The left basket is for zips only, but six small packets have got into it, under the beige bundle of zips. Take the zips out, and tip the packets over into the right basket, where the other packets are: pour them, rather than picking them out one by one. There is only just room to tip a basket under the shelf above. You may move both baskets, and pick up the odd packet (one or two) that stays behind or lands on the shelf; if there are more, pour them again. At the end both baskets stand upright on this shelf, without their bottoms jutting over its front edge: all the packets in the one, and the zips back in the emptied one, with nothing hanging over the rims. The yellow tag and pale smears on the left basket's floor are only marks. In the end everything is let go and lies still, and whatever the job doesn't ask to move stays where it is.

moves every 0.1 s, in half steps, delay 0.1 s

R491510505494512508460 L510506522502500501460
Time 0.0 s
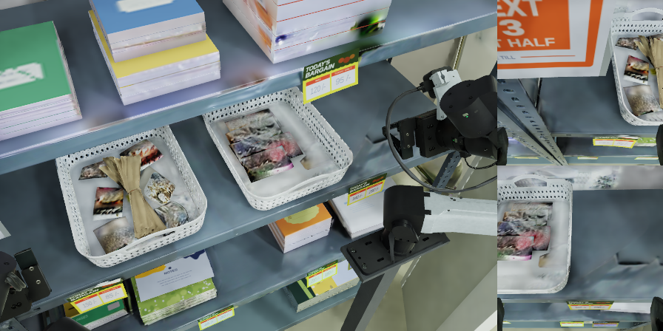C550 R573637396468554578592498539098 L410641317466553577590495544098

R481520509488526516460 L522514543503500499460
R473532511482536520476 L529522560503500499477
R467534513480542524500 L532520568
R464532512478540527500 L531518570507496499500
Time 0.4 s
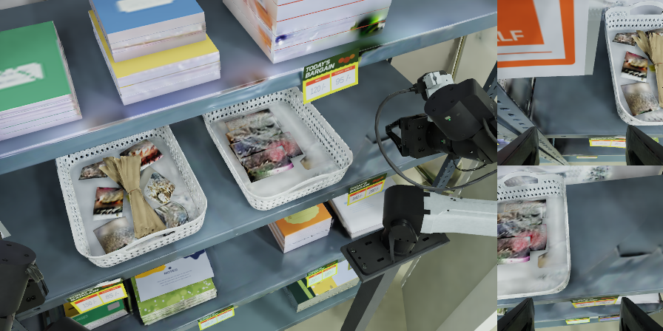C550 R572641397474557578596503529057 L413645322467555577591497542058

R464532512479540530500 L529518566510492498500
R460532510477538531500 L529520566512490497500
R458534509477540531500 L530518567512494497500
R460534510477542531500 L537518572512500499500
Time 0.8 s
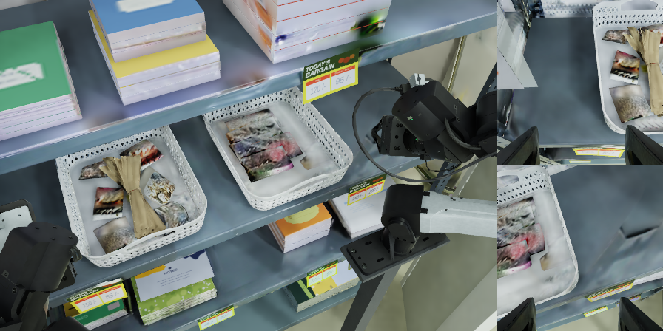C550 R568648398484564575599515508056 L418651331466555576590497543057

R463536509478544529500 L541520572509502500500
R470536512480548528500 L539520571509500500500
R472538513482548529500 L538520571512500499500
R474542512485550528500 L535518572512498497500
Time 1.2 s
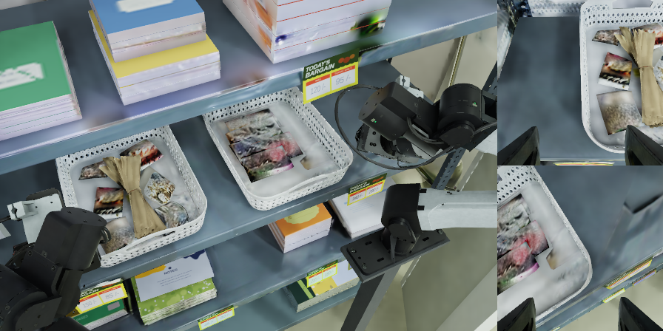C550 R563654398491572569596525487056 L423657340465555576590498543057

R473544511487550527500 L535518572514498498500
R472548507488550525500 L537514572512498497500
R473550505490550526500 L534514573512498497500
R477556498490550526500 L533510575515498496500
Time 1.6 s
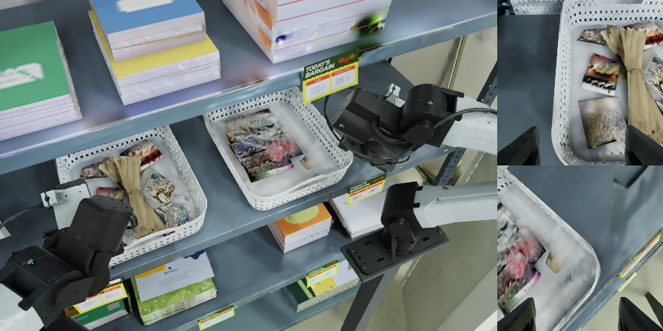C550 R559662399500577564587531463056 L429663350465555576590499543057

R479560492487548527500 L531508576515498496500
R484558488480546524500 L530504578515498496500
R487554485474542523500 L531500581515498496500
R487546485469536523500 L529504580515498496500
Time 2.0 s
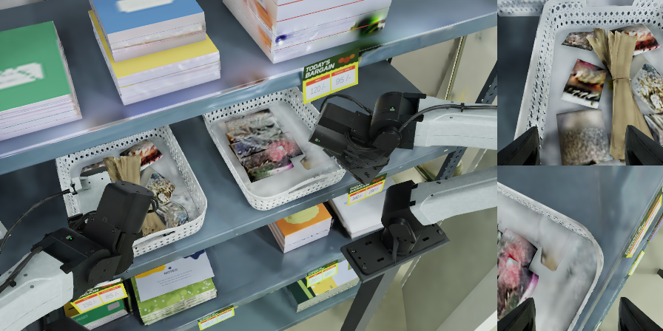C550 R555672396505582557574536443056 L433668360464555576590499544057

R489540486466532521500 L529504580515498496500
R493530486474520514500 L520490560516498494500
R491522487474514514500 L519484558518498495500
R490516489477510516500 L518480557518498495500
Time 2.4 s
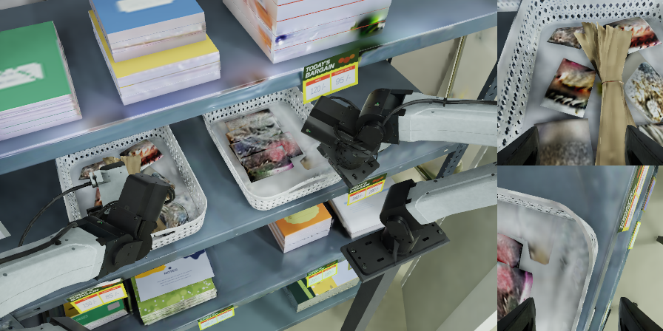C550 R552677394504590544560533428056 L436674368463555575590501545057

R493512492477510516500 L518490557512498497500
R493508492482504511500 L513484548512498497500
R498506495486502507500 L511480543512498497500
R502504496489500504500 L511482538512500499500
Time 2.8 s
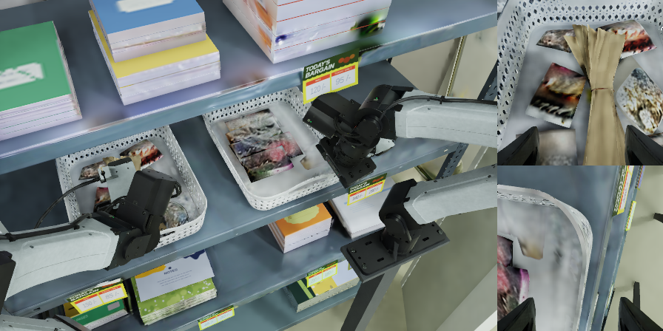C550 R551680393499593536552531421056 L438677372462554575589500545057

R505500498490502502500 L510488536509500500500
R507500499490502502500 L509490533507500499500
R509500500492502503500 L508488530507498499500
R507498499492502503500 L508488530507498499500
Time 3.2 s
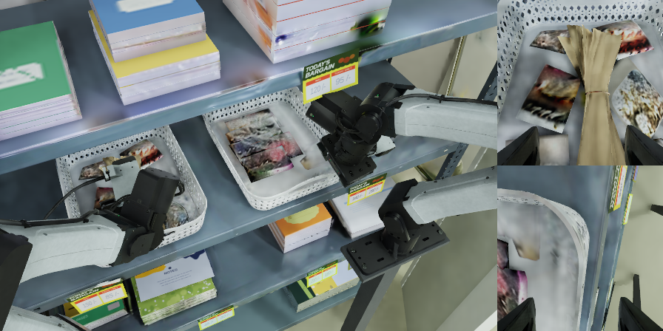C550 R551681393498595532549529418056 L439679375462554575589500545057

R507498499493500501500 L508490530507498499500
R505498498 L507486528507498499500
R504498497 L504482524507498499500
R502496496 L503476521510498498500
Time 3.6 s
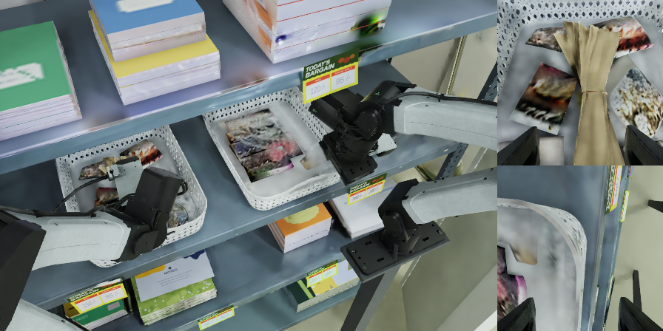C550 R552681394497596529547527416056 L440680376462554575589501545057

R502496496 L503478521510498498500
R504496497 L502480519507498499500
R504496497 L502480519507498499500
R504496497 L501484516
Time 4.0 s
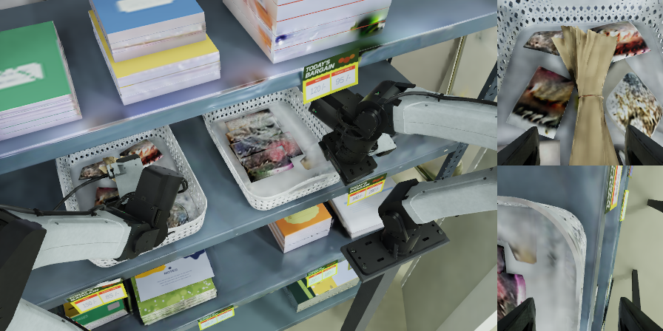C550 R552682393497596529547527416056 L440679377462553576589499545057

R503494499 L500490509
R503496499 L498496504
R504498497
R504500495
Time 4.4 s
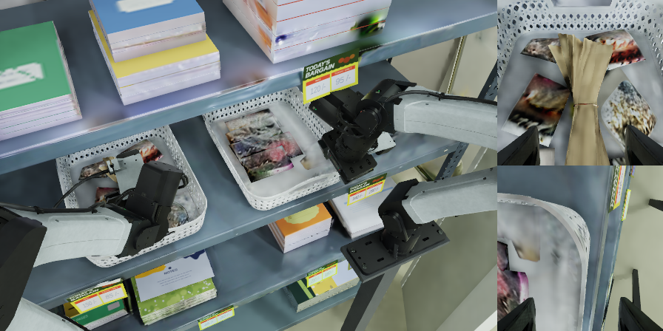C550 R551681394496596529548527417056 L440678379462552577589498545057

R504502495
R504500495
R504500497
hold
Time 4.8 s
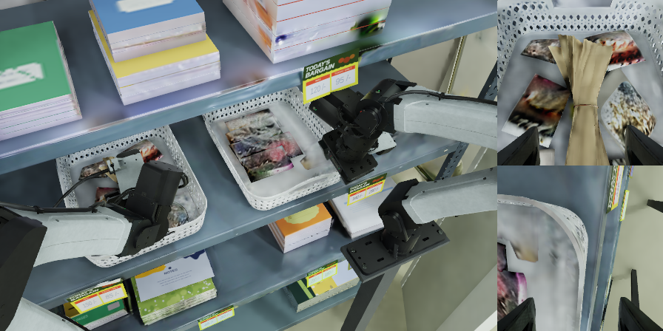C550 R552681394497596528548526416056 L440678379462552577589498545057

hold
hold
hold
R496516503498506504500 L500514515497502496500
R496530505498510504500 L498528532496504494500
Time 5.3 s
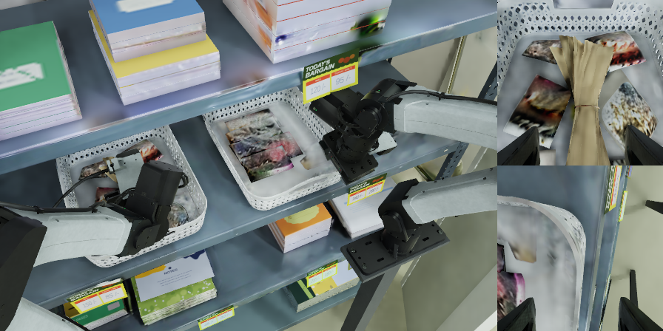C550 R552681393497596528548526416056 L440678379461552576589498546057

R495542506496512505500 L495540544493504492500
R494552508495514502500 L499546546493508490500
R493552510493514501500 L502542543496508489500
R491546509494512504500 L505538536496508489500
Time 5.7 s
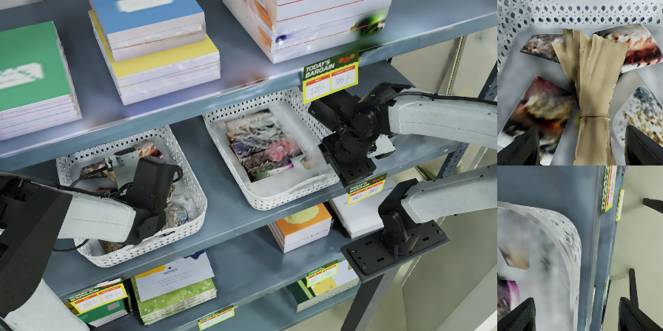C550 R552685393499597525546523414056 L436684384459555573587501548057

R492540507496510505500 L510532531498508490500
R492532507497508505500 L512526526499508493500
R495528506498508504500 L511524518499508493500
R497526505499506502500 L511522514499508493500
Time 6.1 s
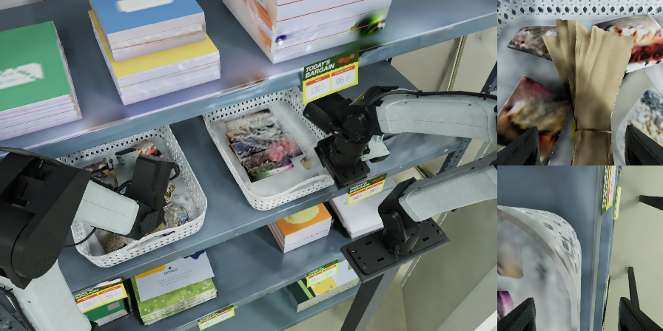C550 R551689395499597523544521412056 L435690388460557572588500548057

R498524504497506501500 L509520513501506494500
R499524502497506501500 L509518513501506494500
R501524503497506501500 L510520511500506496500
R499522502 L508518511498506495500
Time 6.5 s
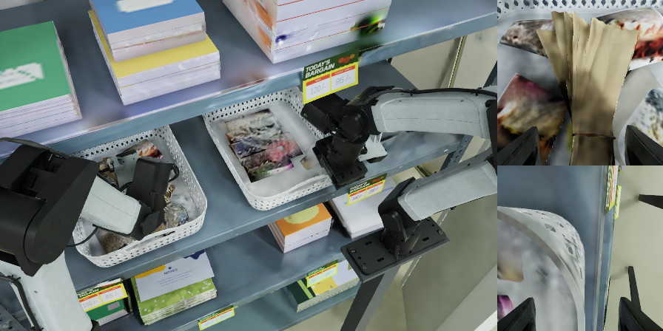C550 R550690395499597522543521412056 L435693390461558571588500548057

R502522501 L509512509498506495500
R503520499 L511508505500506496500
R504520497 L512506503500506496500
R504520495 L513508501498506495500
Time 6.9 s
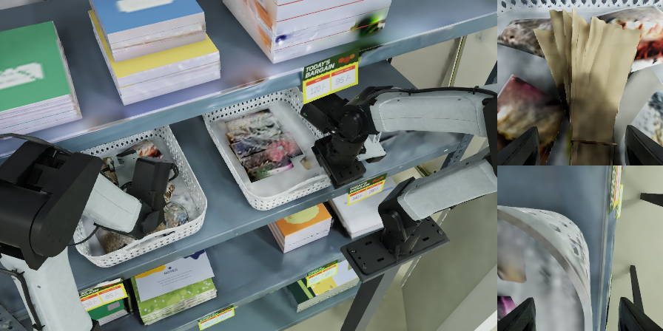C550 R550690396499597523542521412056 L434694391460558571588500548057

R504520495 L512508499498506495500
R504514495 L512508499498506495500
R500506500 L510508498498506495500
L507506499
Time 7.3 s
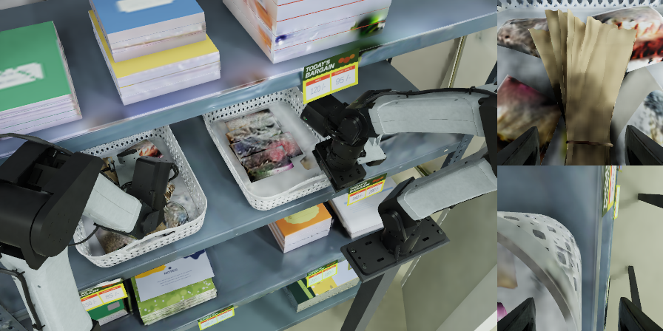C550 R550692395499598522542520411056 L435694391462558572588499547057

L504506497
L502506496
L500504496
L498504495
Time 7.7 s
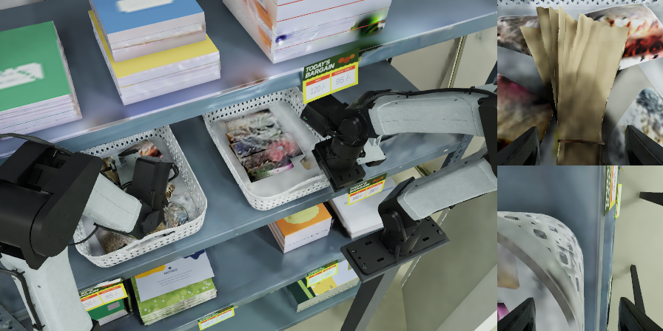C550 R550693396499598522541521411056 L436694391465559573589497546057

L498504495
L498504495
L498504495
L498504495
L498504495
L497504496
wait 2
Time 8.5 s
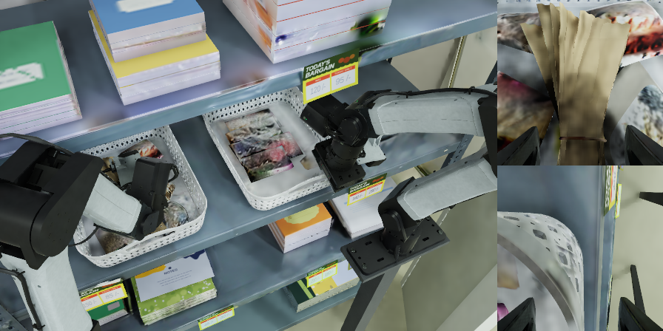C550 R550693396499598522540521411056 L436694391465559572589498545057

hold
R501500498498500499460 L498500499499500502460
R503500499498500499460 L498500499499500502460
R501500498498500499462 L498500499499500502462
R500500500500498500483 L498500499500498500464
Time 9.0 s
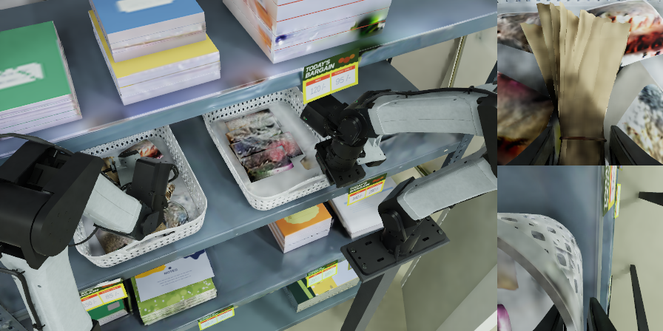C550 R550693395499598522540520411011 L436695391465559572589498545037

R500500500500498500495 L498500499500498500464
L498500499500498500464
hold
hold
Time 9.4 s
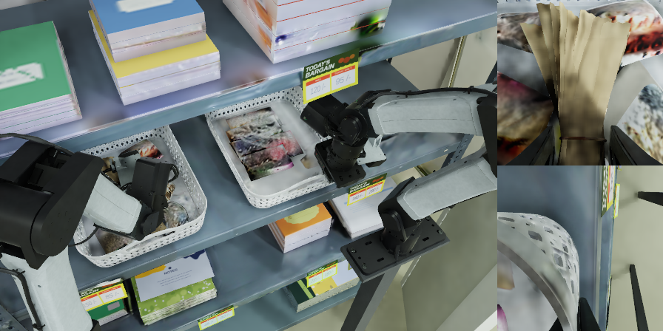C550 R550693395499598521540520411004 L436695391465559572589498545037

R496480509510498502496 L502472492505496504490
R492460516521498508497 L504444486507492510490
R495452520524496511497 L513422482510490511490
R494448526526496515496 L524402482514492509490
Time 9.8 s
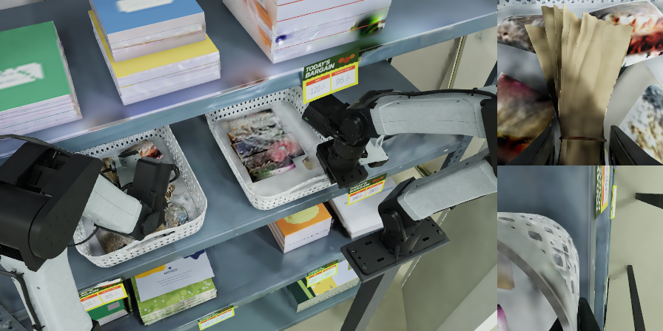C550 R551692394499598521541520411004 L436693390462558572589501546037

R496456533525496512496 L531400486516492508490
R500464538522496510496 L533402487514492507490
R504470544518496508496 L538402485517492506490
R503472546518496508496 L540400481517492506490
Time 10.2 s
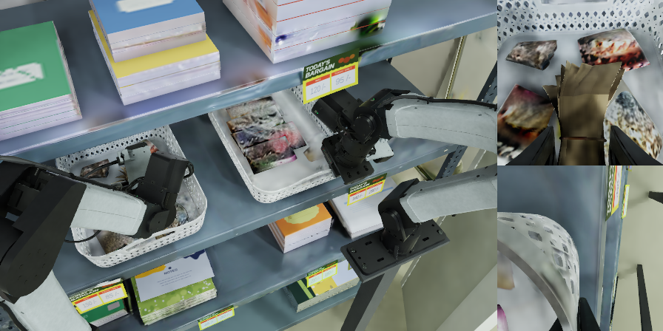C550 R553688396495596527541526413004 L441682387459553575589503546037

R499476546517494510497 L541400479520492505490
R497474545517492510496 L539398478520494505490
R495474548517492510496 L541400479520496505490
R494472550519492511496 L544402481520498505490
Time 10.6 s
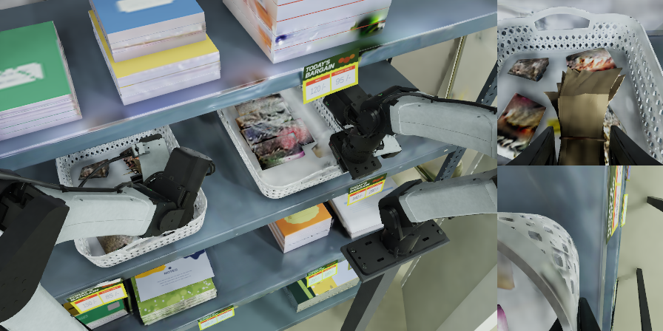C550 R557688399497596526541525412004 L450671384459546578589503545037

R492472554521492512497 L553406491521502503490
R491470558521492512496 L558410498522506501490
R487470560523492513496 L563420512521510499490
R486472564521492512496 L569428521520512496490
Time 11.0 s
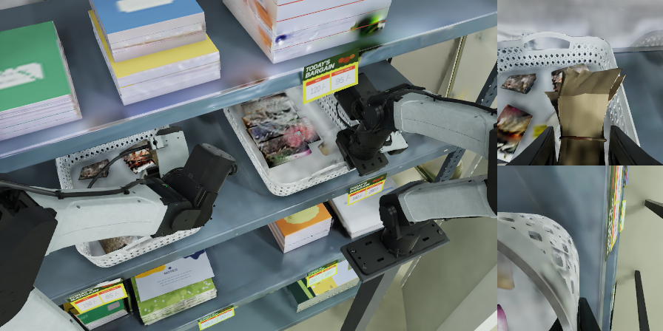C550 R561688401498597526541524412004 L459663383462540583591501541037

R487480560518494508496 L573442532515514496490
R489488557514494504496 L580454542513514495490
R491504542505498503496 L581468544510512498490
R495520529497500501496 L582476543506510496490
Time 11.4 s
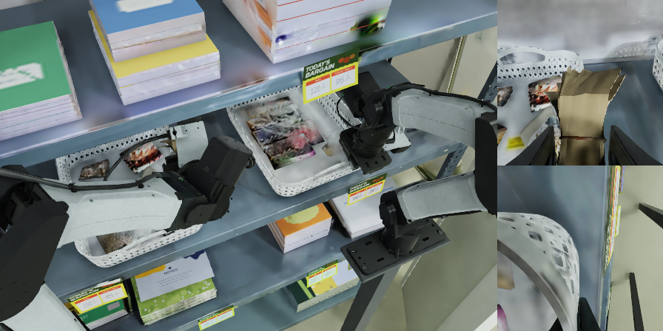C550 R564690402500598522542520411004 L468659387467536587594500535037

R491512529 L580486542503506495490
R493504525505500503496 L578494541501504494490
R495500515 L567512540495500491490
R496500514 L557532538491498491490
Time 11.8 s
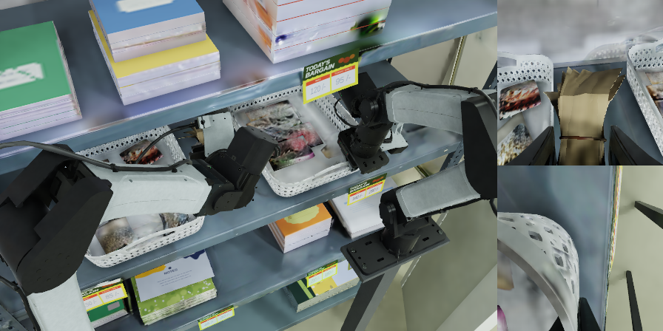C550 R564693404500598520541518411004 L480660395470536588594499533037

R496500514 L541548535487498490490
R496500514 L531558532485498489490
R496500514 L517562530486498487490
R494500513 L509562533487496485490
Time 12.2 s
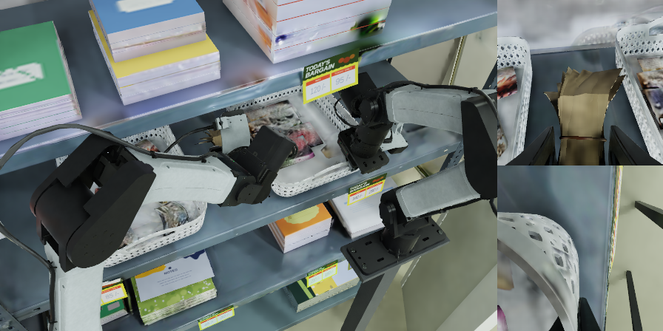C550 R564693404500598520541518411004 L486669399470542585594500533037

R494500513 L501562531487494485490
R494500513 L502562529489494486490
R494500513 L504558524489496486490
R496500514 L505552518491496487490
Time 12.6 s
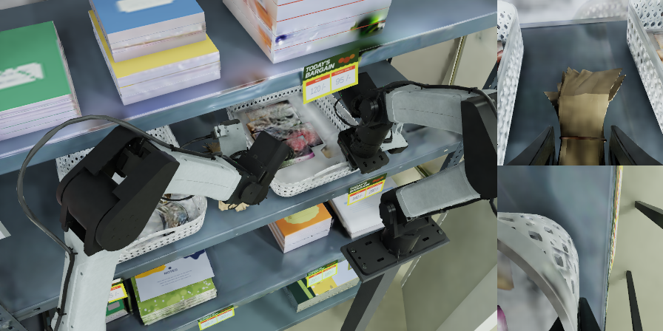C550 R564693404500598520541518411004 L484682403468550581593501537037

R496500514 L506540516493496486490
R494500513 L510518516497498488490
R494500513 L512512517499500488490
R494500513 L514508518500500491490
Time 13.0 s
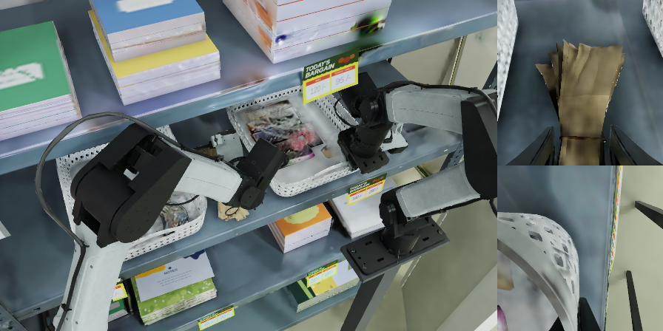C550 R564693404500598520541518411004 L483690403468555577593502538037

R494500513 L514512518500500491490
R494500513 L513512515500500491490
R494500513 L513508515500500491490
R494500513 L512506517500500491490
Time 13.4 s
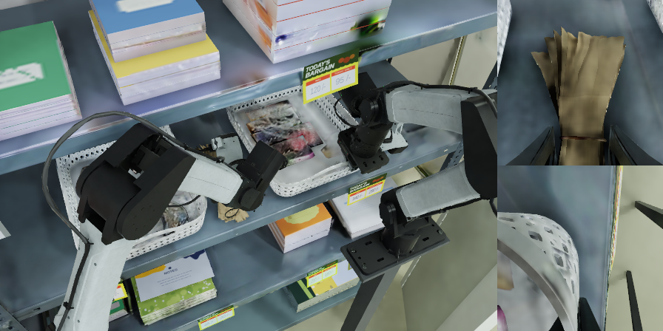C550 R564693404500598520541518411004 L483694403468557576593502537037

R494500513 L512508517500500491490
R494500513 L512508517499500493490
R494500513 L513500515502500492490
R494500513 L515494516502500492490
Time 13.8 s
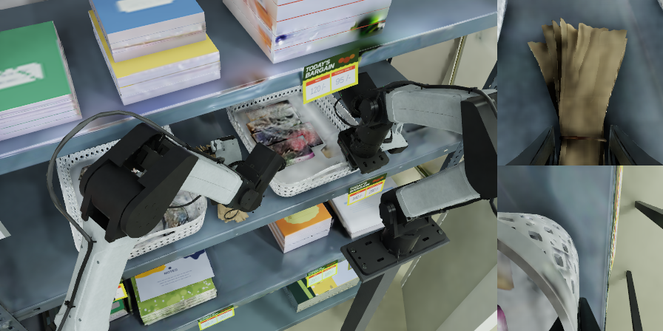C550 R564693404500598520541518411004 L482697403468559574593503537037

R494500513 L516490514503500493490
R494500513 L514490513503498493490
R494500513 L514490513503498493490
R494500513 L514490513503498493490
R494500513 L509492509
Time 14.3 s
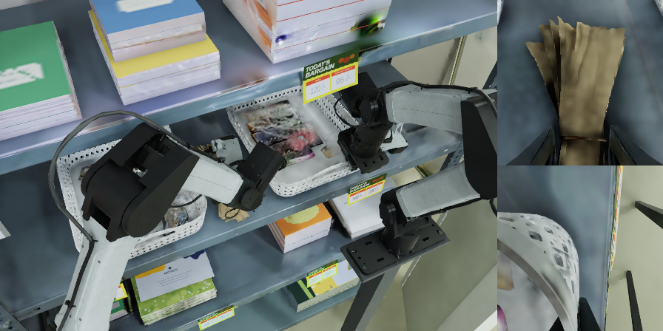C550 R564693404500598520541518411004 L483696404469559575593501537037

R494500513 L505498504
R496500514
R494500513
R494500513
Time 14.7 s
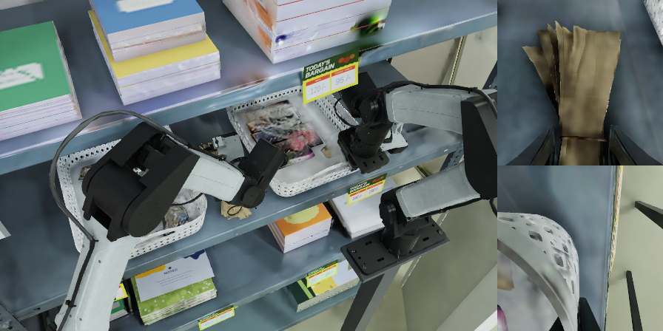C550 R564693404500598520541518411004 L484695405470559575593498538037

R494500513
R494500513
R500504500502502501540 L495494487497502507520
R504508486500502500540 L496488476494504513520
R507502481505502503539 L500466467493506514518
R508488479514502507514 L505444460493506514500
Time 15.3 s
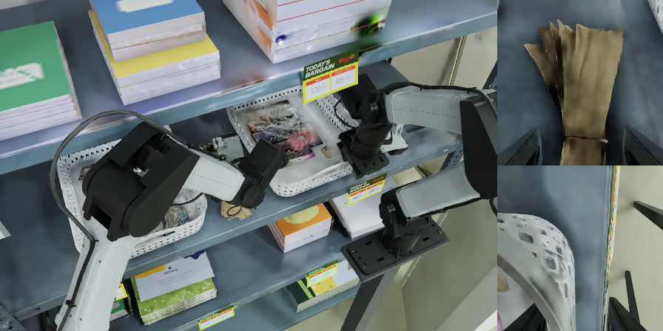C550 R564694403500598519542517411045 L484696404469560574593501538055

R504472486524502511507 L513420453493512514500
R505470485525502514500 L521398450494516513500
R506468478523500513500 L522390448494520513500
R506464474521500512500 L519398445491522514500
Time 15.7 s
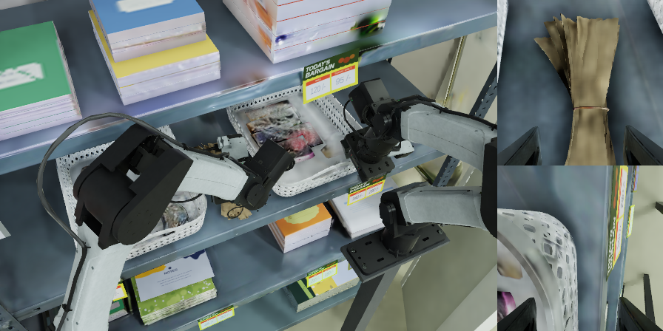C550 R565690402494594533539532414055 L486690398470562572594508533055

R510456478519496507500 L514412438489526519500
R517454482517494501500 L512420433485530522500
R530462488510492493500 L508424426483534523500
R538464494506490487500 L505428423482536525500
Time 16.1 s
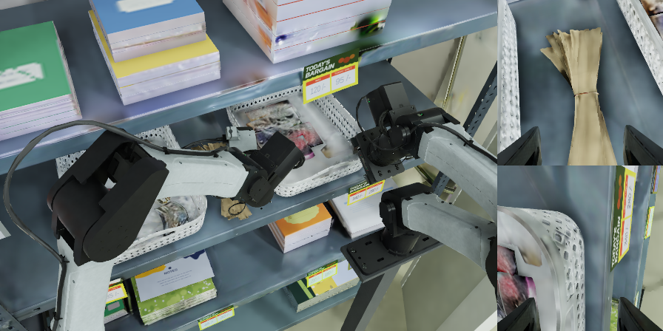C550 R567685400491589544537544418055 L489679391474564572596515522055

R542466500501490483500 L496432419481538526500
R540466503502486481500 L489440415479540530500
R540468505500484482500 L474452413476542533500
R542472504498486481500 L462462412475542535500
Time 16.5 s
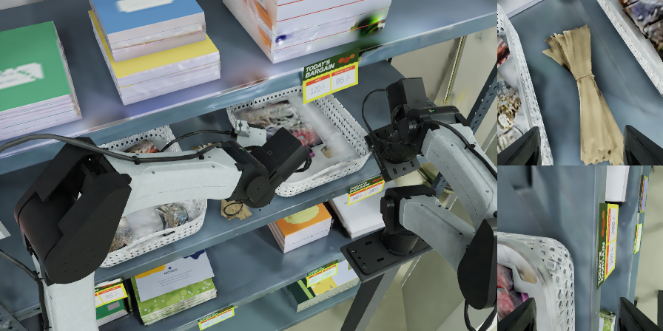C550 R575681399499590543539540417055 L490668381480566572597524505055

R543470507498486481500 L445478415474542536500
R542468509500484482500 L438488420474542536500
R544464514504484482500 L428504427473542534500
R545462517506484483500 L426514432473540534500
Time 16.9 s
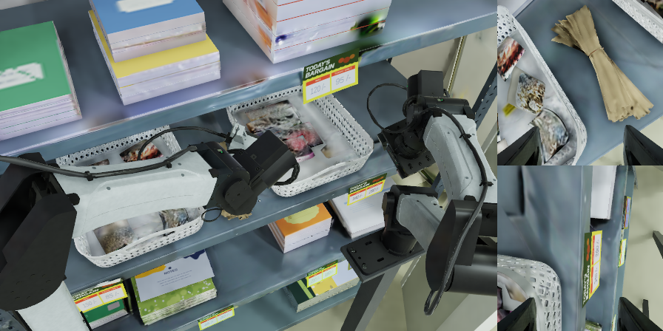C550 R584679399506592540543534416055 L483663371483571568592536486055

R544462519507484481500 L423522438474538532500
R546460519508486479500 L420526440476538533500
R547460522509486480500 L419528442476538533500
R551458524510488478500 L420528440476538533500
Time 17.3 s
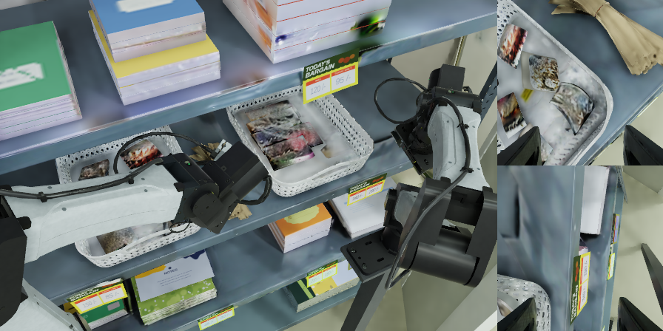C550 R592676399513592538546529416055 L472665363483576562583545467055

R554456525512488479500 L422528439475540530500
R554452530513488477500 L423528438475540530500
R556450531515488476500 L423530438475540530500
R556450531515486476500 L427532439477540531500
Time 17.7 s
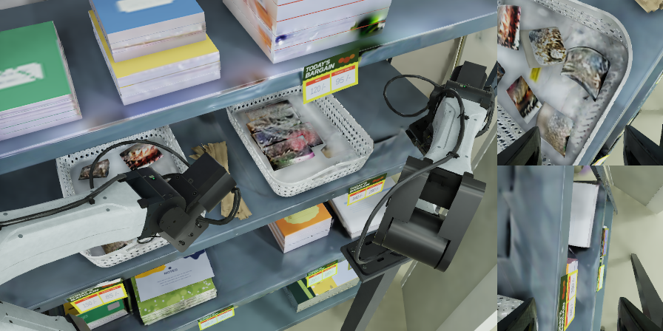C550 R600674399519591537548524416055 L460668357482580557570551451055

R557450529515488476500 L427536444477540531500
R557450529514488475500 L430538447478540529500
R544454529514488480500 L449530458481532522500
R540454528514488480500 L456528462484528519500
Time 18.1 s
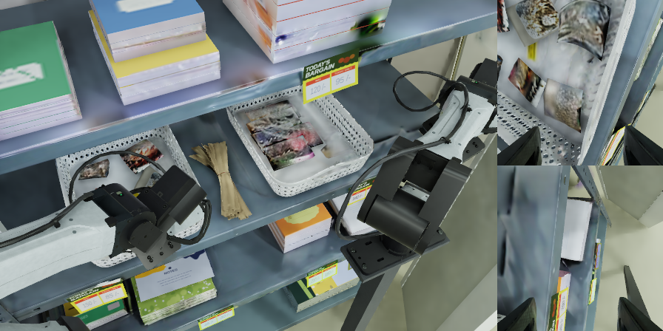C550 R608671399524589538551521417055 L449671351480582553556554437055

R538456527513490482500 L462528467485526517500
R539456525513492482500 L460530468488524516500
R536456526515492483500 L467526471490522513500
R534458527514492484500 L473522477490518511500
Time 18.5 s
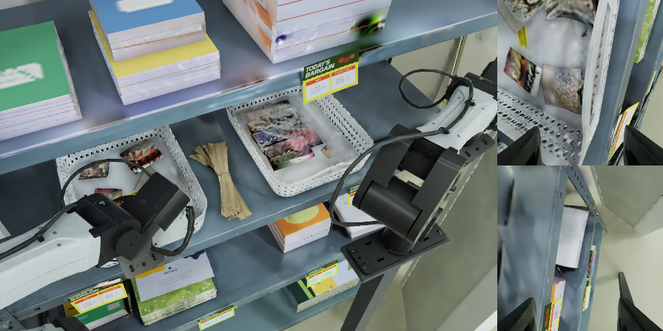C550 R612669399527589538553519417055 L443674348478584550546554430055

R532458526514492484500 L478520481491516509500
R532456526514494484500 L477520483492514507500
R533456524514494484500 L479520484493512506500
R533456524514494484500 L481516484496512505500
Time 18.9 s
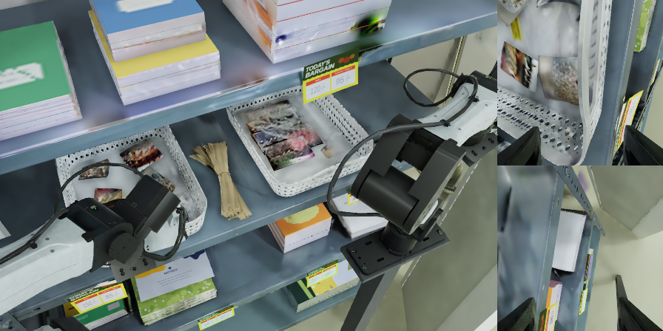C550 R615669399528588538554518418055 L440675347476584548541554426055

R533458524514494484500 L484516488496512505500
R528460526513494486500 L488516488496512503500
R521462525513494486500 L494514489497510501500
R519462526513496486500 L500512491498510499500
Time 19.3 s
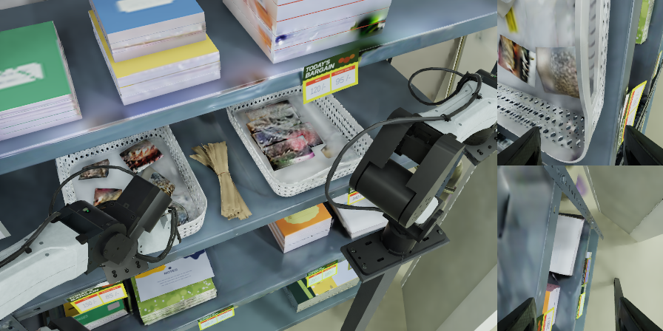C550 R617668400529588538555517418055 L437676346475584547538554424055

R518462524512496488500 L500512491501508498500
R516464523512496488500 L500512491501506498500
R516464523512496488500 L502510492501506498500
R513470519511496490500 L503506495
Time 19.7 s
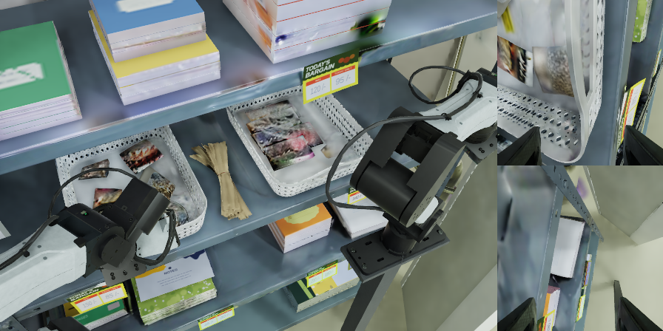C550 R618666401531587539555517418055 L437676345475585547536553424055

R507480514508496493500 L504504500
R503488508504498495500 L503502499
R500492504
R500494500
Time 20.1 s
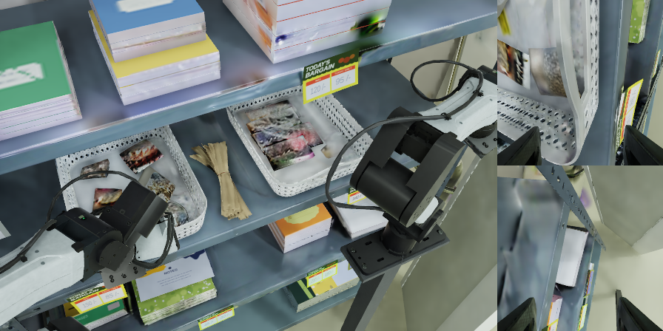C550 R620664402533584542557518420055 L437677345477585548535553423055

hold
hold
hold
hold
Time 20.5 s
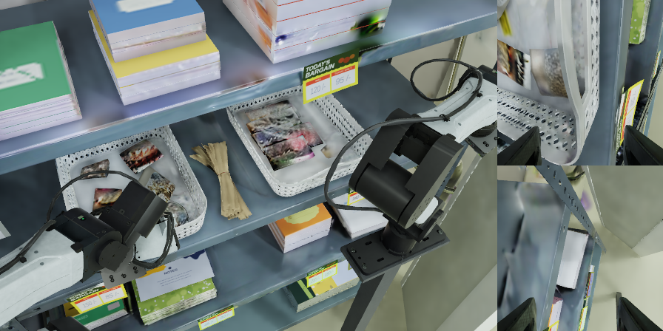C550 R620663403534584543557518420055 L437677345477585548535553423055

hold
L507518519491502491500
L512532532483506485500
L513532533483506485500
L512534530478508485500
L511526527479508484500
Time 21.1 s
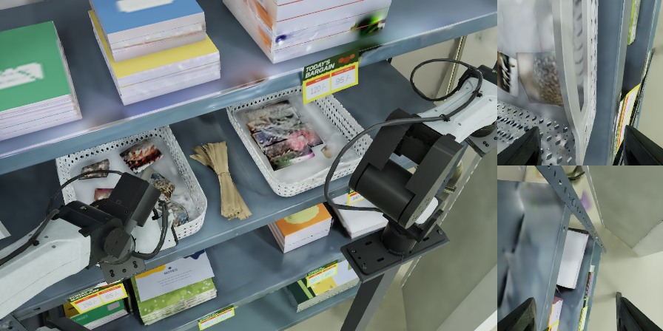C550 R620663403534584543557518420055 L436682348480589540538545419055

L505518527481506484500
L507510523484506486500
L510502520488506488500
L507502514489504490500
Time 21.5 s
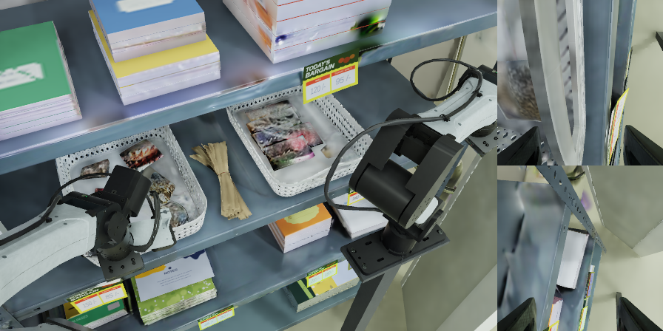C550 R620663403534584543557518420055 L435687349485594529540533415055

L504502511488502492500
L500504509488502492500
L500504509487500494500
L500500509491502496500
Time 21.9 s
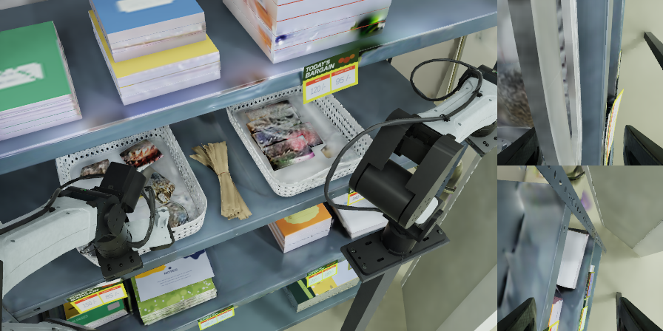C550 R620663403534584543557518420055 L435689349488596524541527413055

L505496509494502495500
L505492509
L505492509
L505492509
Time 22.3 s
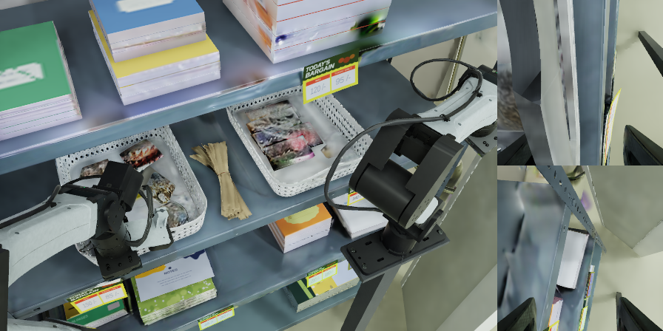C550 R620663403534584543557518420055 L434690349489597521541524412055

L505492509
L503492508
hold
hold
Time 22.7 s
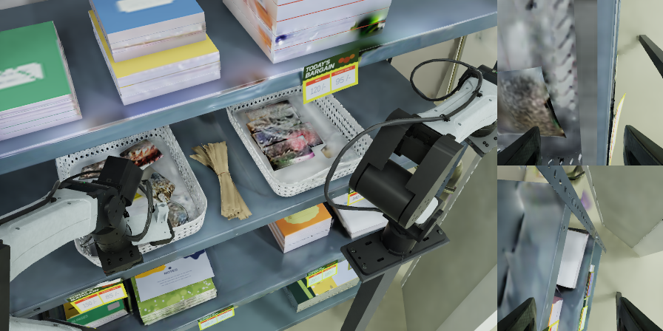C550 R620663403534584543557518420055 L435689351491597522541524412055

L499502493
L499502493
L498502495
L498502495
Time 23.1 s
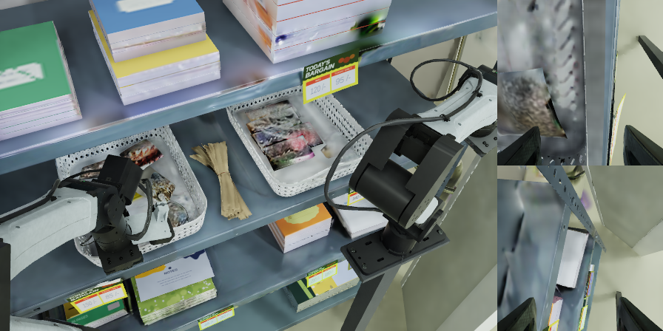C550 R620663403534584543557518420055 L435689351491597522541524412055

hold
hold
hold
hold
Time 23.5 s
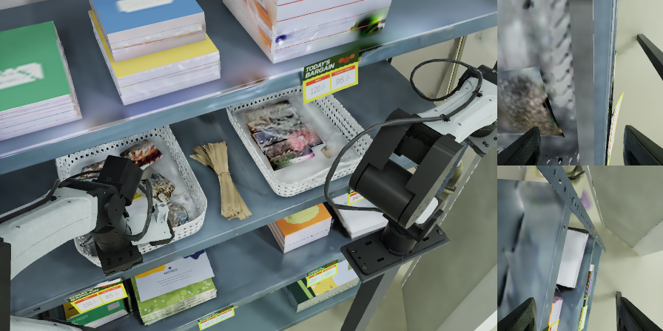C550 R620663403534584543557518420055 L435689350491597521541523412055

L500500500501500503460
L500500500501500503460
L500500500502500501463
L498500499502500501484
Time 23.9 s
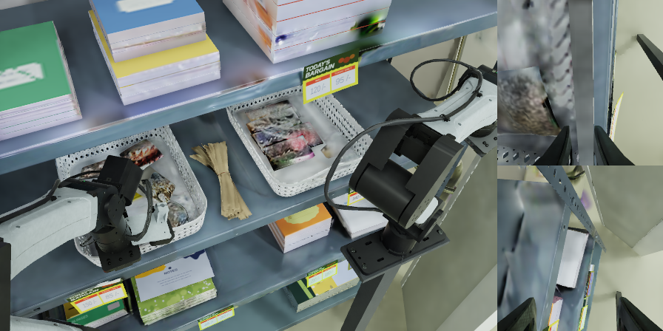C550 R620663403534584543557518420055 L435689350491597521541523412010

hold
hold
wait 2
L504476486505498498497
L509450471511496496497
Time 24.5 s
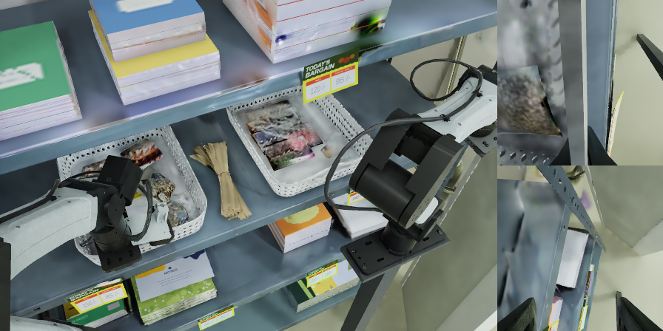C550 R620663403534584543557518420055 L435689350491597521541523412004

L515450450512494488497
L522462439516492479497
L550464459523490469497
L579458477526490464497
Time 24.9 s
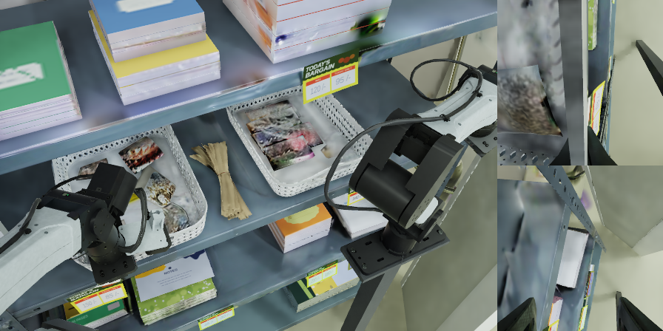C550 R620663403534584543557518420055 L437682341495597525542525413004

L594448515526490464497
L592442543526488468497
L584436561524484472497
L590424577529486471497
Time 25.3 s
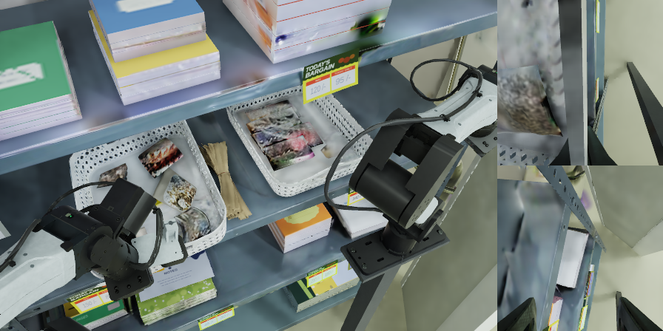C550 R620663403534584543557518420055 L448680336507596528543523412004

L597418585533488471497
L599418586534490470497
L601418587534490470497
L602416589534490470497
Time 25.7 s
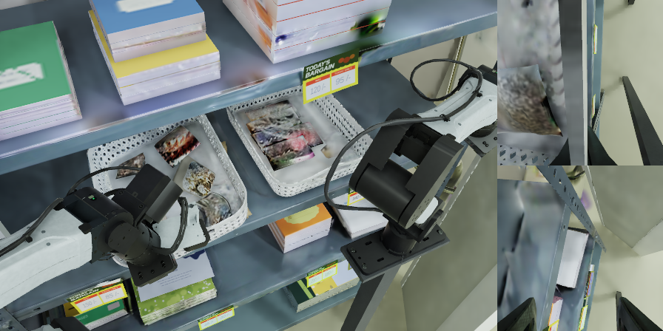C550 R620663403534584543557518420055 L459675340513594530545522413004

L604416588533490471497
L606414589534490470497
L607414588534490470497
L605414587532490469497
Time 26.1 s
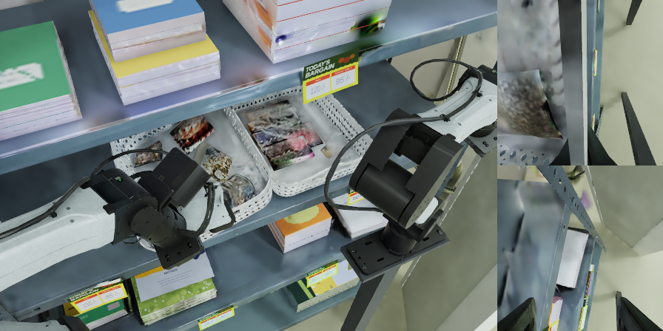C550 R620663403534584543557518420055 L471669346519593533546521414004

L607412588532490469497
L609412588532490469497
L608412586532490469497
L610414587532490469497
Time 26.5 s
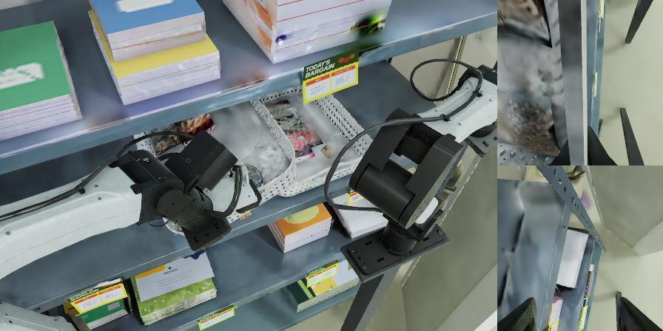C550 R620663403534584543557518420055 L483664352525590536548521415004

L610414587532490469497
L610416587532490469497
L612416586531490471497
L612416586531490471497
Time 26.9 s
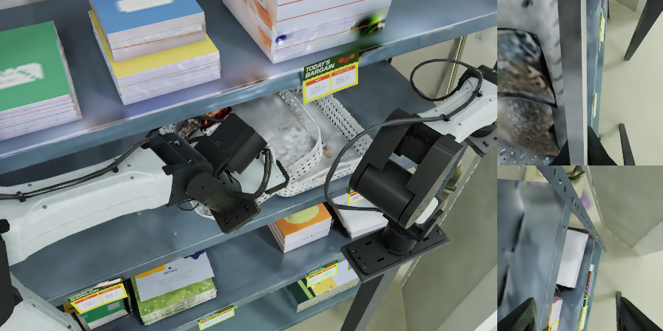C550 R620663403534584543557518420055 L495660358529588538550520416004

L611416585531490471497
L611420585531490471497
L611422585531488472497
L605426582528488473497
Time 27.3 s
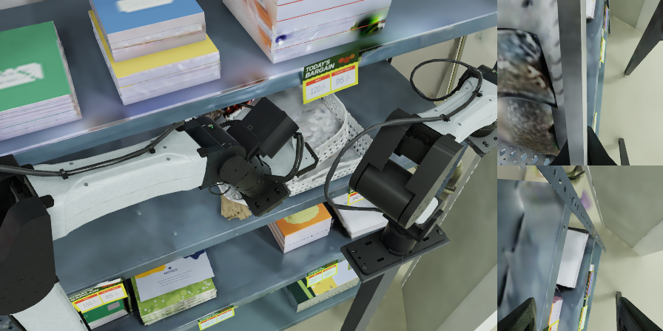C550 R620663403534584543557518420055 L508657364533585541552520417004

L605428582528488473497
L605428582527488475497
L591432575526488477497
L588434572525488479497
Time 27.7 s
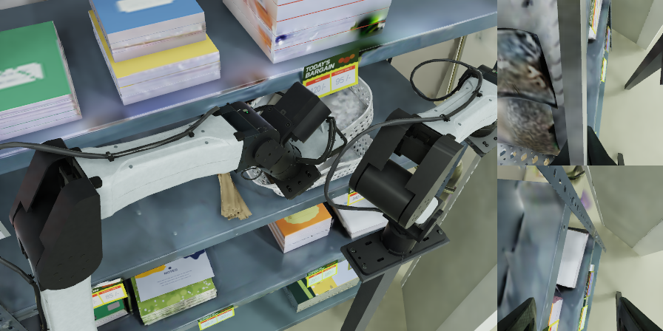C550 R620663403534584543557518420055 L521654372536582544555520419004

L582440569522488482497
L588440576524486482497
L590444577524486482497
L586448576522486482497
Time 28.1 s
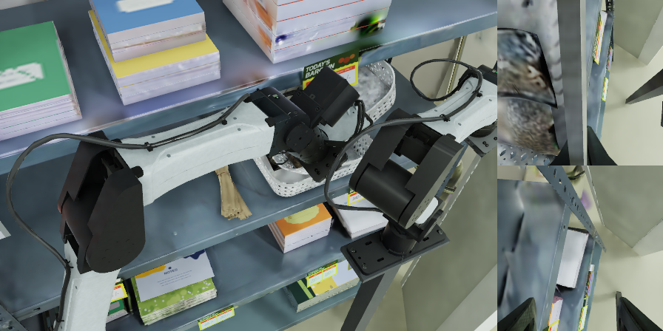C550 R620663403534584543557518420055 L533651379538579547558520421004

L586450576523486480497
L585452577525486474497
L584456575529484471497
L584460575532484464497
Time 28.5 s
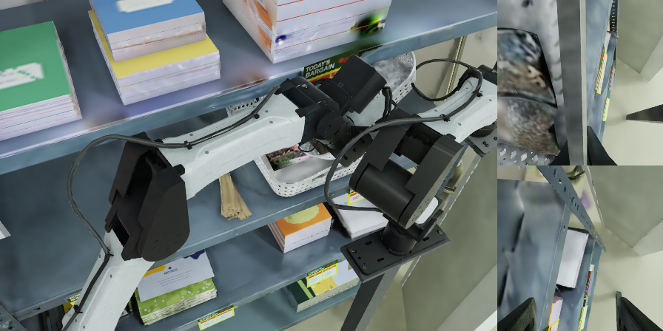C550 R620663403534584543557518420055 L544651387540576551561519423004

L589456579537484458497
L587442583543486445497
L586426586549486437497
L573412580554490432497
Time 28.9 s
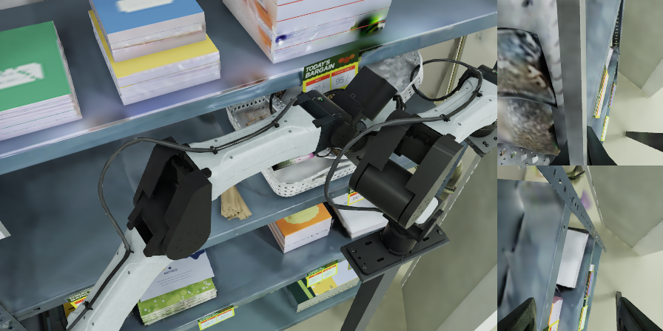C550 R620663403534584543557518420055 L553656393545570556565517426004

L559414576554492432497
L542416566554496432497
L532400559555500431497
L522380557556502427497
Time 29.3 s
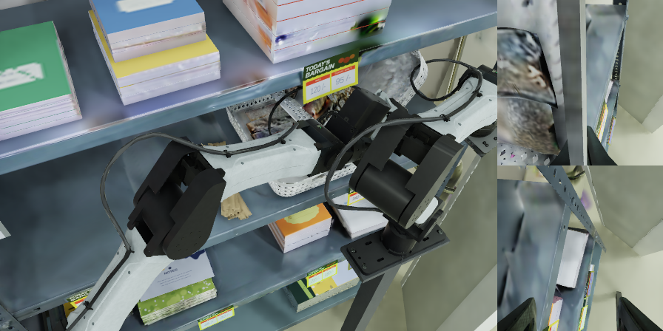C550 R620663403534584543557518420055 L559663398555555563568514428004

L519358549552502436497
L519342540546502444497
L520342527542502453497
L519354520537502460497
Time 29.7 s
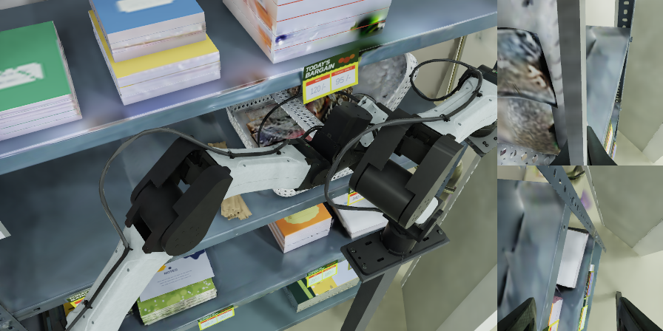C550 R620663403534584543557518420055 L560665403561542567570510429004

L510370520541504455497
L500378518544510448497
L492384516547514442497
L491376515548518441497
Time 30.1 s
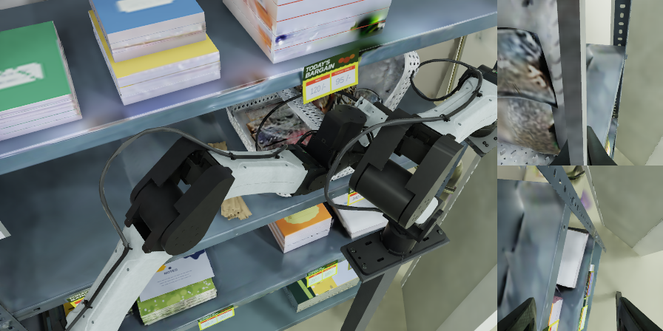C550 R620663403534584543557518420055 L561665403566533567569508428004

L498356514550520435497
L507350510548516441497
L522362504545516442497
L533388500541516442497
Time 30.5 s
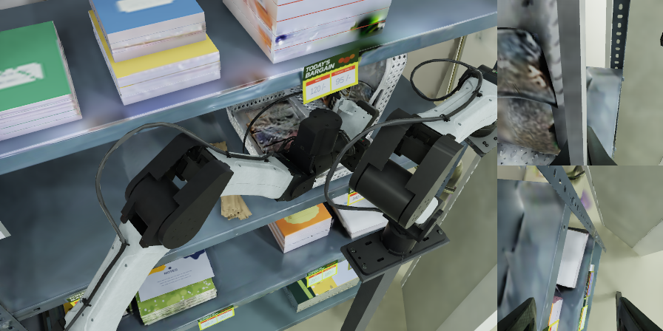C550 R620663403534584543557518420055 L559660406574516565566504425004

L537420502536516442497
L540442505534512441497
L524448500531510444497
L507440494530506446497
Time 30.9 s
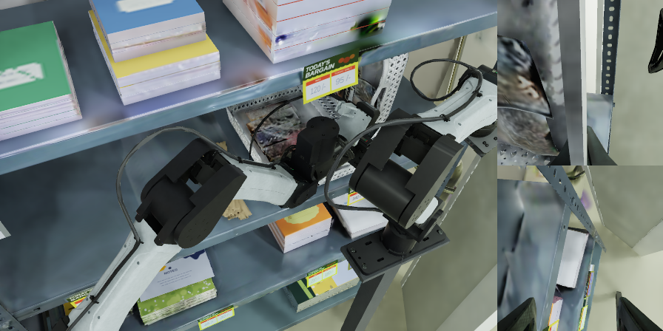C550 R620663403534584543557518420055 L565661408578501562562498422004

L496426489529504447497
L497412488531504453497
L492416489530504459497
L488432492528502464497
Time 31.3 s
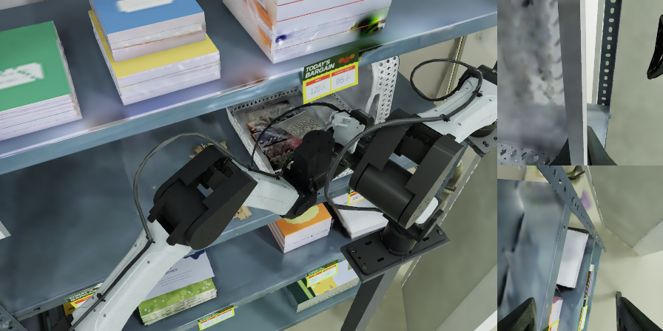C550 R620663403534584543557518420055 L565662408578491562562493421004

L488448492526502468497
L488466492522504471497
L487478494521504474497
L489476495518502475497
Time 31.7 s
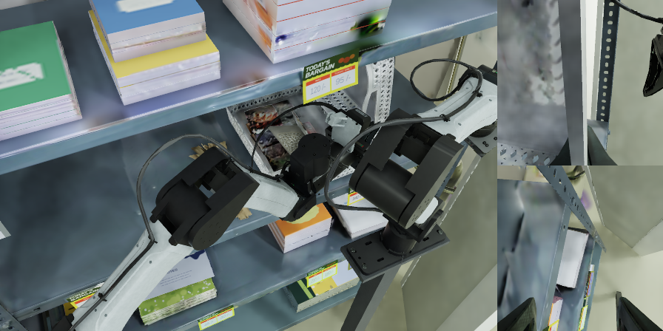C550 R620663403534584543557518420055 L565660408577482561561493421004

L489470495517502477497
L491464496516502479497
L491462496516502481497
L490464498516502481497
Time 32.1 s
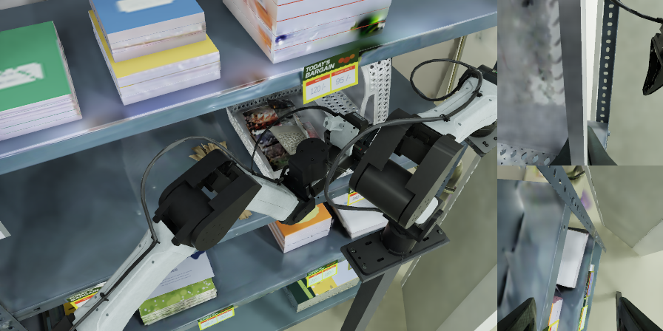C550 R620663403534584543557518420055 L565661408577480561561492421004

L490466498515502483497
L492466498515502483497
L493468497513502486497
L496468494512502488497
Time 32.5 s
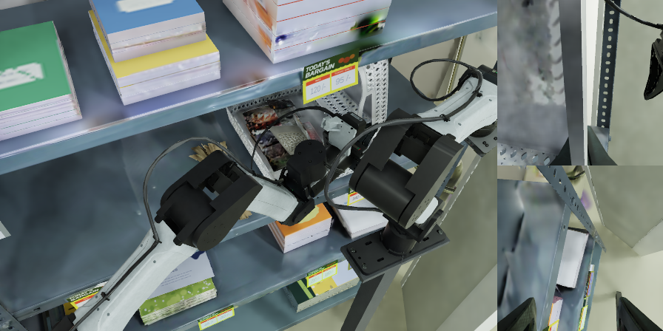C550 R620663403534584543557518420055 L564660408576476561561492421004

L497474492509502491497
L499482493507502494497
L500494496
L503504499
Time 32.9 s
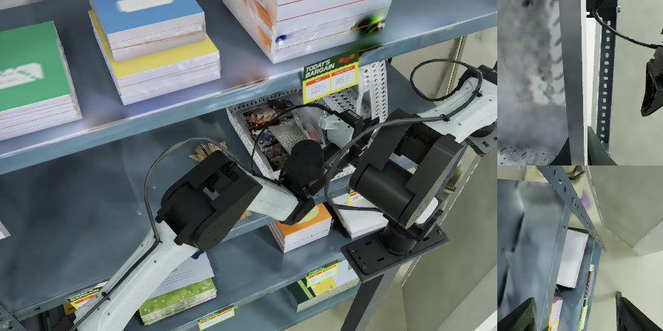C550 R620663403534584543557518420055 L564655408575469558560493420004

L502508501
L502508501
L502508501
L502508501
L502508501
L502508501
L502508501
L502508501
L502508501
L502508501
L502506501
L502506501
L502504501
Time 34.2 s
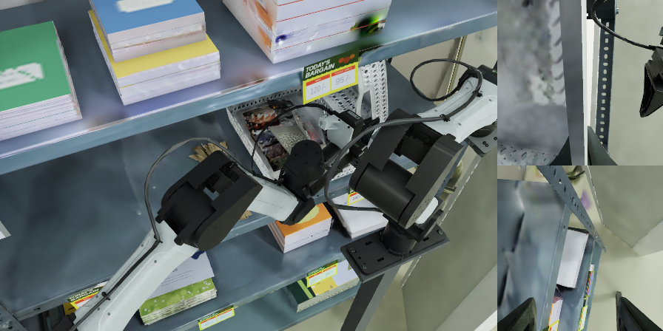C550 R620663403534584543557518420055 L564655408575468558559493420004

hold
hold
hold
hold
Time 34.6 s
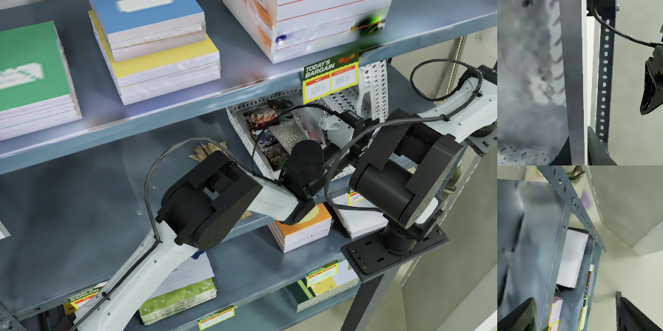C550 R620663403534584543557518420055 L564656408575469558559493420004

hold
L507498508497496512497
L515496516492492523497
L514502518487490533497
L507492519483486536497
L490470511486484535497
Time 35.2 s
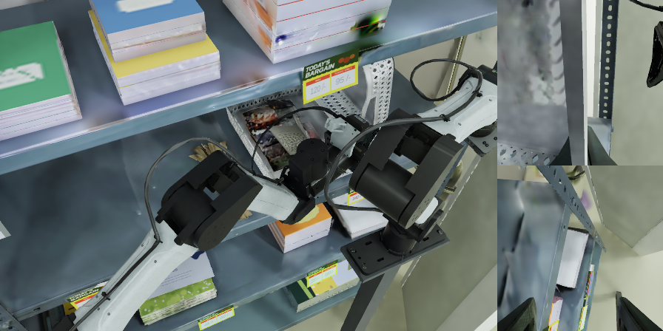C550 R620663403534584543557518420055 L565665409578484561561496421004

L476440504487482532497
L463444494487480533497
L455452483484478534497
L466460482483476536497
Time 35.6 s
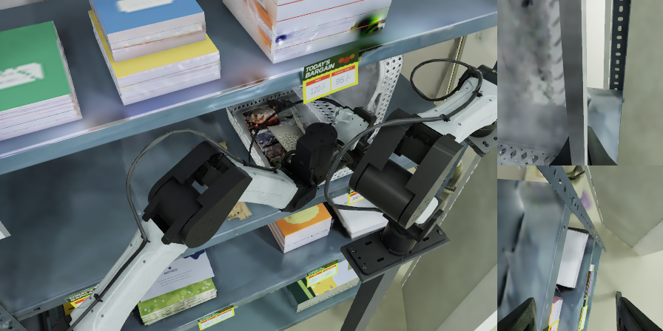C550 R620663403534584543557518420055 L563665410575505566566502425004

L481462484481476535497
L492466483480478537497
L499460484479482536497
L495446482481484535497
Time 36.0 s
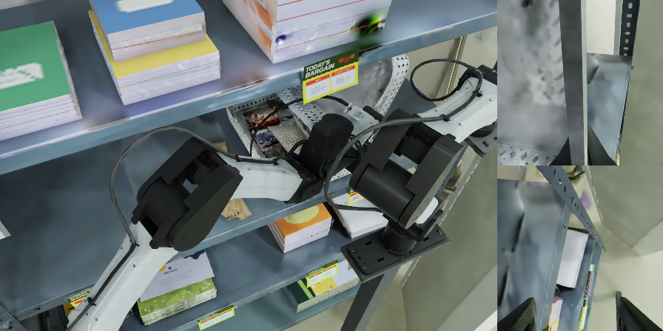C550 R620663403534584543557518420055 L561668407567528569570507429004

L487438481481486535497
L476442476480488537497
L470446470480490539497
L462454463479494541497
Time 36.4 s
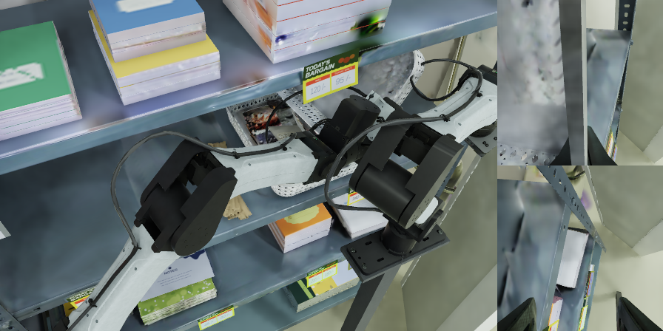C550 R620663403534584543557518420055 L563664404559547566570512429004

L456462457478496543497
L442472453477498544497
L432482448476500546497
L423496447479500545497
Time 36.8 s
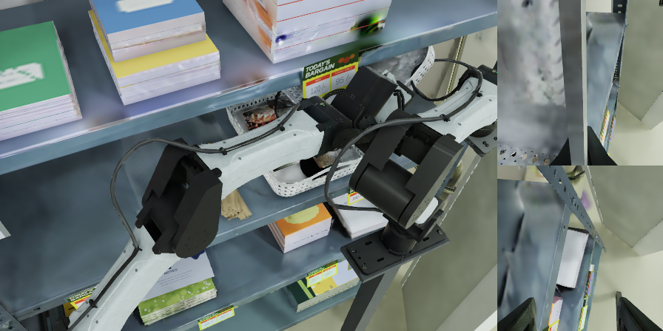C550 R620663403534584543557518420055 L559653399552561560566515427004

L422496446482502538497
L421496448488502530497
L419478447492502521497
L414458447499502511497
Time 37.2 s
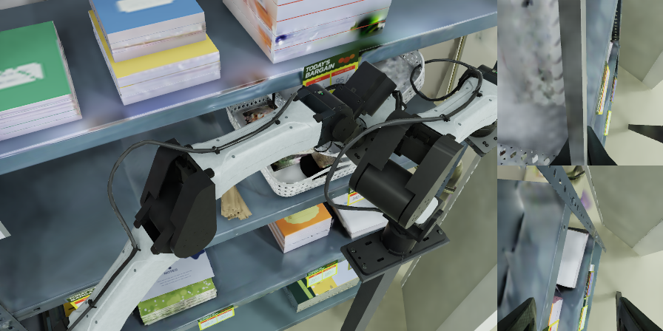C550 R620663403534584543557518420055 L550658392540576551560520423004

L417436450504502502497
L420434454509500495497
L428436460511500492497
L428450466511500492497
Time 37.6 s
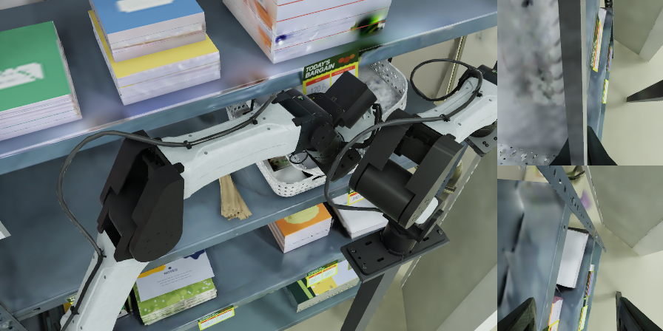C550 R620663403534584543557518420055 L537658382536582545555520419004

L427458468510498493497
L421466470509498495497
L416468467507496494497
L431466477507496494497
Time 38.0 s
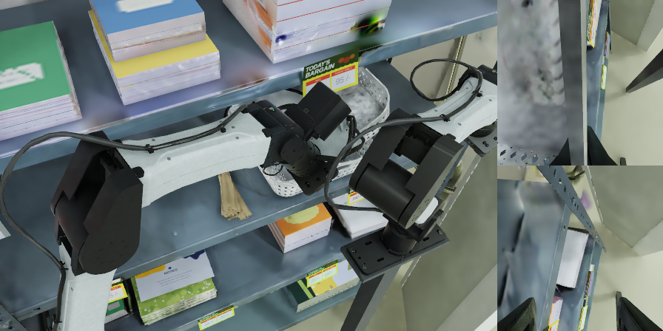C550 R620663403534584543557518420055 L526659375536583543552520417004

L431466477507496494497
L428472475508496497497
L417482466504496500497
L410484465504496502497
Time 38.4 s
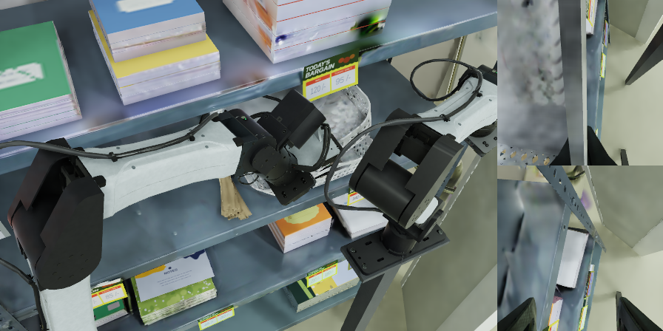C550 R620663403534584543557518420055 L516659369535584541551520416004

L409486464503496504497
L410492465502496505497
L408498461501496507497
L403506457500496509497
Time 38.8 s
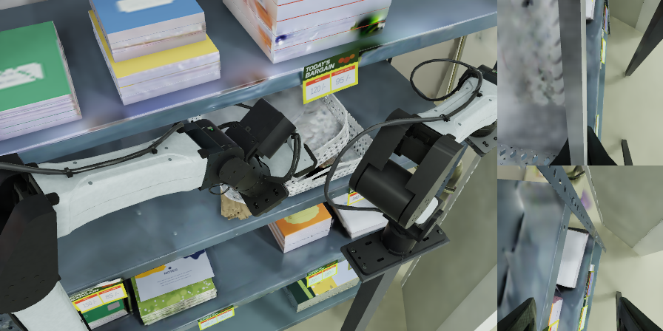C550 R620663403534584543557518420055 L505659364534585541549521416004

L403512457498496510497
L399514455497496512497
L399516455496496514497
L404520455496496514497
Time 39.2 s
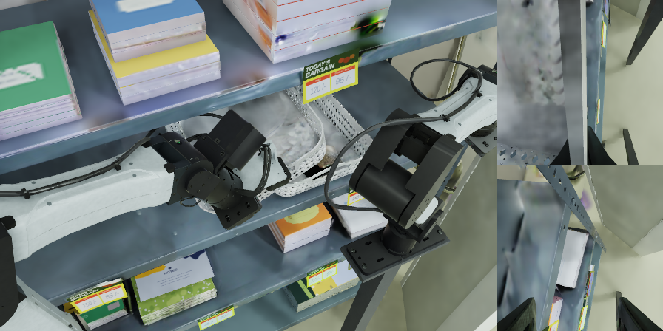C550 R620663403534584543557518420055 L493661359531587539548521415004

L401524452495496515497
L399528451493496514497
L403528452493496514497
L402530450493496514497
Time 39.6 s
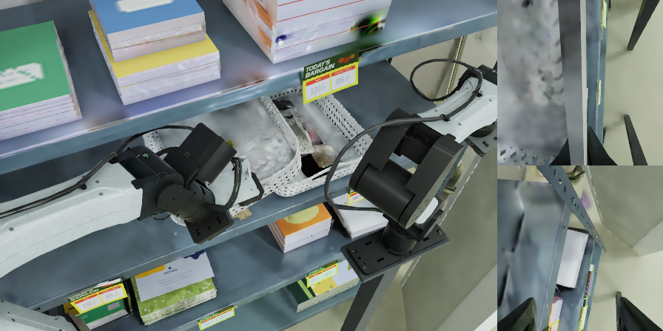C550 R620663403534584543557518420055 L481664353527589537547522414004

L403534448492498516497
L407534448492498516497
L406538445492496518497
L407542443492496518497
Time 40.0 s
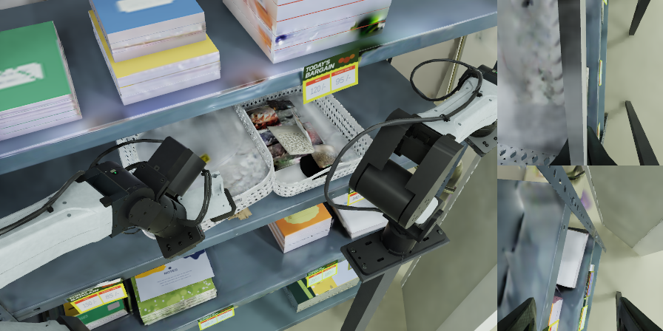C550 R620663403534584543557518420055 L469667348522591535545523414004

L409544444492496518497
L407548443489498519497
L408550442488498521497
L414550442489498519497
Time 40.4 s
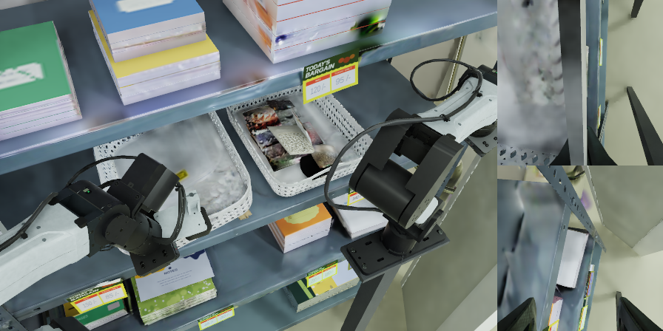C550 R620663403534584543557518420055 L458672343516593533544524413004

L412550448490500522497
L406550456489500524497
L418544464490500522497
L422536488489500524497
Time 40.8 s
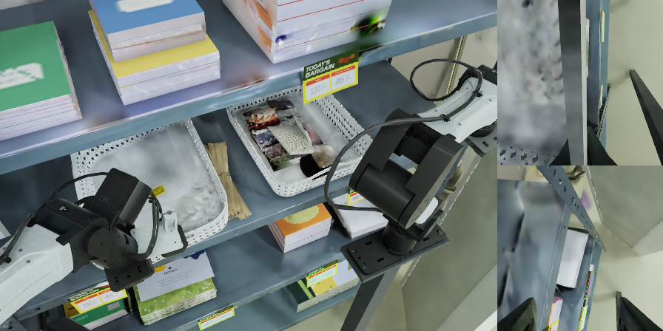C550 R620663403534584543557518420055 L446677339508595531543525413004

L427526510488500525497
L426522527490498526497
L438520537491498524497
L451508548498500519497
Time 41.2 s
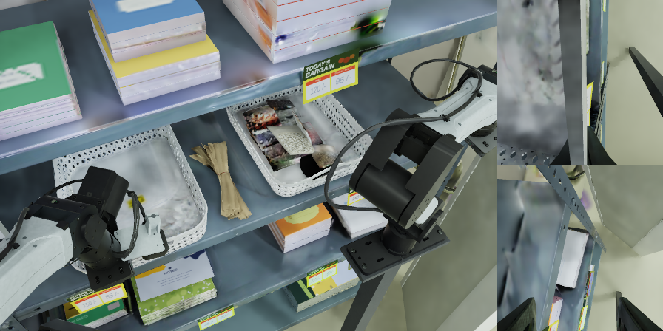C550 R620663403534584543557518420055 L436682340499598522541521411004

L460498552506498516497
L469494543507496512497
L476502528507496510497
L481508518503496508497
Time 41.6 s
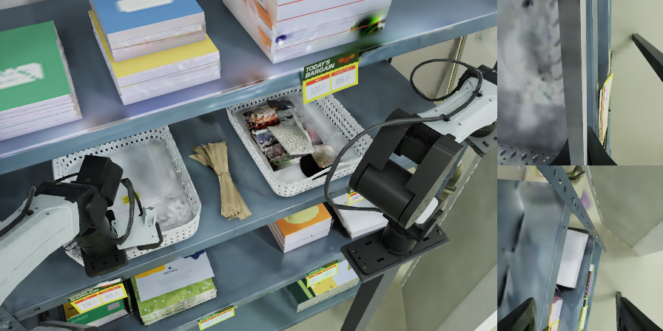C550 R620663403534584543557518420055 L432684346494598520538521410004

L482512514504494506497
L484514510502494505497
L485514508502492505497
L485516504500492504497
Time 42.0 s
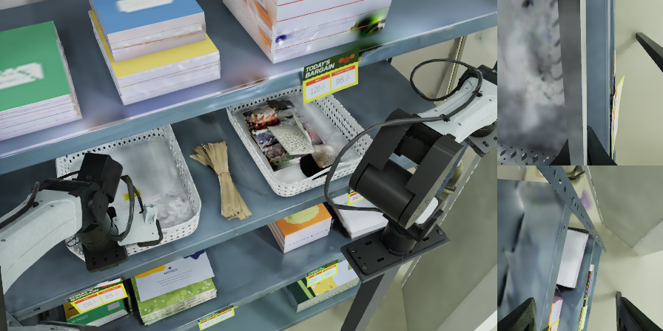C550 R620663403534584543557518420055 L431686349494598521537522410004

L484518501498492504497
L484516497500492504497
L486512493500492504497
L488508488498492504497
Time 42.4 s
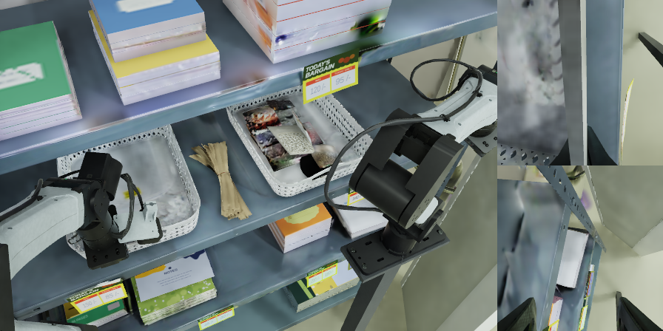C550 R620663403534584543557518420055 L430688351493597522536523410004

L488510483496492503497
L488510483496492505497
L488510483496492505497
L491510482496492503497
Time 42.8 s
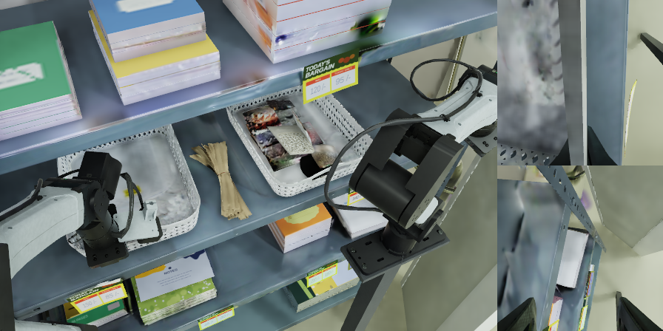C550 R620663403534584543557518420055 L430688352493597522536523410004

L492508485496492503497
L493504488497492501497
L494502489497494501497
L496502489
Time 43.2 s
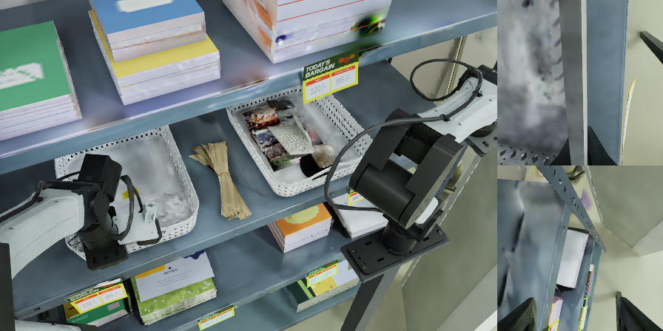C550 R620663403534584543557518420055 L430689351492597522538523410004

L498502490
L498500490
L498500490
L499500493
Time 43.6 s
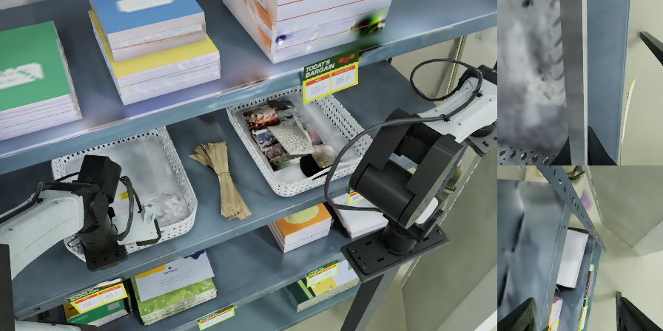C550 R620663403534584543557518420055 L429689351491597522539523411004

L500500496
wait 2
L502498492501500503540
L503498488503498504540
L500490480513496510540
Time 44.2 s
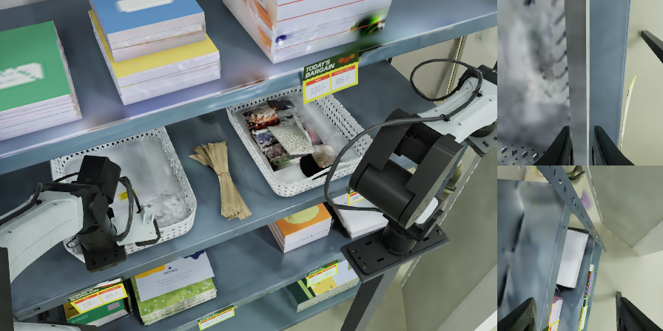C550 R620663403534584543557518420055 L429688350490597523540525412029

L500484476519496516515
L502468472529496518507
L501454474534494518500
L515446483533484509500
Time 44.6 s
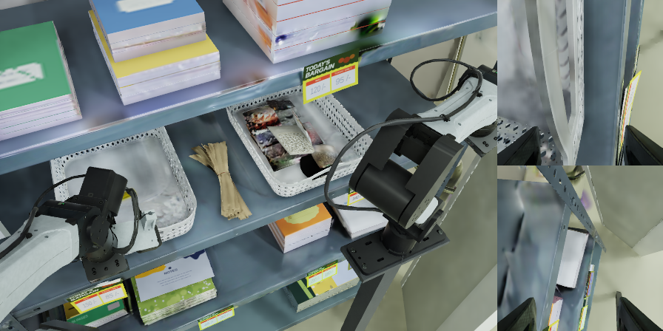C550 R620663403534584543557518420055 L429684348484592537538540417056

L528446491530474497500
L542460504523466484500
L551462519523460475500
L557460533524456467500
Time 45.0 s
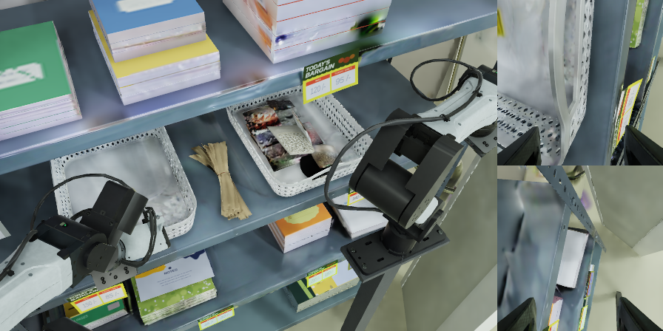C550 R620663403534584543557518420055 L435678345481586548544551426056

L565464537523456464500
L565468539521456464500
L570466544524456463500
L575462553527456462500
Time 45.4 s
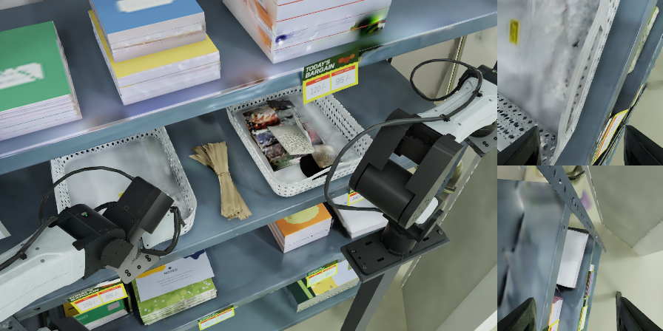C550 R620663403534584543557518420055 L443675347483584551563549440056

L579462559529458461500
L580460566533458462500
L582462571533458462500
L582466576535458463500
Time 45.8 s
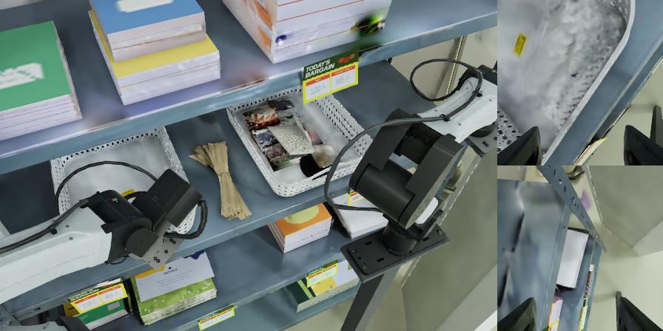C550 R620663403534584543557518420055 L453673352484582555579544458056

L582468580535458463500
L580472579535458463500
L580472579535460463500
L577476580536460466500
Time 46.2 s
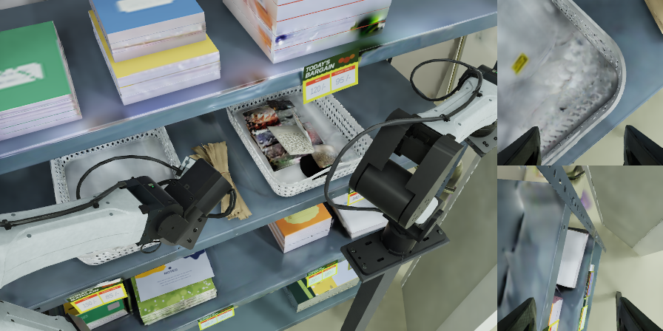C550 R620663403534584543557518420055 L462672360482577561591537479056

L575480579534460465500
L573486580533460467500
L571490580533460467500
L569494579533462467500
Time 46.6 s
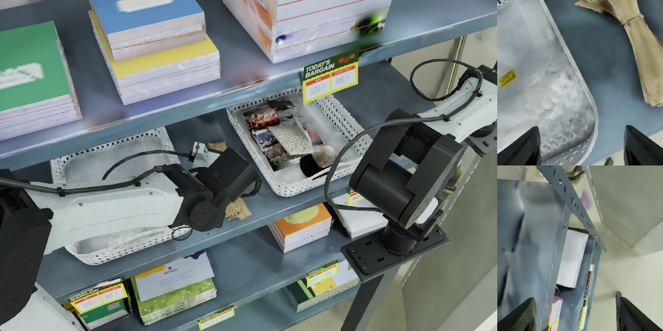C550 R620663403534584543557518420055 L471673370479572566596527501056

L568498576532462469500
L564498572531466471500
L558498565530470474500
L552500555525474479500
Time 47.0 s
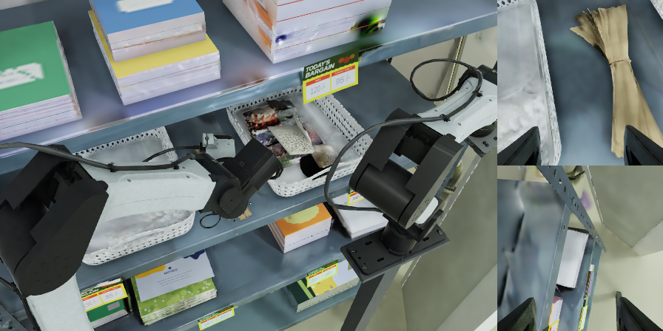C550 R620663403534584543557518420055 L479674380475568569597514521056

L540498541520482485500
L534500536517486488500
L529504531515490492500
L531506532514490493500
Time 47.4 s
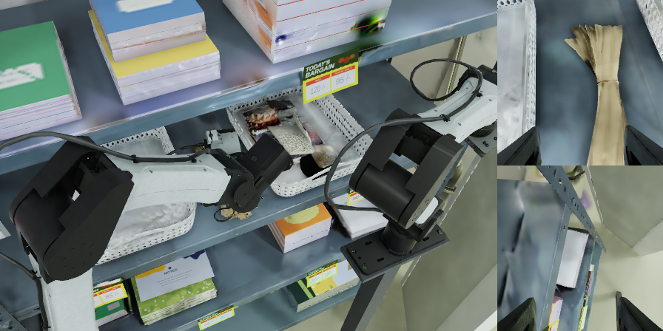C550 R620663403534584543557518420055 L483675385473565571595505531056

L529508533511492494500
L527508532511492494500
L527506532511492494500
L528506531511492494500
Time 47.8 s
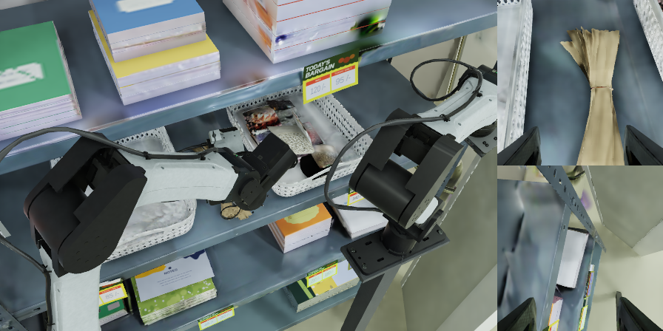C550 R620663403534584543557518420055 L485676387472563572594503535056

L525506527511494496500
L521504521510496498500
L518504517509498500500
L518502517507498499500
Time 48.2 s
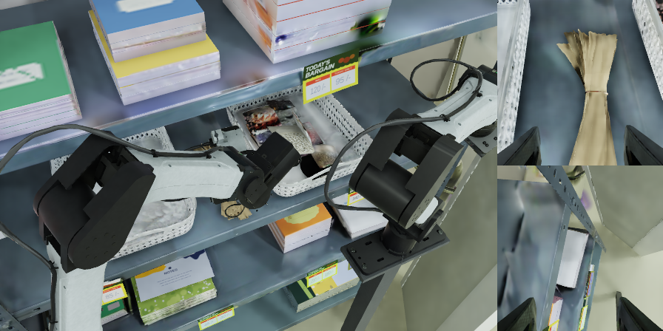C550 R620663403534584543557518420055 L486677389471563572593500537056

L518504517507498499500
L518504517506498501500
L516504514
L507502508
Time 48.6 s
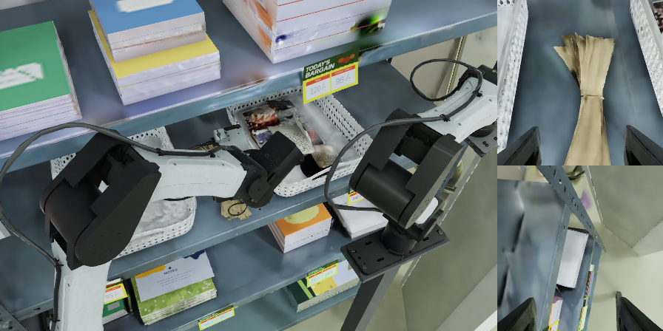C550 R620663403534584543557518420055 L487677391470561573592500538056

L505498504
L504496502
hold
hold
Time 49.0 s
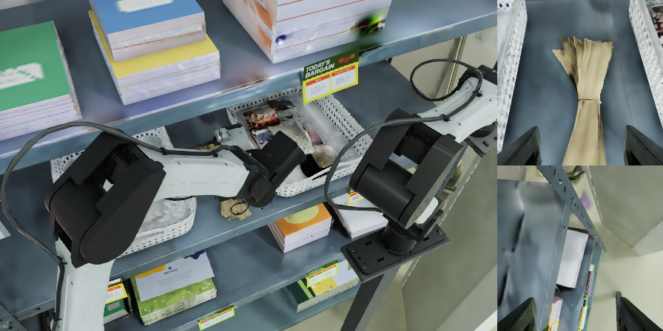C550 R620663403534584543557518420055 L488677392469560574592499539056

hold
L502504496
L502504496
hold
hold
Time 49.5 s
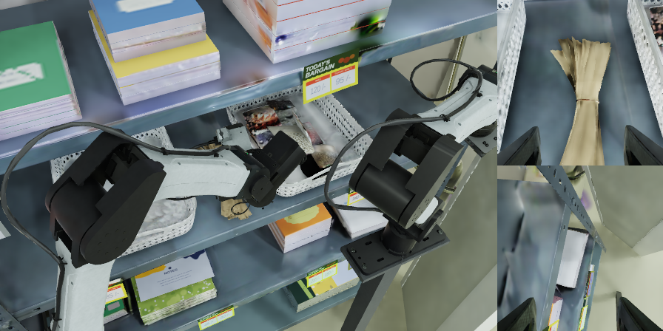C550 R620663403534584543557518420055 L488677391470560574592499539056

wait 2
L492522516496502498500
L487544533493502497500
L484562543491500496500
L481570546490500498500
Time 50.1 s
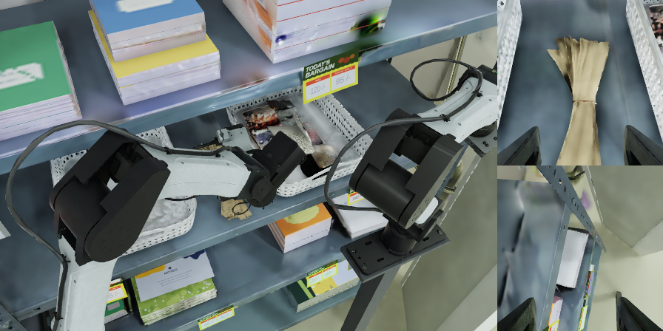C550 R620663403534584543557518420055 L488680394470560574592498539056

L492548532492502498500
L499538526495504497500
L502530525495506496500
L499530526495504496500
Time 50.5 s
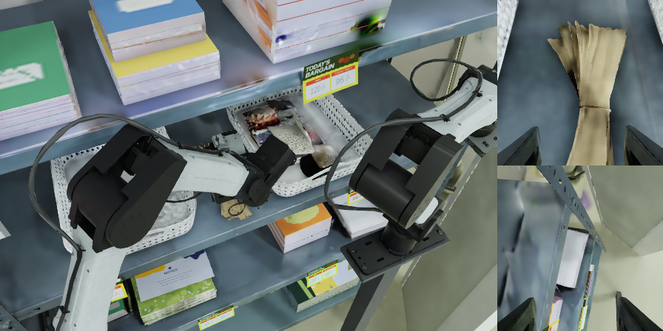C550 R620663403534584543557518420055 L485689398467563571591501541056

L495530524495504496500
L501526521497504496500
L505520518
L506518516500502496500
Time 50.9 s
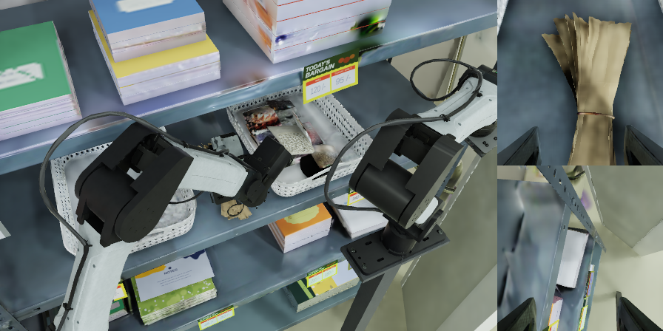C550 R620663403534584543557518420055 L484693400467563570591501542056

L506518516
L505518518502502496500
L503518517
L502514514
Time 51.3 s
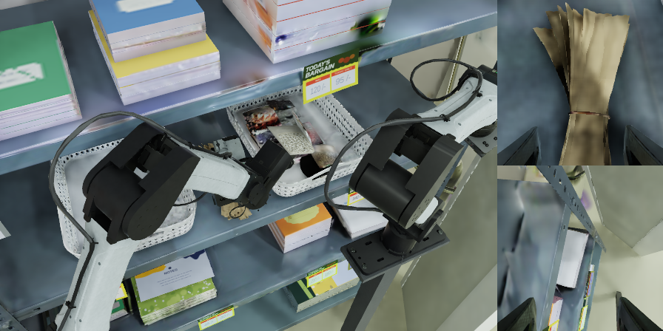C550 R620663403534584543557518420055 L485696401468563571591500542056

L500506513
L499502511
L498500510
L498500510
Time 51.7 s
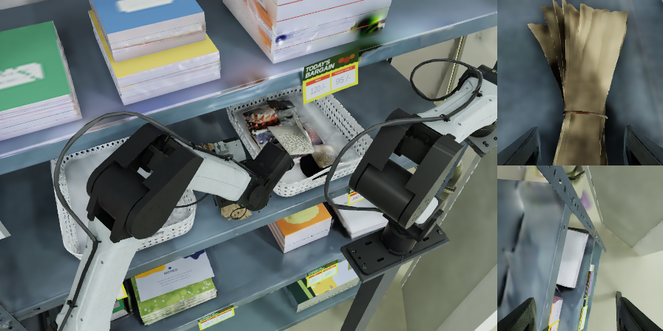C550 R620663403534584543557518420055 L486697401468563571591499542056

L496500509
L497500507
L500502504
L504502502
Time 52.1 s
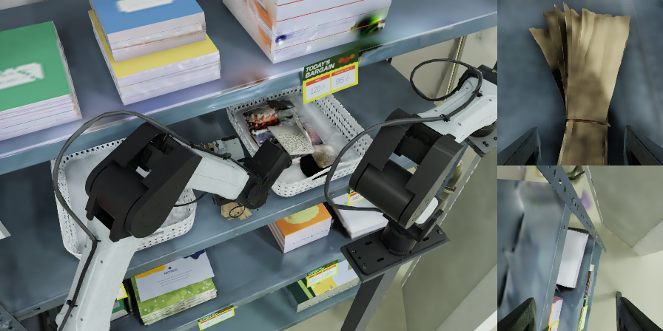C550 R620663403534584543557518420055 L485697403468563571591499542056

L504502500
hold
hold
hold
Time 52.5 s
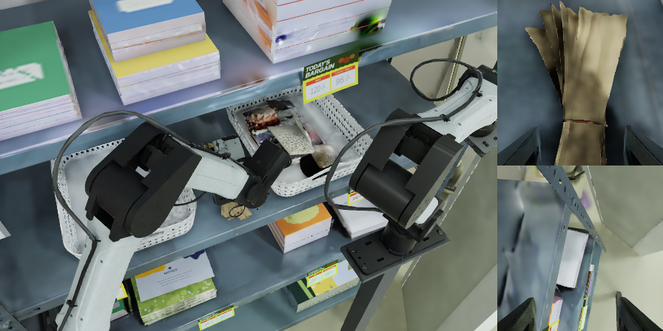C550 R620663403534584543557518420055 L485697403469563571591499541056

hold
L500500500500498500460
L500500500500498500460
L500500500500498500463
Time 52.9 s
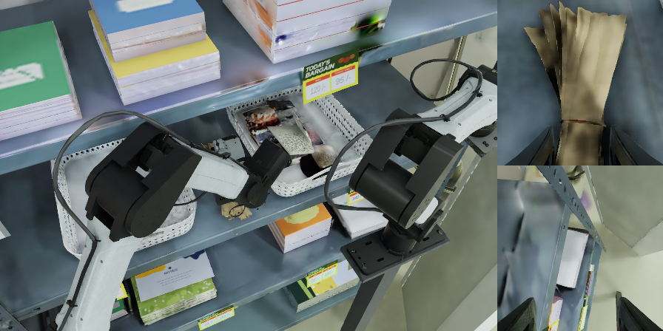C550 R620663403534584543557518420055 L485697403469563571591499541036

L497502496499498502466
L497502496499498502466
L497502496499498502466
L496474489505502504490
L494444484509504509490
L493420481514510509490
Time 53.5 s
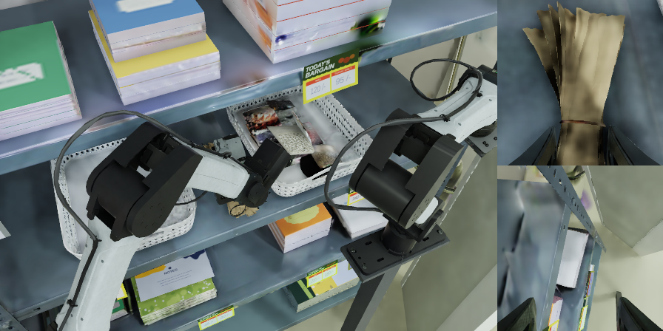C550 R620663403534584543557518420055 L486697403469563571591499541035

L492394479519516507490
L495376478524524505490
L500370482528530502490
L498374477530532503490
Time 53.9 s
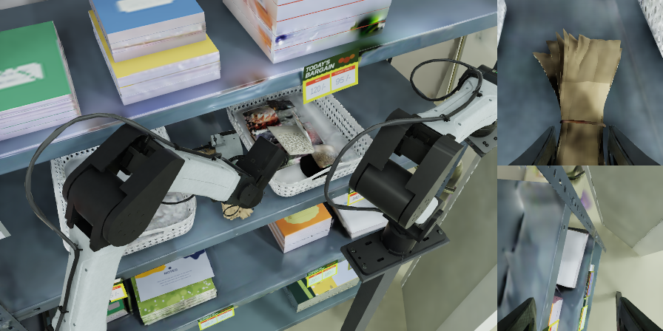C550 R620663403534584543557518420055 L484688400473559576594500534035

L497382474531530504490
L498384471531528504490
L500384471533524504490
L493386468531516504490
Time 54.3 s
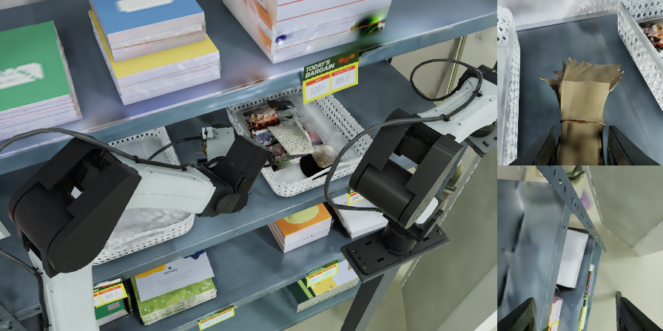C550 R620663403534584543557518420055 L481675395481551584598501521035

L483392466530510503490
L463404461526502501490
L447418458522498501490
L434432456518494500490
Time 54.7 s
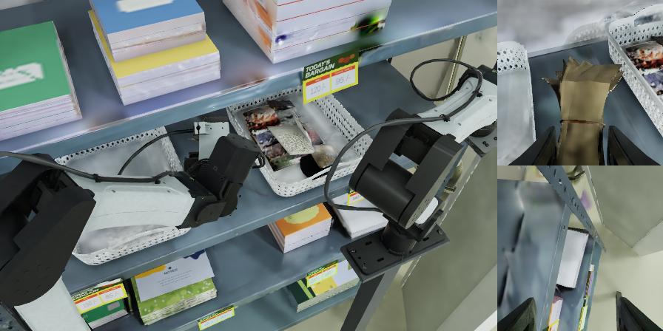C550 R620663403534584543557518420055 L478663390485542590599502516035

L429444454514490498490
L425460454511490496490
L420474454508490497490
L417498466504490497490
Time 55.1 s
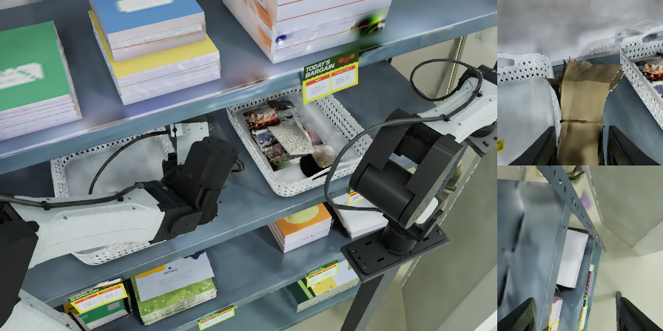C550 R620663403534584543557518420055 L470655384484537592598499518035

L422514477499492497490
L431534492495494497490
L440546501493496497490
L449552509491500496490
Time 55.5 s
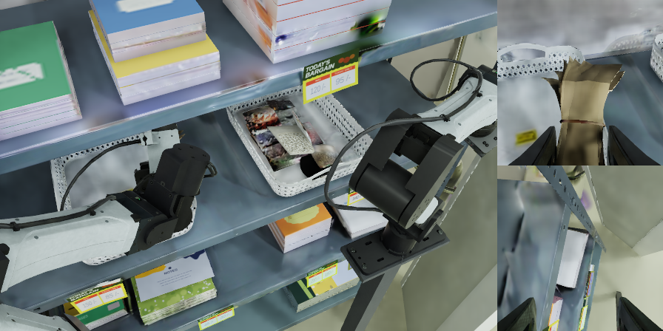C550 R620663403534584543557518420055 L457659382477540589597500526035

L458550518493502492490
L465554523493502492490
L468558525493504492490
L468558525493504490490
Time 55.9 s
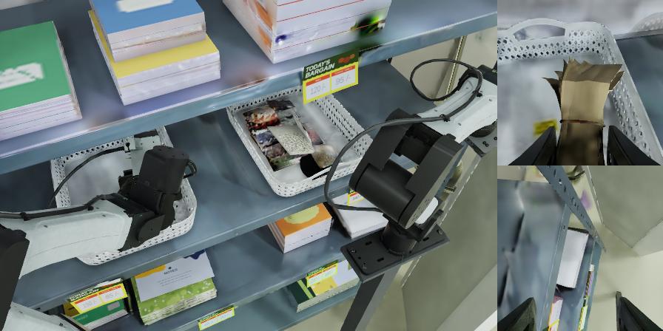C550 R620663403534584543557518420055 L448669384473547584595502530035

L467556524494504489490
L468554521494504489490
L470554517496504489490
L485534513500506491490
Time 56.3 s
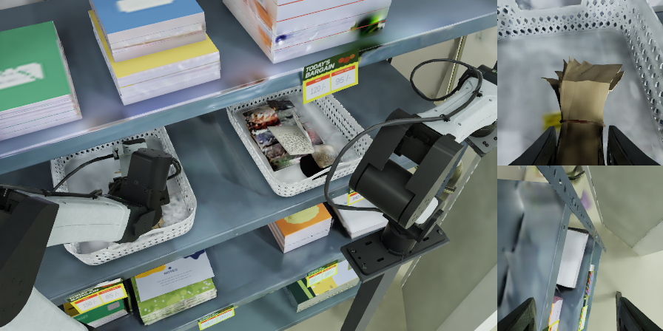C550 R620663403534584543557518420055 L440680386471556578594502534035

L488532507502506490490
L490526507502506490490
L487530505502504492490
L492522503503504495490
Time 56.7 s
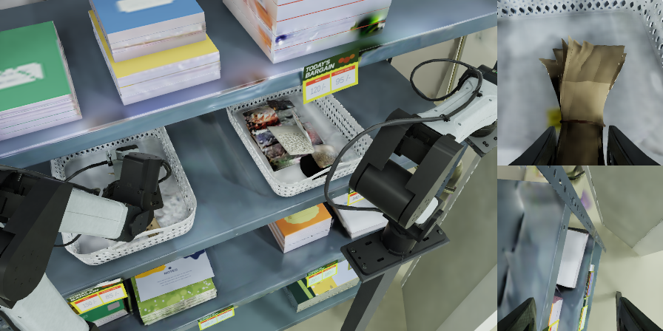C550 R620663403534584543557518420055 L436687387472560575594500535035

L497518505503504495490
L499514506504506495490
L497514505504506495490
L498510508504506495490
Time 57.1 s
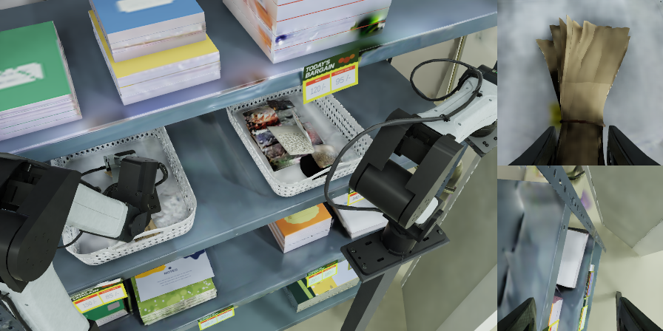C550 R620663403534584543557518420055 L435692387472563572593500536035

L501508507504506495490
L501508507504506497490
L501506507505504498490
L500502509506504496490
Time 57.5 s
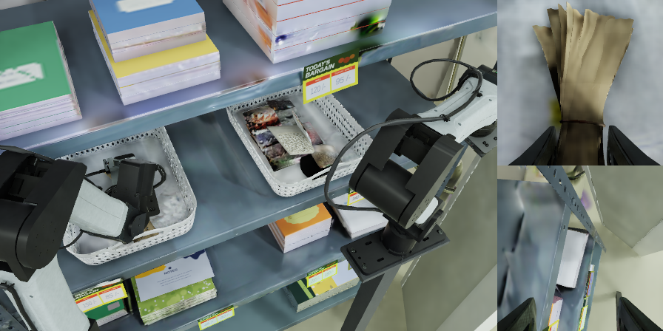C550 R620663403534584543557518420055 L434696388472565571593501536035

L502494510508504497490
L503494508506504496490
L505494504505506498490
L505492504505506498490
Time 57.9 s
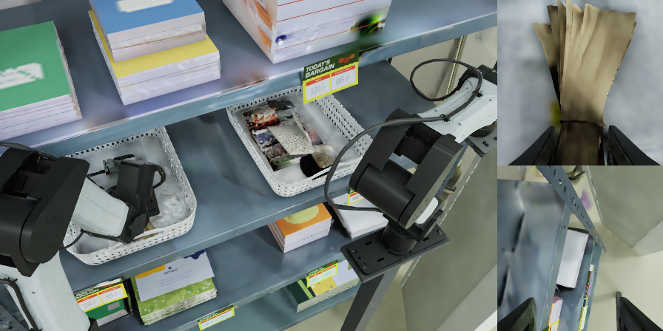C550 R620663403534584543557518420055 L434696388472565571593500536035

L505492504505506498490
L505492504505506498490
L505494504505504498490
L504494502
hold
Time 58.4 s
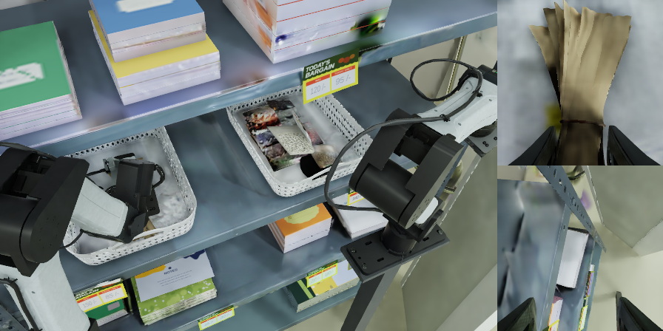C550 R620663403534584543557518420055 L434696389474564572594499535035

hold
hold
hold
hold
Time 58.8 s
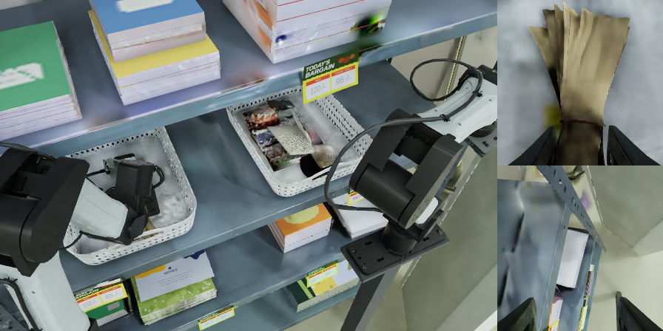C550 R620663403534584543557518420055 L434696389475564573594498534035

L502490496500498500523
L503482495500496500523
L505468480497496501520
L504456464494496504500
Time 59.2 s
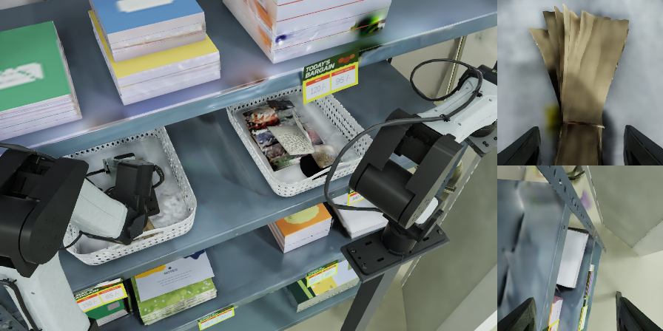C550 R620663403534584543557518420055 L434695389475563573594498534056

L505446452494496504500
L501448441492494503500
L494456433491494505500
L488462431489494506500
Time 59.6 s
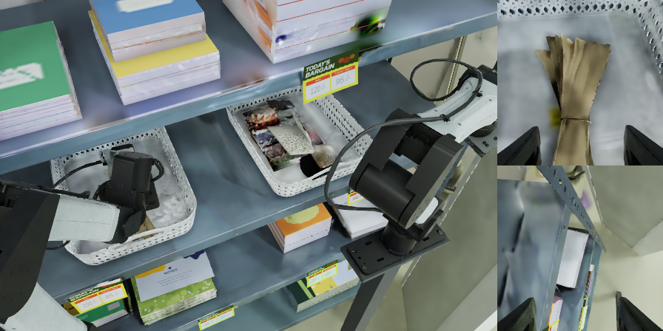C550 R620663403534584543557518420055 L437683385476560576595496532056

L485466429490496507500
L483466428491496505500
L480468424494494504500
L481468423496492505500
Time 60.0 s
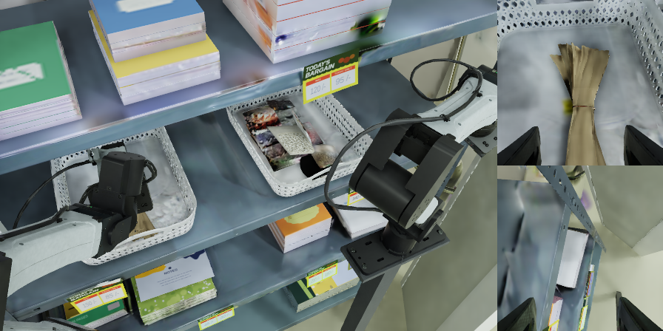C550 R620663403534584543557518420055 L436673378477558578595495531056

L493474421496490503500
L501478421496488505500
L506500435491488505500
L500514449490488507500
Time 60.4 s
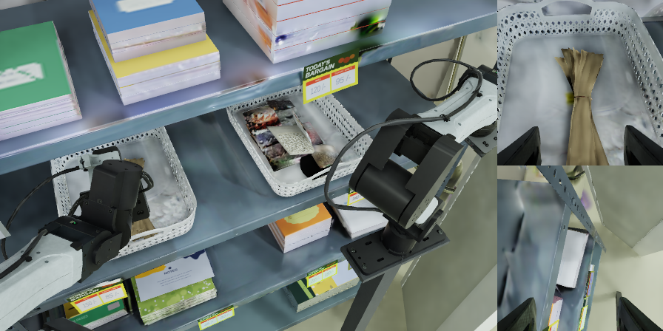C550 R620663403534584543557518420055 L438666369478554581595493530056

L493518464490488507500
L492514470492488507500
L494512471493490506500
L495510473495492506500
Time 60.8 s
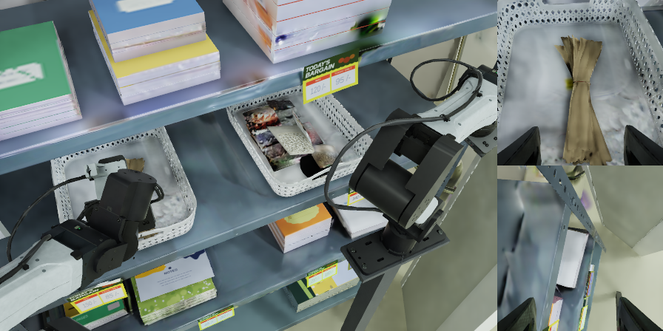C550 R620663403534584543557518420055 L441667365477556579595495531056

L497510474495492506500
L493508477495492506500
L489508482496492505500
L484506486496492505500
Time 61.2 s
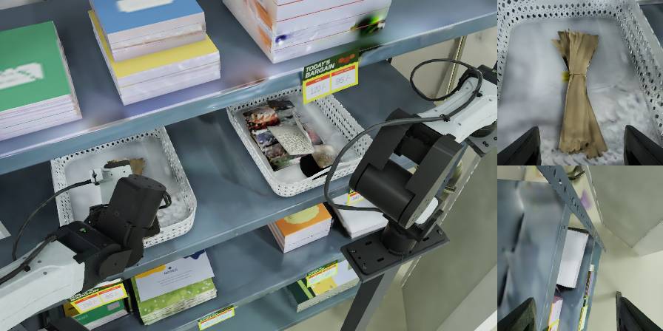C550 R620663403534584543557518420055 L443668363477557579595496530056

L484504486497492505500
L484504486497492505500
L484504486497492505500
L487504490496494505500
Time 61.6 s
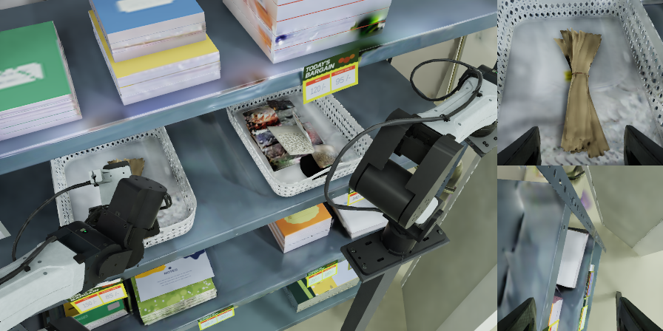C550 R620663403534584543557518420055 L442668362476557579595496532056

L491502491498496504500
L495500496
hold
hold
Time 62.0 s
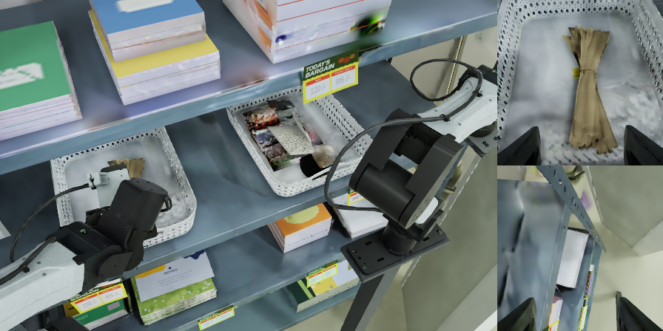C550 R620663403534584543557518420055 L440669361473557577594498534056

hold
hold
hold
hold
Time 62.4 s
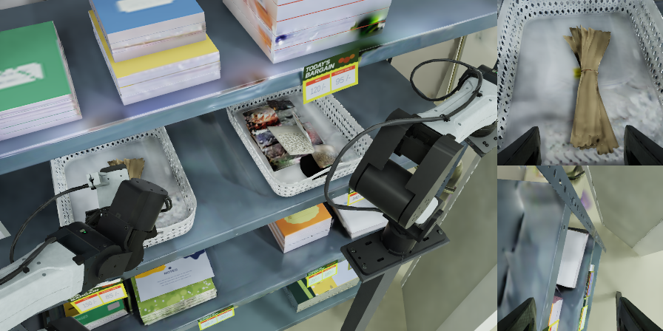C550 R620663403534584543557518420055 L440669361473557577594499534056

hold
hold
hold
hold
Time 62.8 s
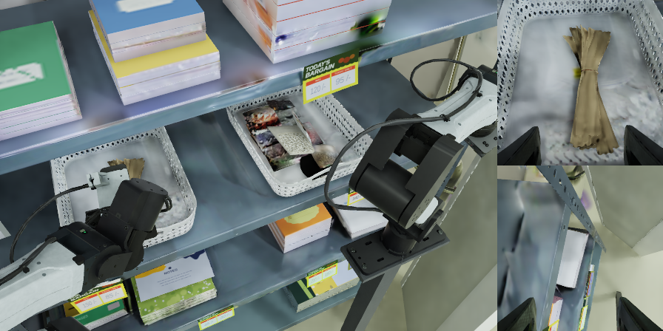C550 R620663403534584543557518420055 L440669361473557577594499534056

hold
hold
hold
hold
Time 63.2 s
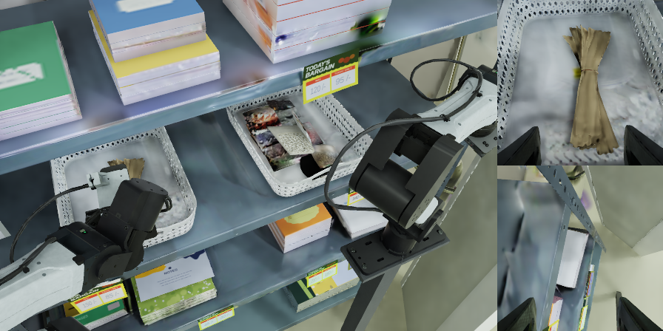C550 R620663403534584543557518420055 L440669361473557577594499534056

done
